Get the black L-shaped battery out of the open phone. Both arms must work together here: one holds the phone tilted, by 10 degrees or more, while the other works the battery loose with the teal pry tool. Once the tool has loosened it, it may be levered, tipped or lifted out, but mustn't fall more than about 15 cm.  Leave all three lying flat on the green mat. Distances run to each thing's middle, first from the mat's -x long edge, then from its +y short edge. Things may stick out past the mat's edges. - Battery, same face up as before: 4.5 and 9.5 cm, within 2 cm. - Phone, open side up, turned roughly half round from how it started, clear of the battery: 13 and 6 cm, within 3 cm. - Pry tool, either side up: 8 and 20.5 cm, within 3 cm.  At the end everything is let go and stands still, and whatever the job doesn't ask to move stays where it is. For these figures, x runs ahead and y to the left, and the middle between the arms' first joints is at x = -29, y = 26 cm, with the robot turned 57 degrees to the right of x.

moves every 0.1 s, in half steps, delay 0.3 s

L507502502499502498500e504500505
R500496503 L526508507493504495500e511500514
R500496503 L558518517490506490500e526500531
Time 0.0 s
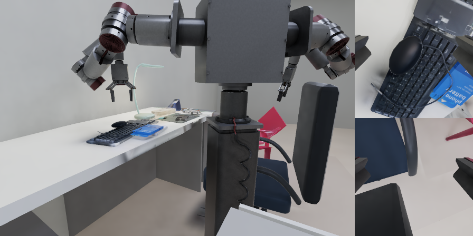C512 R659536545497595530565479573082e709492514 L427535511501600501599498514082e393489479

L587524524487510487500e540500545
L608530527483514486500e553498555
L625532532481516487500e568492563
L636534536483516488500e580486569
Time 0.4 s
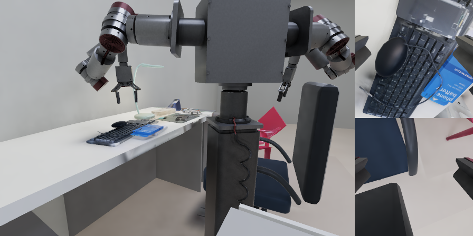C512 R659536545497595530565480573082e709492514 L436538514507600496599493510082e397490483

L641534539485516492500e590480568
L638536541491514495500e598472565
L630538548494512499500e605464558
L616538555501510504500e610458552
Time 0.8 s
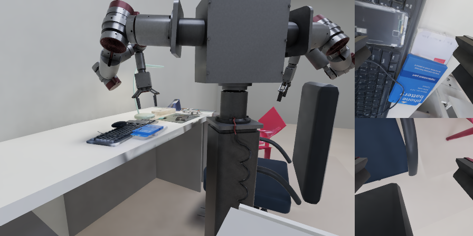C512 R659536545497595530565480573082e709492514 L460545519515597483599485500082e409489494

L602534566509508508500e610454539
L584528576516506510500e607452529
L567518584520502512500e601452518
L553508589523502512500e593454509
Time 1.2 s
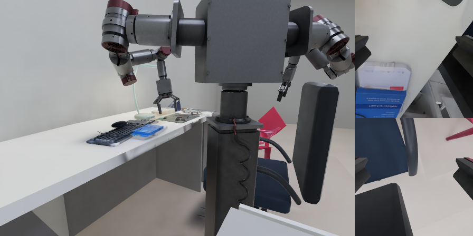C512 R659536545497595530565480573082e709492514 L489554529514596477598483490082e431483507

L540496586525502511500e579458502
L528488578522500508500e561466499
L515486563518500506500e544474497
L508488538511500504500e524484498
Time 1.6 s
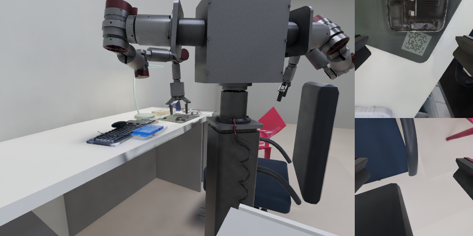C512 R659536545497595530565480573082e709492514 L506560548505600492598493483082e454473511

L498492517e507494499
L494496505
L491498505
L491498505
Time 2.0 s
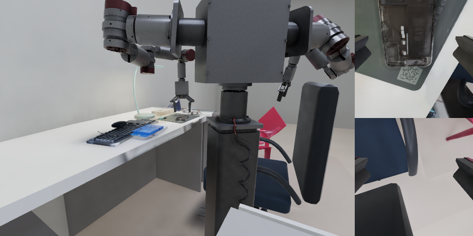C512 R659536545497595530565480573082e709492514 L510558558502600502598498481082e463468510

L492498506
L491498505
L494498502
hold
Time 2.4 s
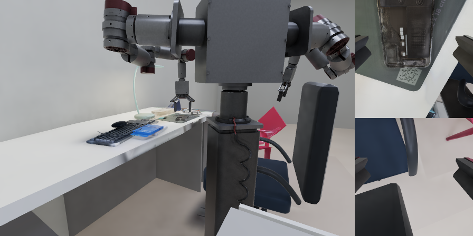C512 R659536545497595530565480573082e709492514 L510558558502600503598498481082e463468510

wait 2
L495506494
L491516486498498501500
L490522490
L494526492496500501500
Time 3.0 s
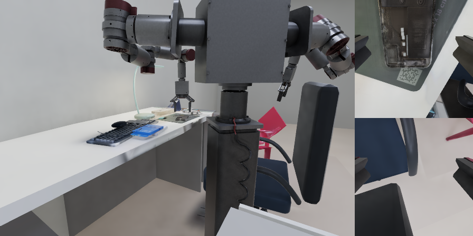C512 R659536545497595530565480573082e709492514 L510558558502600503598498482082e463468510

L495528494
L499528496
L499530496498500501500
L499528496
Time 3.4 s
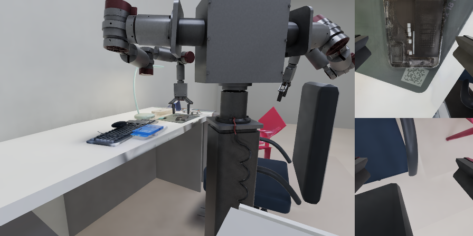C512 R659536545497595530565480573082e709492514 L507562557501600501598499483082e462470510

L500520497
L499512498
L500506500
Le509496498
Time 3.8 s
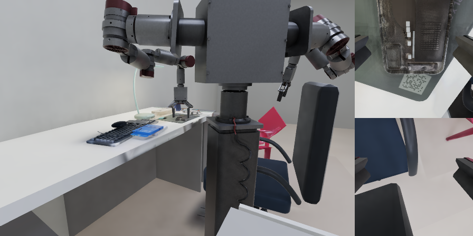C512 R659536545497595530565480573082e709492514 L507568556501600500599499483082e463473509

L502502499498500501467
L500500500498500501467
L502500499500498500478
L500500500500500500480
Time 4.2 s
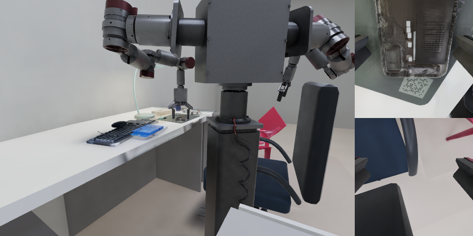C512 R659536545497595530565480573082e709492514 L507569556500600500599500483077e464474509

L497500500500500500480
L502500499500498500480
L500494500500514500490
L497488500500524500490
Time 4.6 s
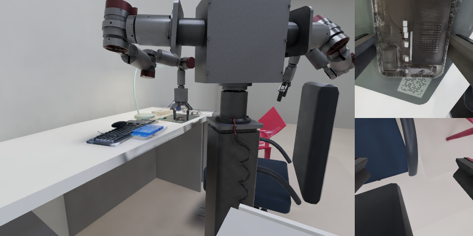C512 R659536545497595530565480573082e709492514 L508569556500600500598500482071e465473509

L497490500500530500490
L496492501500534500490
L496494498500534500490
L494494499500536500490
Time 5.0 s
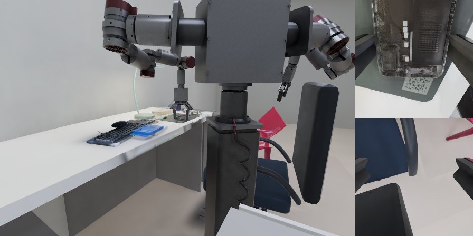C512 R659536545497595530565480573082e709492514 L508568555500600500595500470071e464473509

L494494499500536500490
L494494499500534500490
L493496498500534500490
L492496499500534500490
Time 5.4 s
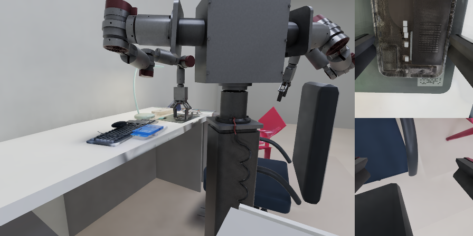C512 R659536545497595530565480573082e709492514 L507567555500600500583500444071e463472510

L492498499500536500490
L492498499500536500490
L493500498500534500490
L493500498500534500490
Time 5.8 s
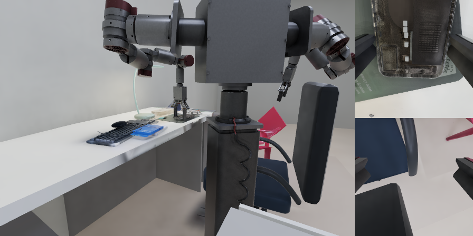C512 R659536545497595530565480573082e709492514 L506566554500600500566500425071e461472510

L492500499500536500490
L492502499500536500490
L493504498500534500490
L493504498500534500490
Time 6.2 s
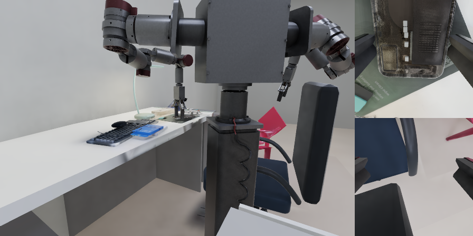C512 R659536545497595530565480573082e709492514 L505566554500600500539500408071e459472511

L493504498500536500490
L493504498500536500490
L494506499500534500490
L494506499500534500490
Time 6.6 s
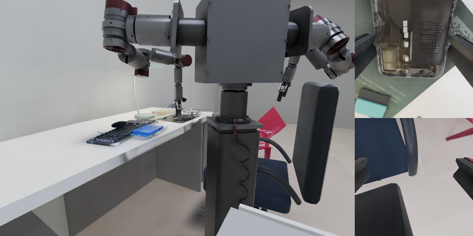C512 R659536545497595530565480573082e709492514 L503566554500600500515500401071e457472511

L496508498500532500490
L497512500500528500490
L499508498500514500514
L499502498500502500512
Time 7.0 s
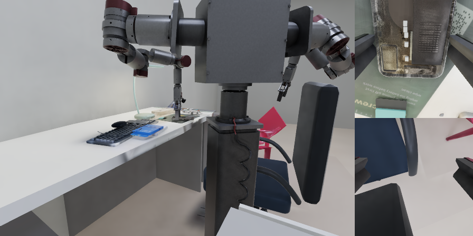C512 R659536545497595530565480573082e709492514 L503567553500600500483500401071e456472511

L498500501500500500510
hold
hold
hold
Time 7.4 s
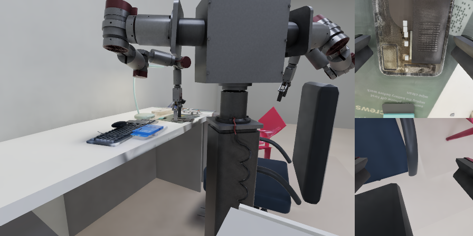C512 R659536545497595530565480573082e709492514 L502569553500600500474500404080e455473511

hold
L500488500
L500476500
L500470500
L500478500
L489488506500484500472
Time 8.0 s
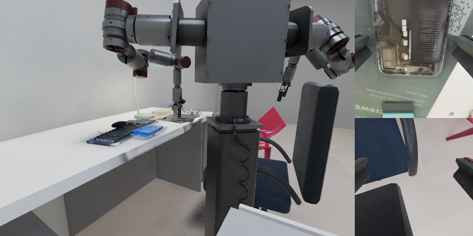C512 R659536545497595530565480573082e709492514 L502568553500600500474500404081e455473511

L481494511500466500472
L476496512500462500481
L476496512500464500500
L476498512500464500500
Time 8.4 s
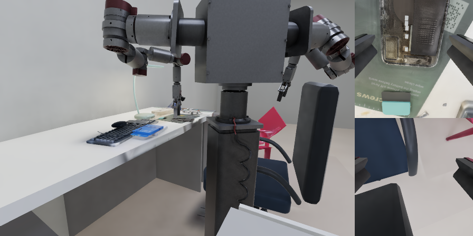C512 R659536545497595530565480573082e709492514 L501564554500600500483500402065e454471511

L476498512500464500500
L476498512500464500500
L475498510500464500500
L475500510500464500500
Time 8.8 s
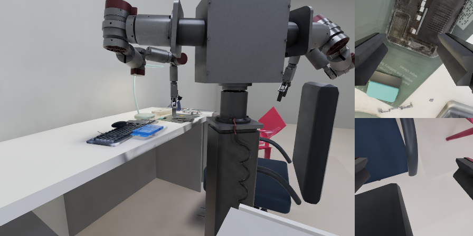C512 R659536545497595530565480573082e709492514 L497563556500600500508500400054e451471512

L476500512500464500500
L478498511500464500500
L478498511500464500500
L476498512500464500500
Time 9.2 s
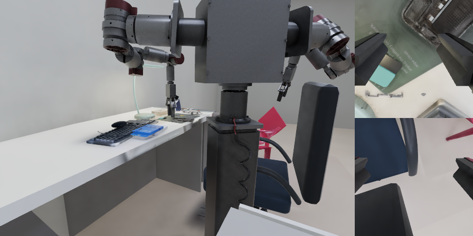C512 R659536545497595530565480573082e709492514 L492563559500600500536500407054e448470512

L476498512500464500500
L476496512500464500500
L478496511500464500500
L487498506500480500500
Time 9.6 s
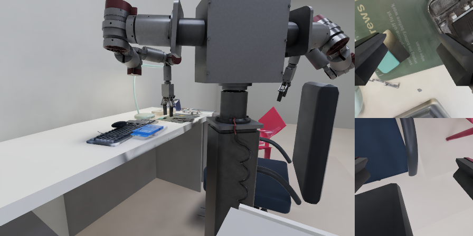C512 R659536545497595530565480573082e709492514 L486562562500600500564500423054e446470512

L488498505500482500500
L485496507500474500500
L485496507500478500500
L487496506500480500500
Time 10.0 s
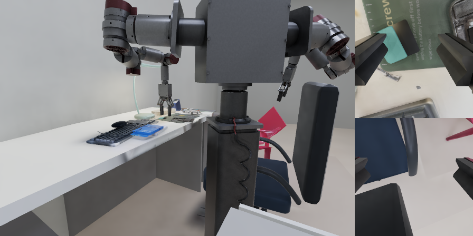C512 R659536545497595530565480573082e709492514 L482562563500600500579500439054e445470512

L487496506500480500500
L488496505500482500500
L491496505500484500500
L491494505500484500500
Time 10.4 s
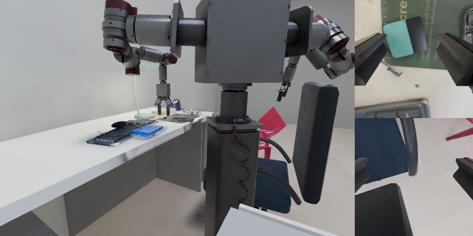C512 R659536545497595530565480573082e709492514 L479562564500600500589500454054e444470512

L493494504500486500500
L493496504500488500500
L495496504500488500500
L495494504500490500500
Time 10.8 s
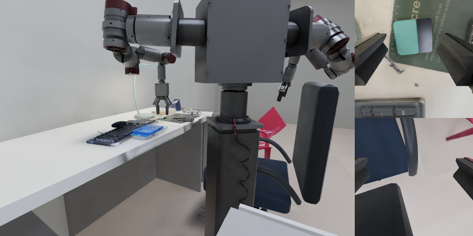C512 R659536545497595530565480573082e709492514 L477561565500600500594500465054e443469512

L494496502500492500500
L496496501500492500500
L493488504500480500500
L489482506500466500500
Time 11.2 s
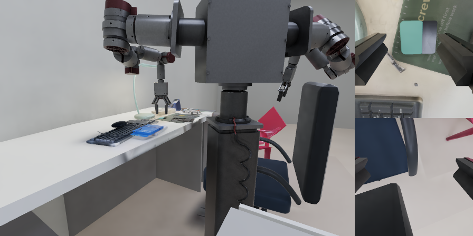C512 R659536545497595530565480573082e709492514 L475560566500600500596500473054e443469512

L494488505500440500500
L498496501500418500500
L500498500500414500500
L500500500501414502500
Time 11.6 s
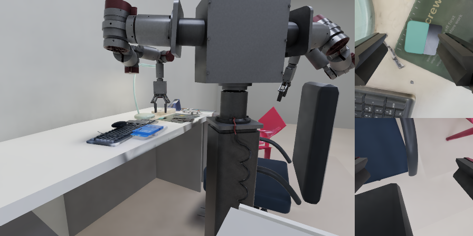C512 R659536545497595530565480573082e709492514 L474558567500600499600500497054e442468512

L500500500501414502500
L500500500500414500500
L500500500500414500500
L500500500500414500500
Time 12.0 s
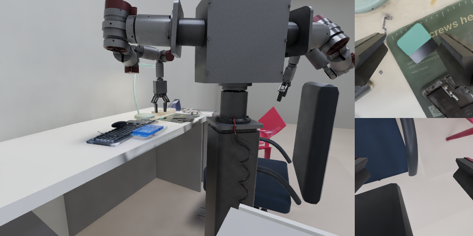C512 R659536545497595530565480573082e709492514 L474558567500600500579500562054e442468512

L498498501500456500500
hold
hold
hold
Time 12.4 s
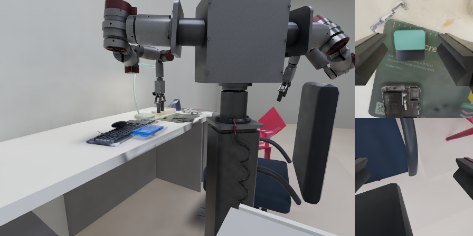C512 R659536545497595530565480573082e709492514 L473557567500600500528500596054e442468512

hold
R502502499e506498495
R508506494497500503500e520492481
R514508486491500505500e540482464
R520510481489500506500e556466448
R527506483491500508500e566450435
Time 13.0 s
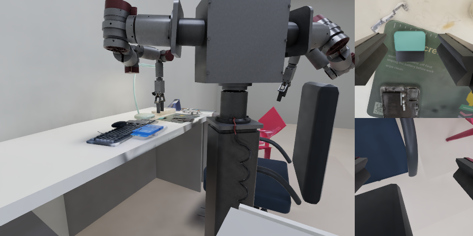C512 R659536545496595530565480573082e709492514 L473557567500600500526500596054e442468512

R533500483489502509500e568430428
R532490489491504508500e563410432
R528480500494502505500e552390441
R521470513498500504500e537378451
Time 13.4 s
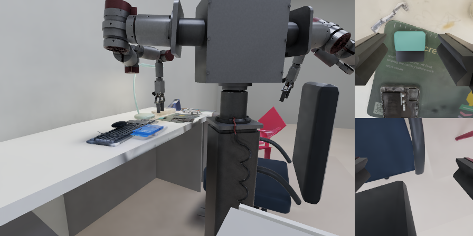C512 R662536542489597524566489575082e721483502 L473557567500600500526500596054e442468512

R512456534505502506500e521370459
R498462535504498505500e510348468
R498464538504496499500e491366492
R487470537504496499500e479394507
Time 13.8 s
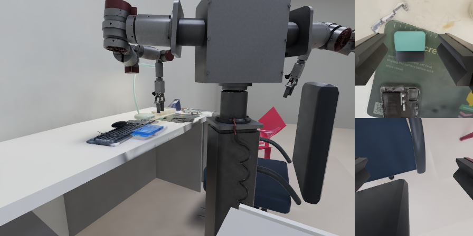C512 R666532543485596521566494575082e730467492 L473557567500600500526500596054e442468512

R482476538504496499500e475416513
R483484530504496499500e477438513
R489492515e486464509
R497498505e493486504
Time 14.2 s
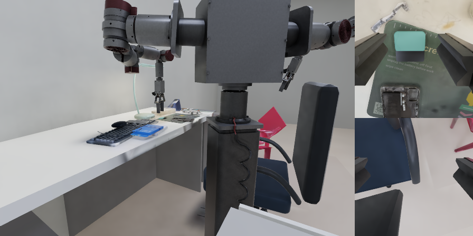C512 R663523553480595526564493576082e730439489 L473557567500600500526500596054e442468512

hold
hold
hold
hold
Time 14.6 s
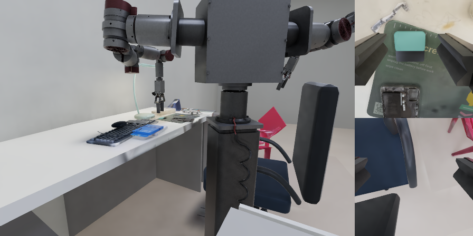C512 R661521556480594527564492577082e727432491 L473557567500600500526500596054e442468512

R497498503500498500500e498496501
R490494510503496500500e492484506
R483490520503496500500e483470511
R473486530506494501500e473456520
R459486539506492501500e462444529
R443486547507490502500e446438542
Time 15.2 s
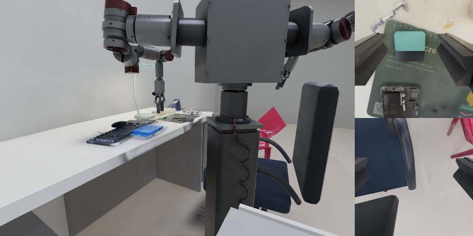C512 R660520557479594528562491578082e726430491 L473557567500600500526500596054e442468512

R424492553508486501500e432438553
R404498556510484502500e419442565
R381510554508480504500e403452575
R361524548508478506500e391468585
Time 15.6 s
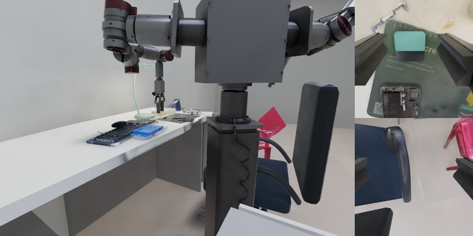C512 R648516568475591532557487581082e716418499 L473557567500600500526500596054e442468512

R340540536508476509500e381486588
R325556520505474512500e372508590
R312570502503476516500e367530590
R306582479501478517500e366552583
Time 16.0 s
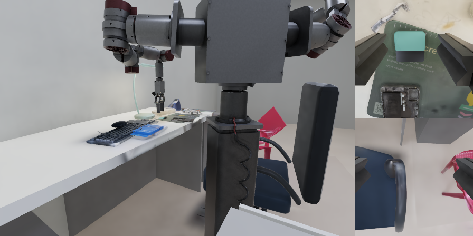C512 R621518580465587535545483588082e696410515 L473557567500600500526500596054e442468512

R305590456498478520500e367572571
R311592438497482521500e374586558
R327590423492490522500e382596543
R341582408495488522500e396602529
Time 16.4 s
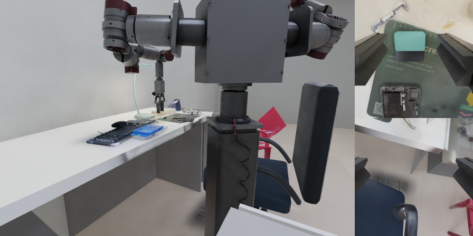C512 R586528582451581532533483593082e672415530 L473557567500600500526500596054e442468512

R363576406491494523500e412602516
R384566407488498520500e423594504
R404552416494496515500e435582497
R429540429492502512500e450566492
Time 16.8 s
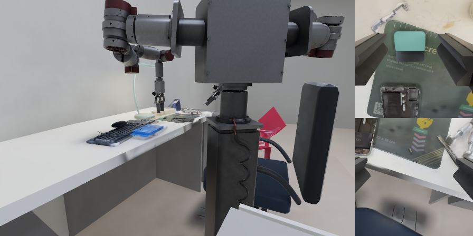C512 R548544569434571525525489596082e648433540 L473557567500600500526500596054e442468512

R451528447495502509500e464548491
R473518468497500505500e479528494
R490508485e493512498
R497502497
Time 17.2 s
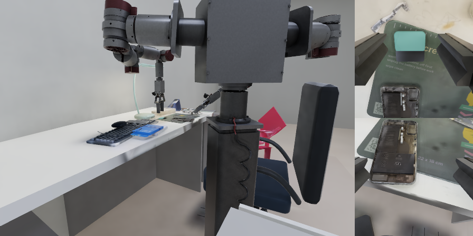C512 R526555552425563521526498597082e634451540 L473557567500600500526500596054e442468512

hold
hold
hold
R497506490500502500500 L505508496
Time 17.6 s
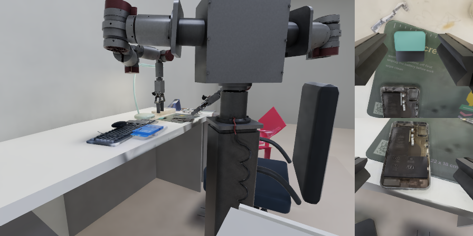C512 R523557549424562520526499597082e631454539 L473557567500600500526500596054e442468512

R493512482500504500500 L509516492
R491518486 L506522492502498499500
R491522495500504500500 L505524496
R492524499e470508486 L500524497
R490526498e471510487 L500524497
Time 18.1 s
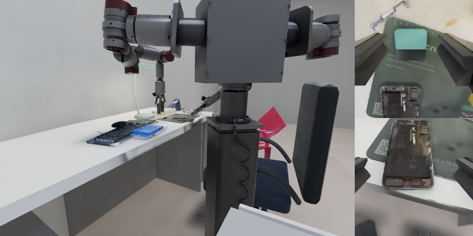C512 R522558548424562522527499596082e629454538 L474559566500600500526500597054e442469512

R487524497 L502526499
R490524498 L502526499
R494520499 L502518499
R494514499 L499512498
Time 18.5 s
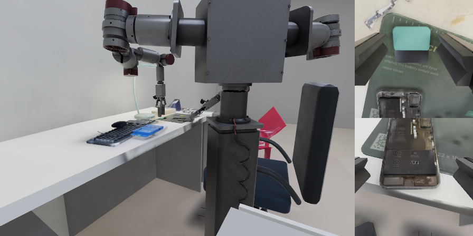C512 R520563548425561524529499596082e624457536 L475564566501600500525499597054e441471511

R497508500 L500506500
hold
R500500500497500500467 L500500500500500500460
R500500500497500500467 L500500500500500500460
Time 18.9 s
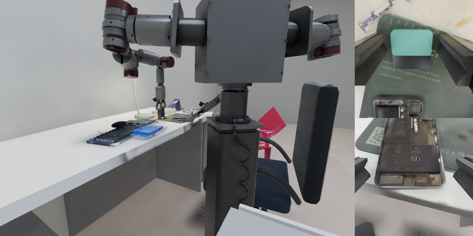C512 R519567548425562523529499596082e623461536 L475567566501600500525499597054e442473511

R501500502500502500477 L500502500500500500460
R500500500500502500480 L500500500500500500460
R499500498500500500480 L500500500500500500460
R499500498500500500480
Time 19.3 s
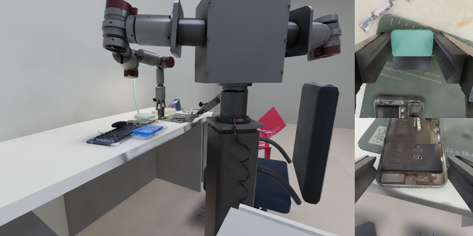C512 R519567548425562523529500596070e623461536 L475567565501600500525500597044e442473511

R500492500495500491490 L500488500
R501484502490498482490 L500476500
R497486503495498488490 L500484500
R497484505497498490490e471454480 L502484499504508505490
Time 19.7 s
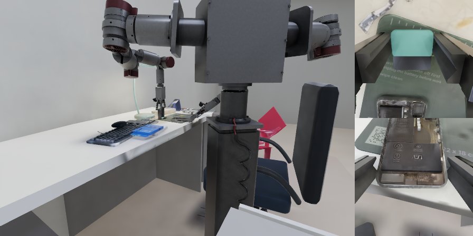C512 R519567548426563523530500596070e623460535 L475567565501600500525500597044e442473511

R500484503493498482490e467446476 L501476494506516511490
R495476507498494478490 L505472493507520512490
R495478507492498481490 L508474494509522514490
R495478507491498479490 L511478494510522512490
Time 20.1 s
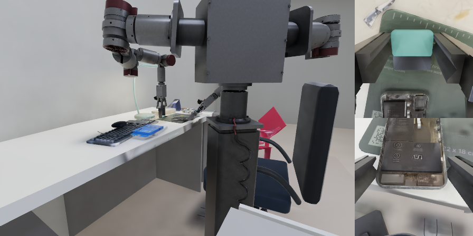C512 R519565548432571518531505595070e619451533 L476564565500600501528499596044e441472511

R496480508491498479490 L516480494510522512490
R495488504495498488490 L519482495510522512490
R497496500 L522482495512522511490
Re510510510 L523484496512524511490
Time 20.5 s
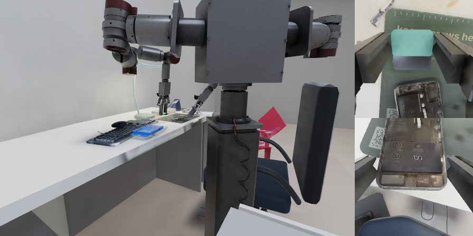C512 R519561549444582512528505596070e614444529 L478559563491599508543496590044e440469512

Re515512511 L523488496515526511490
L523490496516524510490
L523490496515526511490
R495498497 L524490498516526510490
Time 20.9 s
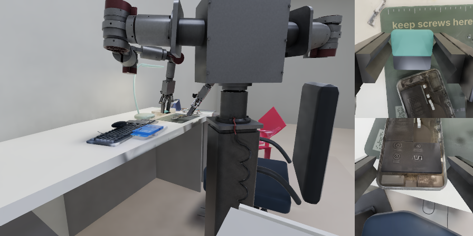C512 R519560549448585510527505596070e613444528 L482555562484597521560493580044e441468512

R496498498 L527492495518526509490
Re515514511 L514496499509516505490
Re516514513 L513498500509516505490
R501500504 L519496497515522506490
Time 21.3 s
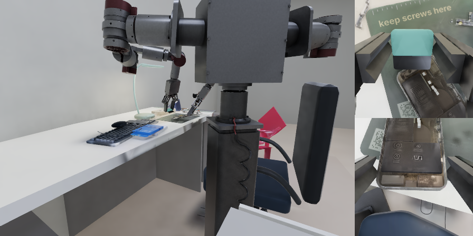C512 R519560550448585510527505596070e614445529 L487553562483592534573489567044e442468512

L515498496511518504490
L513500500513518503490
L516498500515520503490
L513500497514518504490
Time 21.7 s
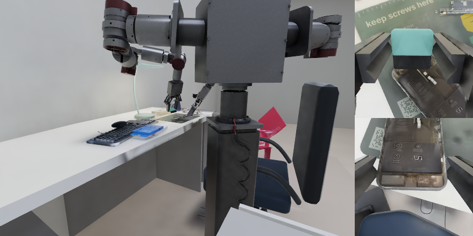C512 R519560550448585510527505596070e616446530 L492552561486587546584486552044e442470512

L513500497513518503490
L512502498511518501490
Re509508508 L510502500511516501490
Re511510507 L507500499510512502490
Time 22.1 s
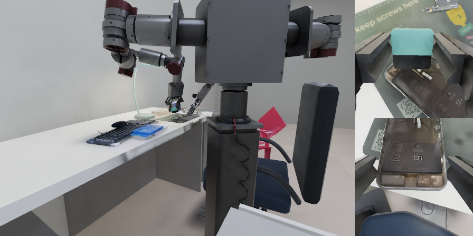C512 R518560550448585510527505596070e616447530 L495552561491582557591483538044e440472511

L507500499510512500490
L508502501510514500490
L504504499510514500490
L504500499510512500490
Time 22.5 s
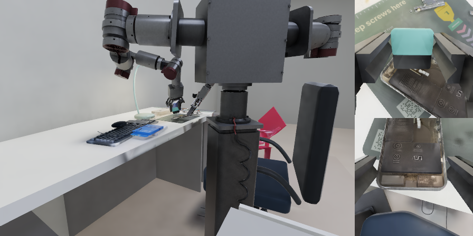C512 R518560549448585510527505596070e617448531 L497552561497577563594482527044e438474510

L503502500506508501490
L503502500506510501490
L504500499509512498490
Re509508505 L503502500509510498490
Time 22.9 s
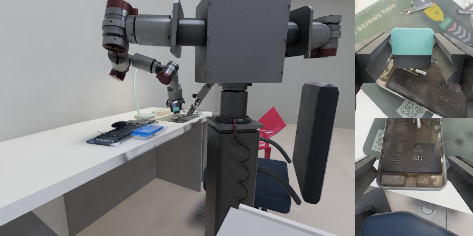C512 R518560549448585510527505596070e617448531 L499552561504572569597479515044e433477509

Re511510507 L503504500507508499490
L503502500506508498490e477524485
L502502499504508499490e476524484
L499506498506510498490
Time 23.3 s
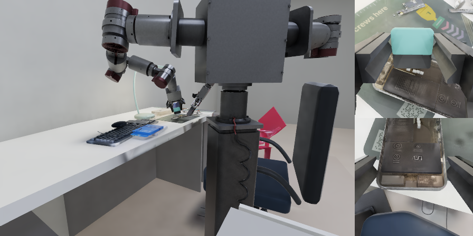C512 R518559549448585510527505596070e617449531 L501552561510568572597478507044e430479508

L503504500509514498490
L500504500509512498490
L500504500510512497490
L497504500507510499490
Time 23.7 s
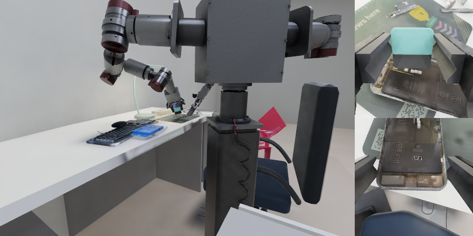C512 R519560549448585510527505596070e618449532 L502552561518564575597476497044e425483504

L497504500510516497490
Re509510505 L501502502516526492490e427520449
Re511510507 L494506499512516495490e447518458
L487508497
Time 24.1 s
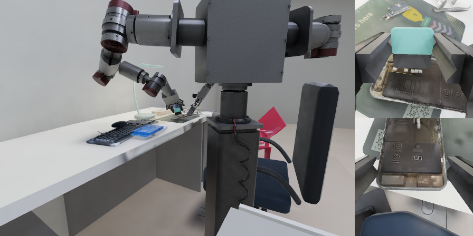C512 R518560549448585510527505596070e618450532 L503552560527558577596475486044e418485501

hold
hold
hold
hold
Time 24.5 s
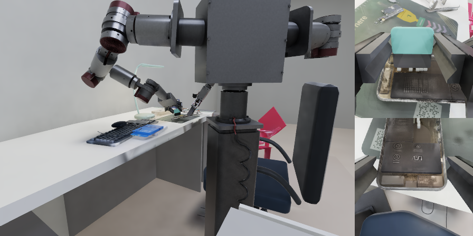C512 R519560550448585510527505596070e619451532 L502554560535552578593474476044e410488495

hold
hold
hold
L504506502497506500490
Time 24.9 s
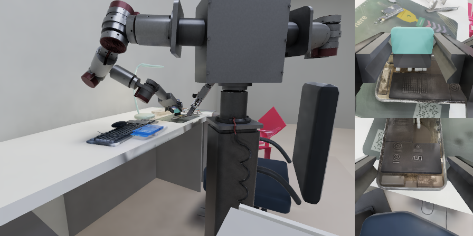C512 R518560550448585510527505596070e619451532 L502554560535552578593474476044e410488495

R500500500501500502490 L507514502494512502490
L503516503497506503490
L503514503
L504516499
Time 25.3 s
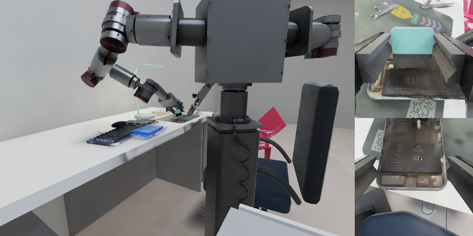C512 R518560550448585510527505596070e619451532 L504555560538554575592473472044e409487495

L506514498
L502508493
L497504490e493510488
L495502488e490510488
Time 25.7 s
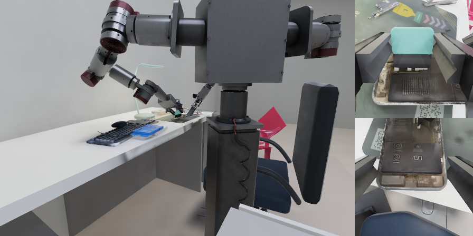C512 R519560549448585510527505596070e619451533 L503557561538554575592474472044e409487495

Re508510504 L495502488
Re509512505 L497500490
L497502490
L495502488
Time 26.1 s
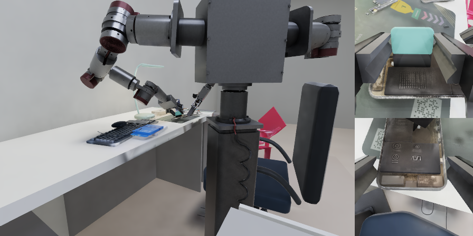C512 R519560549448585510527505596070e619451533 L504558559539554575592474472044e409489494

L497502487
L498502494487504503490
L501504502475508508490
L500498510472506507490
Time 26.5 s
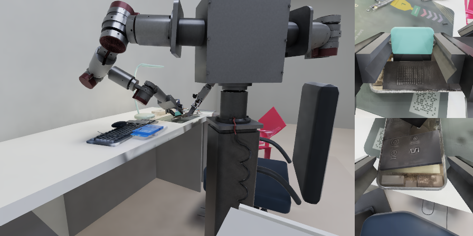C512 R519560549448585510527505596070e620452533 L503557557539554575592473471044e408488493

L499496508472506507490e503436529
L501496507472506507490e509434526
Re507510505 L502498506472506507490
Re509512505 L504496507474508509490
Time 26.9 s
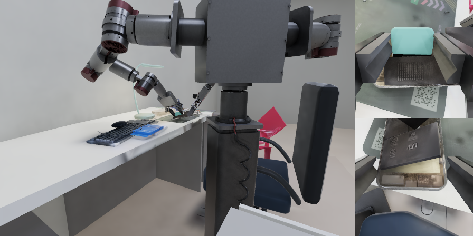C512 R519560549448585510527505596070e620453533 L503558557539568562592474470044e408478498

R501502502501500502490 L502492509474506509490
R501502502503500503490 L504490507475506510490
R500502500 L506490508475506510490
R500504500501500504490 L506490508474506509490
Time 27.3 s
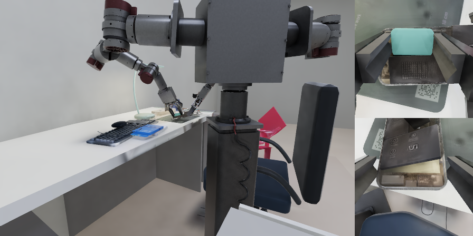C512 R519560549447584510527505596070e621454534 L502560557536582544592475471044e413462504

L508490506474504509490
R501508502504500507490 L507494499488498510490
R500512500506500511490 L507500486500496510490
R500512497507498512490 L502504496510502510490
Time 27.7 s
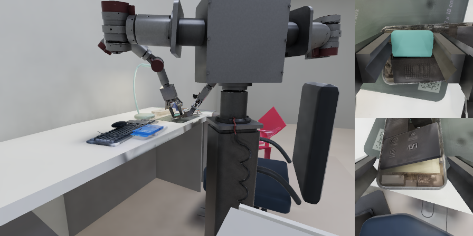C512 R519560549446583511527505596070e622454534 L502561558531592524592478469044e427445510

R500510497507498512490 L503504503513502510490
R502512496506498511490e509508505 L503502503516504510490
R498512494506496511490e504508502 L504502502515502508490
R498512494507496512490 L504502507510502510490
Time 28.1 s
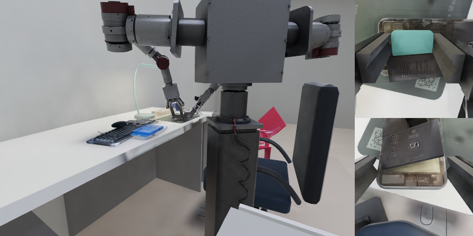C512 R519563550441579514527504596070e623454535 L503561557524594525595483472044e435440511

R499510493506496511490 L506500511508502509490e524506504
R495504488508490506490 L505500506504502505490
R499506493504496507490e533538514 L505500506502500506490
R501506494504498507490 L503498510504500507490
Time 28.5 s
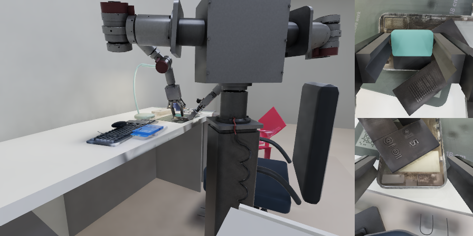C512 R520565552435574518531503595070e623454535 L503561557518593533595492470044e439440512

R500506497504498507490 L505498509504500507490
R497502497 L502496506
R499500496 L504494502
R496498495 L503492503
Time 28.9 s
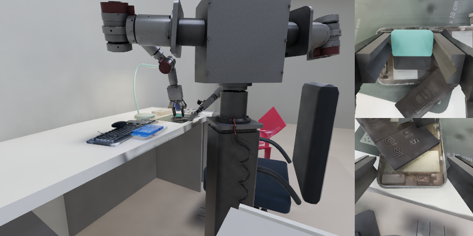C512 R519566550431570519526500596070e628460537 L504561559514592536595497470044e443440512

R495498494 L501492504
R495496494 L500494503
R496496493 L500494503
R498496494e510512502 L500496503
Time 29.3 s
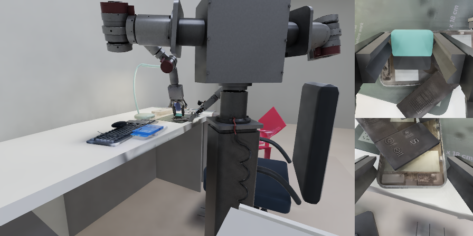C512 R519567550430569519526499597070e630463538 L505560560512592536595499470044e446439512

R496498495e510512502 L501496502
L501496502
L500494503
L501494502
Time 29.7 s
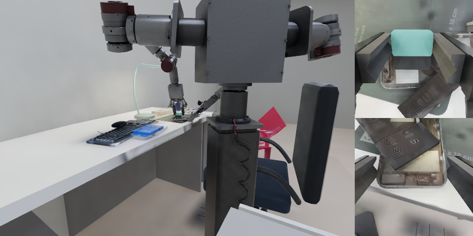C512 R519567550430568519526499597070e630464538 L505559560512592536595499470044e446439512

L501496502
L500496503
L500496503
R499498498501500502490 L501494502501500502490
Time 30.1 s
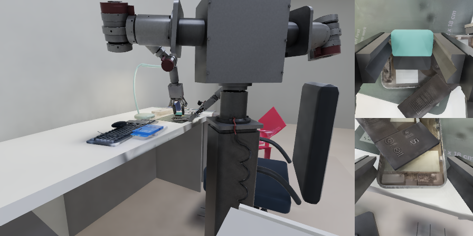C512 R519567550430568519526500597070e631464538 L505558561512592536595499470044e446438512

L501494502
L501496502
hold
hold
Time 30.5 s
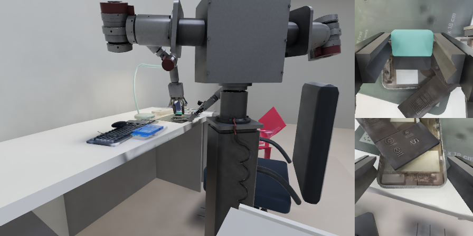C512 R519567550429568520526499596070e631465538 L505557561511592537595500470044e446437511

hold
hold
hold
R499500498500500500514 L506500511500502500490
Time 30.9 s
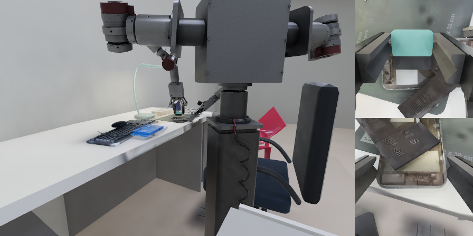C512 R519567550429568519526500597070e631465538 L505557561511592537595500470044e446437511

R500500500500500500513 L511500522
R500500500501500502511 L512502524500502500490
L512502521
R509494498 L514502520499502498490
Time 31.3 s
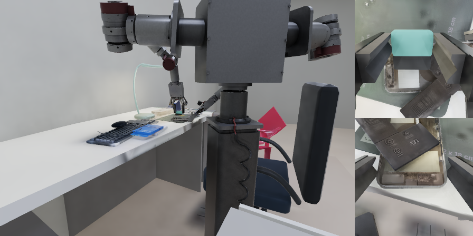C512 R519567550429568520526500596075e632465538 L505557564511592537595501469044e447437511

R516484494 L514502520
R519480497 L512504521499502498490
R520480502 L512504521
R518480500 L512506521497502500490
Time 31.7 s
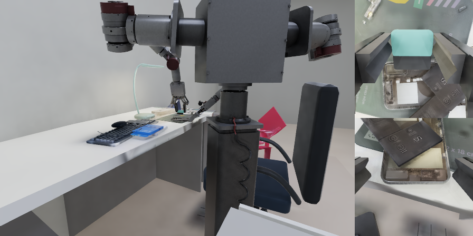C512 R520567548429568519526500597081e634466539 L508556569512592537594501467044e450439512

R520480499 L514506520
R520478499 L514506520499500498490
R518478500 L514506520500504500490
R517478502 L514508520
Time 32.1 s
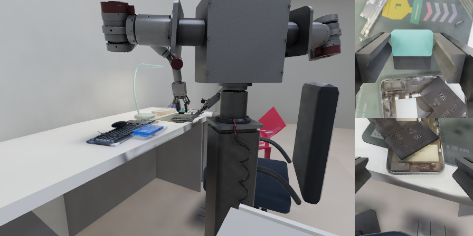C512 R525563547429568519526500597081e638464540 L511557574514592536594500465044e453442512

R518478500 L514508520
R517478499 L512510518497502500490
R516478500 L512510518
R517476502 L512512518499502498490
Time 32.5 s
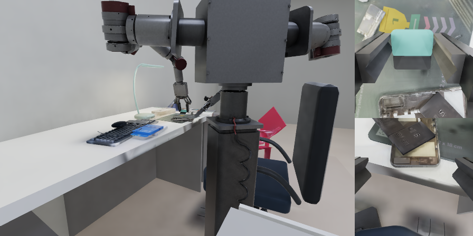C512 R528560546429568519526500597081e642461542 L513557579514592536593500463044e456445512

R517476502 L512512518
R516476500 L511514517497502500490
R516476500 L513516515
R517474502 L512524511499500498490
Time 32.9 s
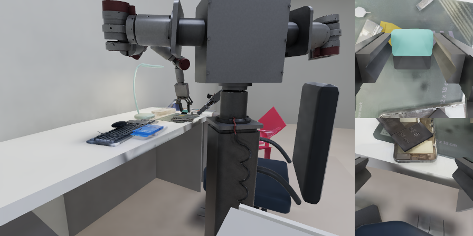C512 R533555545429568519526500597081e647458543 L516559584515592535592500461044e460452512

R514474501 L511526507499502498490
R511474501 L507520502
R511472501 L503516497
R510470502 L500510497498500501514
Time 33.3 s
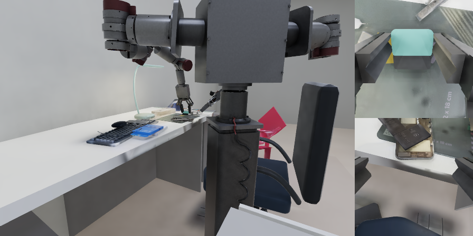C512 R537551544429568519526500597081e651455543 L518562588516592535591500459044e465459511

R507472502 L499504498500500500513
R503480503 L502502496500500500510
R503478503 L499490498500500500529
R504472502 L497480497500500500528
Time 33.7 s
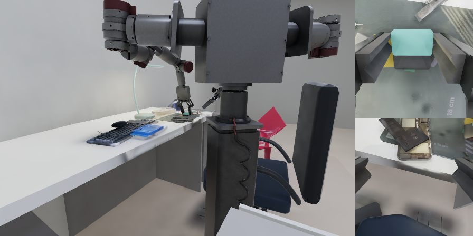C512 R539546543429568519526500597081e654451543 L519565588516593534591499459049e467462511

R503468503 L496476498500500500518
R503468503 L497474500
R500480503 L497480500
R498490504 L497486500
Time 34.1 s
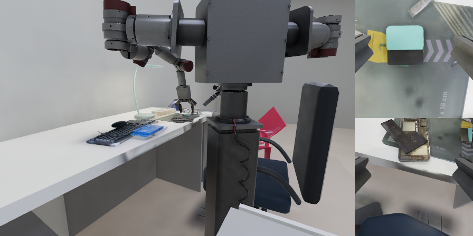C512 R540542543429568519526500596081e655447543 L519563586516593533591499458080e466460511

R498494501 L499492498
R497496503 L500492500
R497496503 L500492500
R497496503 L500494500
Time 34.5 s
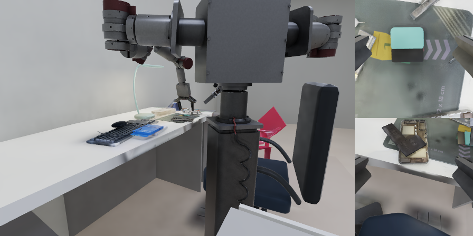C512 R541539543429568519527500596081e656444543 L519559586516593533591499458081e464457512

R498496501 L498496501
R500498500 L497496500
L499494498
L500494500
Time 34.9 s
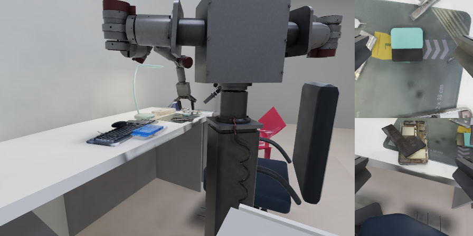C512 R541539544429568520526500596081e656444543 L519558586516593533591499459081e464455512

L500496500
L499496498
L499494498
L498494501
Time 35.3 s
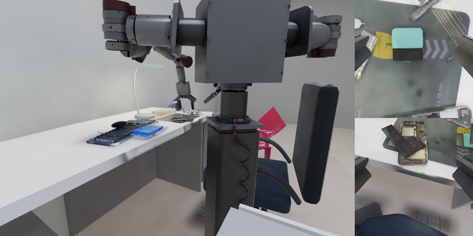C512 R541539544429568520526499596081e657444543 L519557586516593533591499458081e463454512

L498496501
L500496500
L500494500
hold
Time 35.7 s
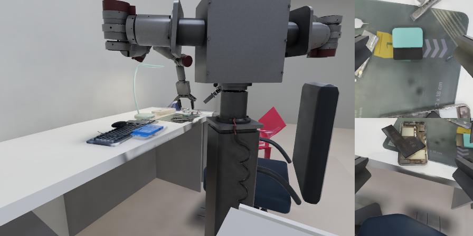C512 R541539544429568520526499596081e657444543 L518556586516593533591499459081e463454512

hold
hold
hold
hold
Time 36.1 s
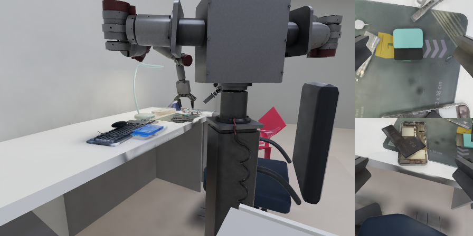C512 R541539544429568520526499596081e657444543 L518555586516593533591499458081e462453512

L500500497e498500501
L501500494499496498500e500500500
L504502492496490498500e502502499
L507502486495484497500e504506499
L506502482492480494500e500506500
L506504476489476493500e503508500
L507504474489470493500e504510499
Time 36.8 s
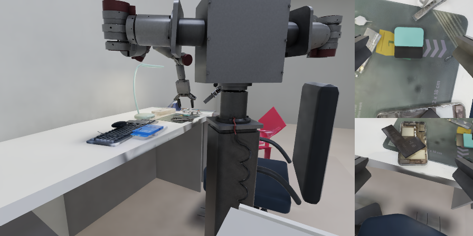C512 R541539544429568520526499596081e657444543 L518554585516593533594497465081e462453512

L509504470489468493500e504510499
L509504470488466495500e506512498
L509504467486464493500e509514498
L506506464486460493500e504514499
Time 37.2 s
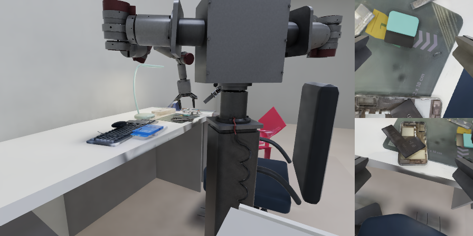C512 R541539544429568520526499596081e657444543 L519555580514595529598490486081e463455512

L503504463485458494500e506514498
L502504462485458494500e506516498
L499502462486456496500e503516497
L499504462486454496500e506516498
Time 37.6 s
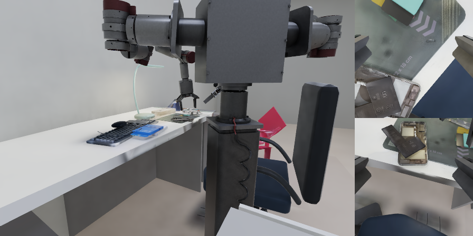C512 R541539544429568520526499596081e657444543 L521556573511597523597485518081e464457511

L498504463487454497500e506516498
L495502463486456499500e507516496
L495502463487458500500e507516496
L495504465488458502500e506516498
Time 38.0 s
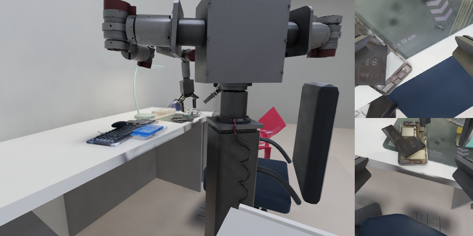C512 R541539544429568520526499596081e657444543 L520556565508598515583485553081e465461511

L494504468490460500500e505514496
L493502470490464500500e499514498
L490502472491468502500e502512499
L492502475491470502500e503510497
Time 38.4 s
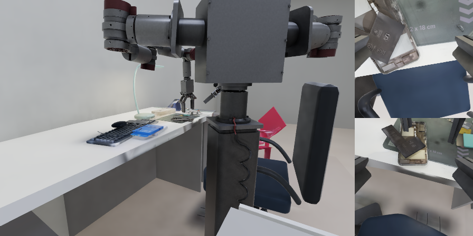C512 R541539544429568520526499596081e657444543 L519556558504600508560491579082e467464510

L493500479494476502500e503510497
L496502483496480501500e502508499
L495502488496486501500e502506499
L498500494498492501500e504502499
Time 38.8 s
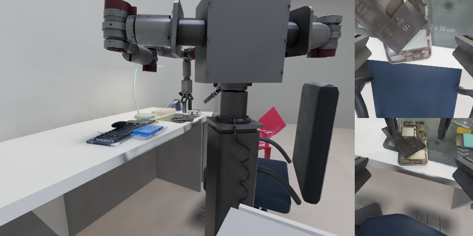C512 R541539544429568520526499596081e657444543 L517556552502600502539497592082e467466510

Le502502499
hold
hold
hold
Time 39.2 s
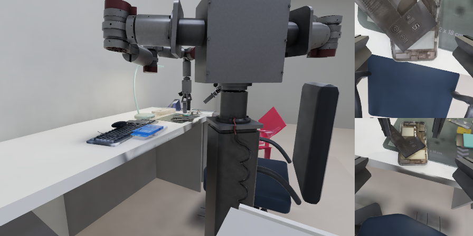C512 R541539544429568520526499596081e657444543 L516557550501600500530500595082e467467510

hold
L510502500
L522506498
L525512495500498500500
L522516495
L515522496500498500500
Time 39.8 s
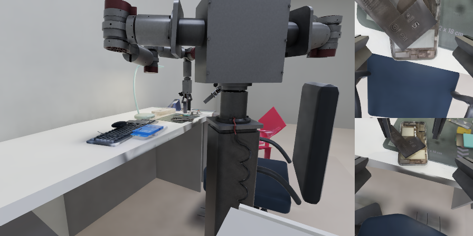C512 R541539544429568520526499596081e657444543 L517557550501600500530500595082e469467509

L507526496502496499500
L502528499
L503530497
L500530500
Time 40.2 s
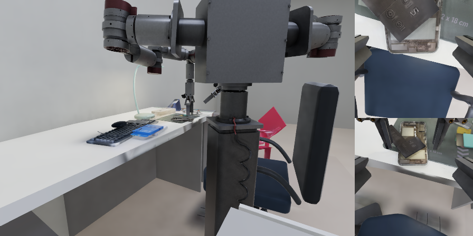C512 R541539544429568520526499596081e657444543 L522561549501600500528499596082e473469507

L502528499e507504496
L500520497e504498499
L498510501
L498504501
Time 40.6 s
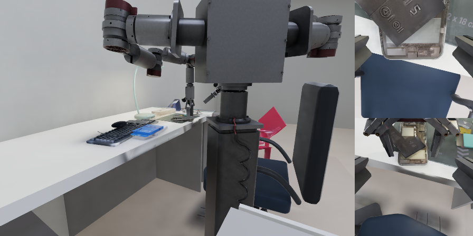C512 R541539544429568520526499596081e657444543 L521567549501600501527499596082e473472507

hold
L501500502500498500468
L501500502500498500468
L502500499500500500478
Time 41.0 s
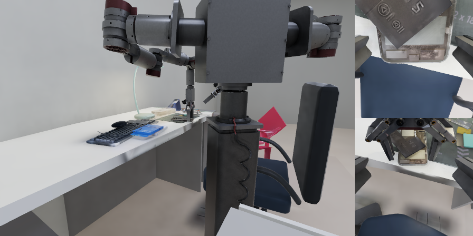C512 R541539544429568520526499596081e657444543 L522569548501600501528499596082e474472506

L500500500500500500480
L500500500500500500480
L500500500500500500480
L490494500500506500490
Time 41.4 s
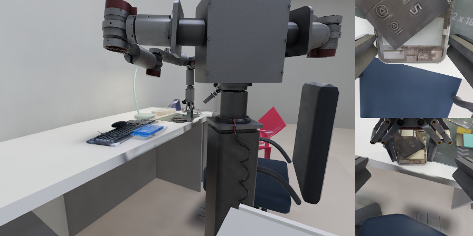C512 R541539544429568520526499596081e657444543 L522569549501600501527499596071e474472506

L482488500500512500490
L474490503500522500490
L471492506500530500490
L470494504500528500490
L471496503500528500490
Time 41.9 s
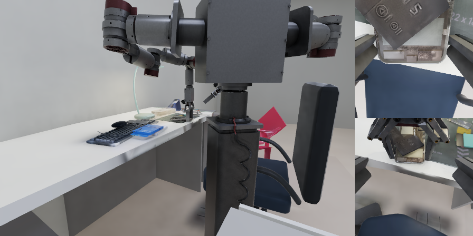C512 R541539544429568520526499596081e657444543 L520568548501600500535499594071e470472508

L471496503500530500490
L471496503500530500490
L470498504500530500490
L470498504500530500490
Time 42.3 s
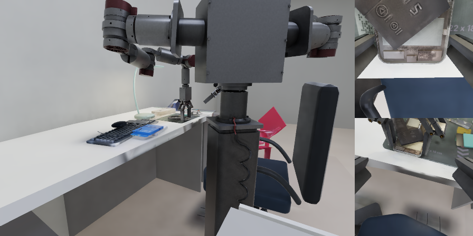C512 R541539544429568520526499596081e657444543 L514567549501600500556499583071e463471510

L470498501500528500490
L470500501500528500490
L471500503500530500490
L471500503500530500490
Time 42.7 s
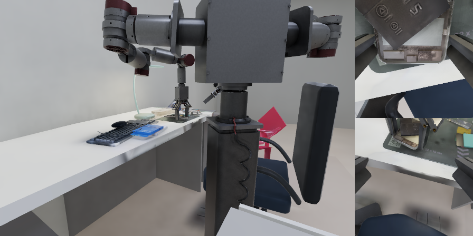C512 R541539544429568520526499596081e657444543 L508566549502600500574499567071e457471511

L470500501500530500490
L470500501500528500490
L470502501500528500490
L471502503500530500490
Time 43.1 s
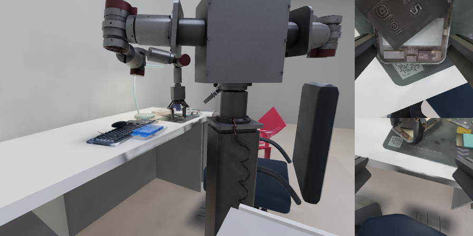C512 R541539544429568520526499596081e657444543 L503566550502600500587499550071e452471512

L470502501500530500490
L470502501500528500490
L471502503500528500490
L473502502500530500490
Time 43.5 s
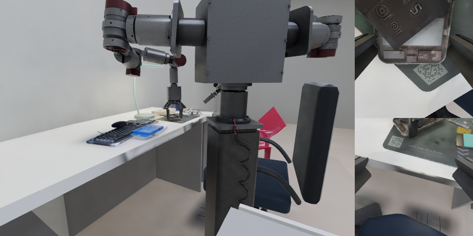C512 R541539544429568520526499596081e657444543 L496566550502600499597499525071e446471512

L472504500500530500490
L470506501500528500490
L473510502500522500490
L476512502500516500490
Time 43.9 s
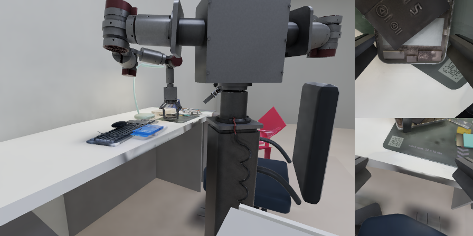C512 R541539544429568520526499596081e657444543 L491567550501600499600499504071e441471511

L487508500500508500514
L497502500500500500513
L498500501500500500510
hold
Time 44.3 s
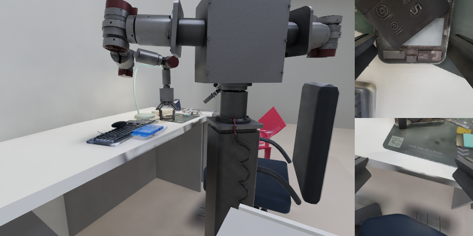C512 R541539544429568520526499596081e657444543 L486568551501600499599499486071e437472511

hold
hold
hold
L500490500
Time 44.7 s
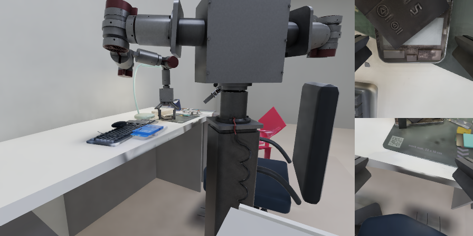C512 R541539544429568520526499596081e657444543 L485569551501600499599499485081e436472511

L500480500
L500478500
L501476502
L501474502
L500474500
L493482511502488499464
L488490520500478500464
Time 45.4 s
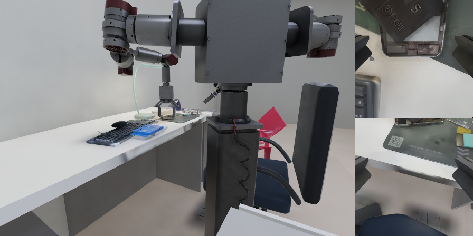C512 R541539544429568520526499596081e657444543 L485565550501600499599499485081e436470511

L486496524501476502475
L488496526501476502494
L488498523500476500500
L488498520500476500500
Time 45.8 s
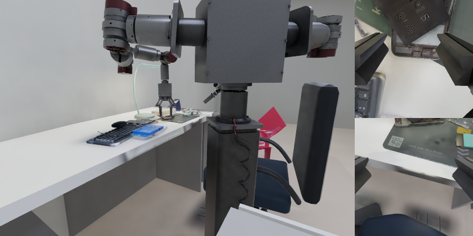C512 R541539544429568520526499596081e657444543 L483561553501600499600499494052e435468511

L493498514500488500500
L495498512500488500500
L492498515500484500500
L492498515500486500500
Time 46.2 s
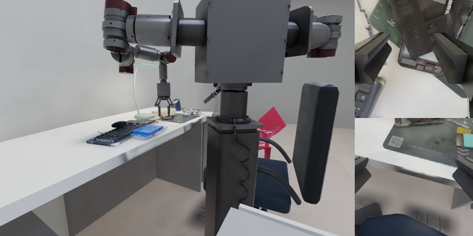C512 R541539544429568520526499596081e657444543 L480561557501600499599499513046e437468512

L493498514500486500500
L493496514500486500500
L495496512500488500500
L496496511500490500500
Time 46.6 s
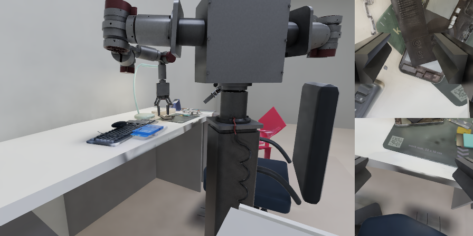C512 R541539544429568520526499596081e657444543 L478560560501600499597499523046e438467512

L495496509500490500500
L496496508500490500500
L496496508501492502500
L497496505501492502500
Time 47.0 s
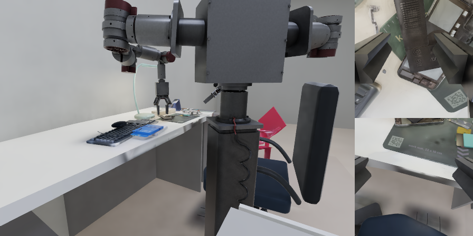C512 R541539544429568520526499596081e657444543 L477560563501600500595499532046e440467512

L497496505500492500500
L495496507
L498496504500496500500
L496488508500486500500
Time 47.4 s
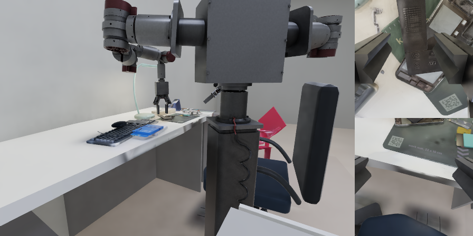C512 R541539544429568520526499596081e657444543 L476559565500600500592500539046e441466512

L495480512500478500500
L498486507500486500500
L501496502
hold
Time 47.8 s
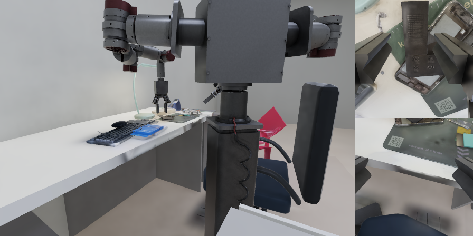C512 R541539544429568520526499596081e657444543 L475558566500600500589500545046e442466512

hold
L506504492
L514508486500502500500
L510514487
L506520492
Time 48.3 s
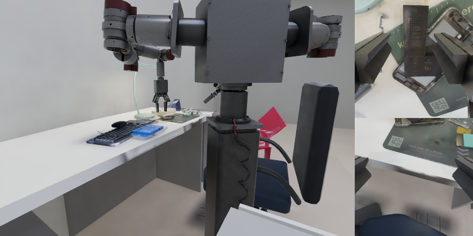C512 R541539544429568520526499596081e657444543 L475556566500600500586500550046e443465513

L503526495500502500500
L500528497
L499526498
L500524500
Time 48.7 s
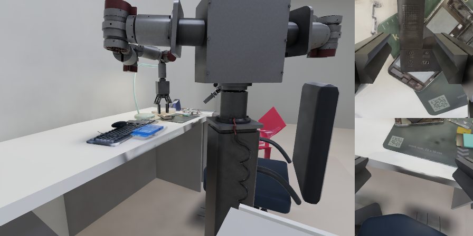C512 R541539544429568520526499596081e657444543 L478559564500600500587500549046e442466512

L500516500
L500512497
L500510500
L500506500
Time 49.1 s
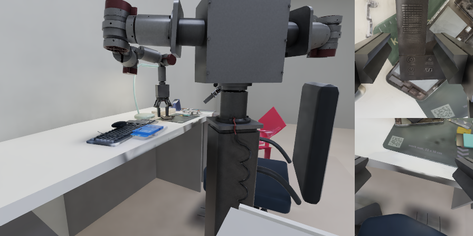C512 R541539544429568520526499596081e657444543 L478564564501600500587500549046e442469512

hold
L500500500500502500460
L500500500500502500460
L499502498500500500467
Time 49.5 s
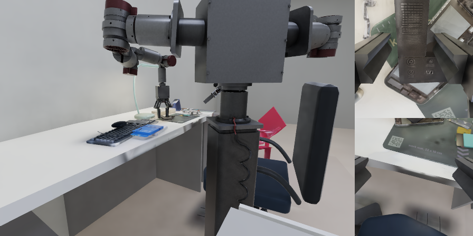C512 R541539544429568520526499596081e657444543 L478565564500600500587500549046e442470512

L500500500500500500469
L500500500500500500469
L500500500500500500469
L500488500
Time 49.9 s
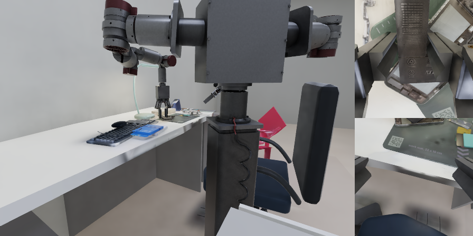C512 R541539544429568520526499596081e657444543 L478565564500600500588500548032e442470512

L500476500
L498484501
L500482503
L500474500
L500482500
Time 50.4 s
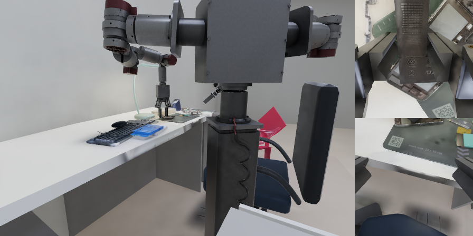C512 R541539544429568520526499596081e657444543 L478564564500600500588500548032e442469512

L500482500
L498476501
L500482503
L501494502
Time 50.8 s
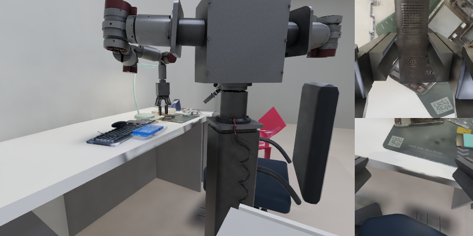C512 R541539544429568520526499596081e657444543 L478560564500600500588500548031e442467512

hold
hold
hold
L512498498500504500490
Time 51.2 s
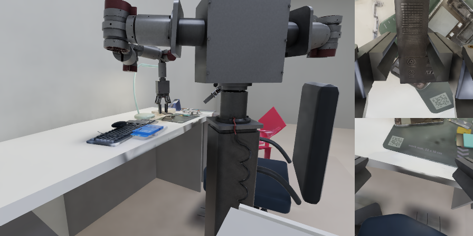C512 R541539544429568520526499596081e657444543 L478557564500600500588500548031e442465512

L522500498500506500490
L526500497499508498490
L527500495499508498490
L529500494502506499490
L526500494502508499490
L525500495499508498490
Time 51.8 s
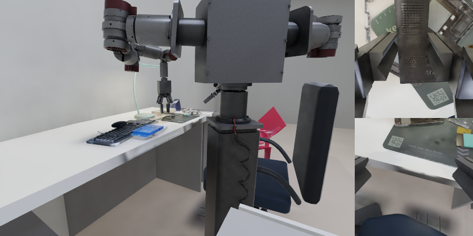C512 R541539544429568520526499596081e657444543 L482557563501600499590500544031e444465513

L527502495499508498490
L529502494499508498490
L526502494499508498490
L527502495500506500490
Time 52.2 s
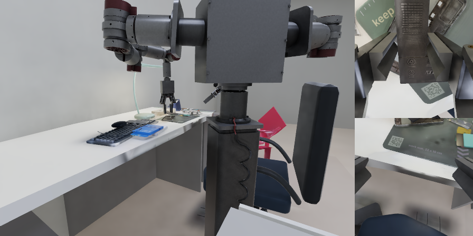C512 R541539544429568520526499596081e657444543 L487557562502600499592499539031e447466513

L527502495500506500490
L527502495500508497490
L527502495500508497490
L525504495499508498490
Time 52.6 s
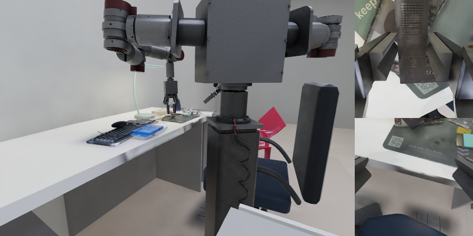C512 R541539544429568520526499596081e657444543 L493558561502600498594499535031e452466512

L526506494500508500490
L528506493500508500490
L526508494499508498490
L525510495499506498490
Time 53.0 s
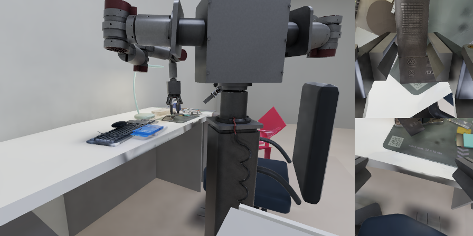C512 R541539544429568520526499596081e657444543 L498558560504600498596497529031e456466512

L525510495
L523514494
L522518495
L515522496
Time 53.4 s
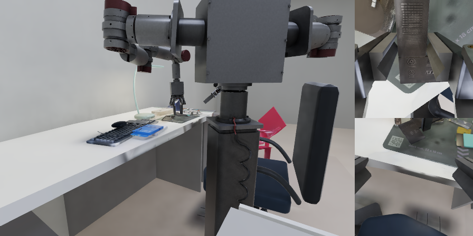C512 R541539544429568520526499596081e657444543 L503560560504600498597497524031e461467511

L510526497
L504520499
L503512497
L500506497500502500516
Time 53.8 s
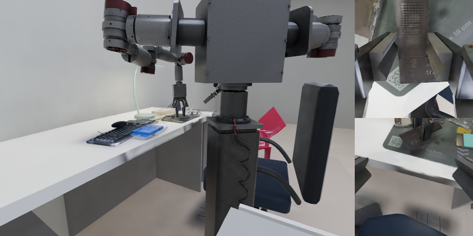C512 R541539544429568520526499596081e657444543 L507563559504600498597496524031e466469510

L502502499500502500516
L500500500500500500513
hold
hold
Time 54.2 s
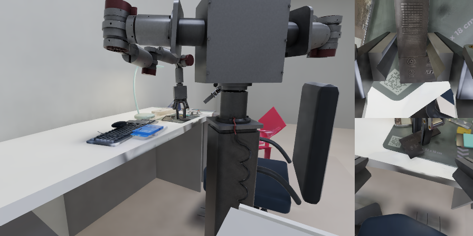C512 R541539544429568520526499596081e657444543 L508566558504600498597496523032e468470509

hold
hold
L500490500
L498480501
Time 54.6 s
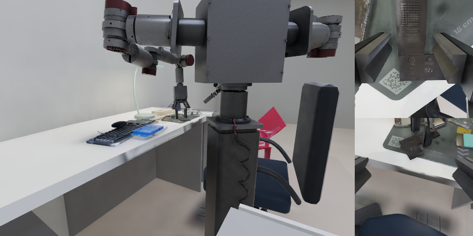C512 R541539544429568520526499596081e657444543 L508566558504600498597496523045e468470509

L498478501
L500476500
L500476500
L500476503
L498474501500500500524
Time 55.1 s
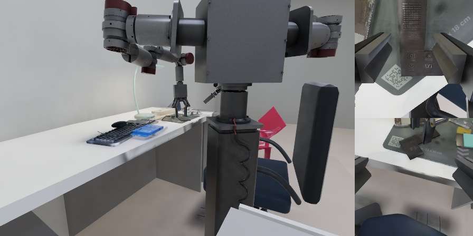C512 R541539544429568520526499596081e657444543 L508563558504600497597497523045e467468510

L499472496500500500524
L498472494502500499514e475478508
L496472495
L493472498
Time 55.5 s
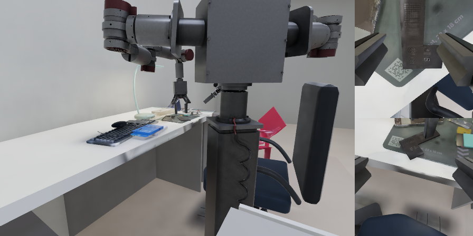C512 R541539544429568520526499596081e657444543 L508558558504600497597497523060e465465510

L495472497
L496472495
L496472495
L499484498
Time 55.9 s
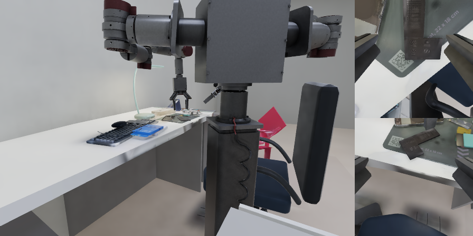C512 R541539544429568520526499596081e657444543 L507552556504600498597496523068e460462512

L498496501
hold
hold
hold
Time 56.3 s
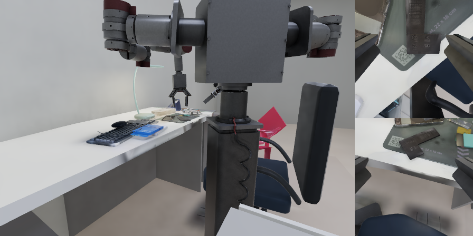C512 R541539544429568520526499596081e657444543 L507548556504600498597496523068e458459512

hold
hold
hold
hold
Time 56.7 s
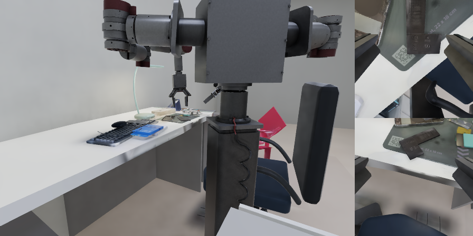C512 R541539544429568520526499596081e657444543 L506548556504600498597496523068e458459512

hold
hold
hold
hold
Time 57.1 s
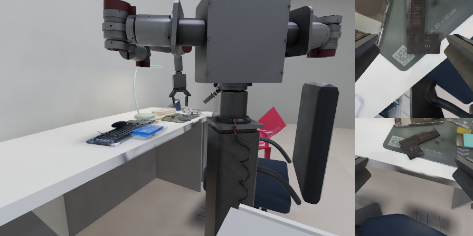C512 R541539544429568520526499596081e657444543 L506548556504600498597496523068e458459512

hold
hold
hold
hold
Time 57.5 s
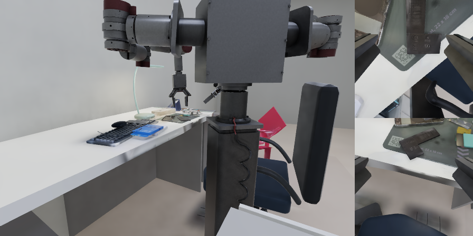C512 R541539544429568520526499596081e657444543 L506548556504600498597496523068e458459512

done
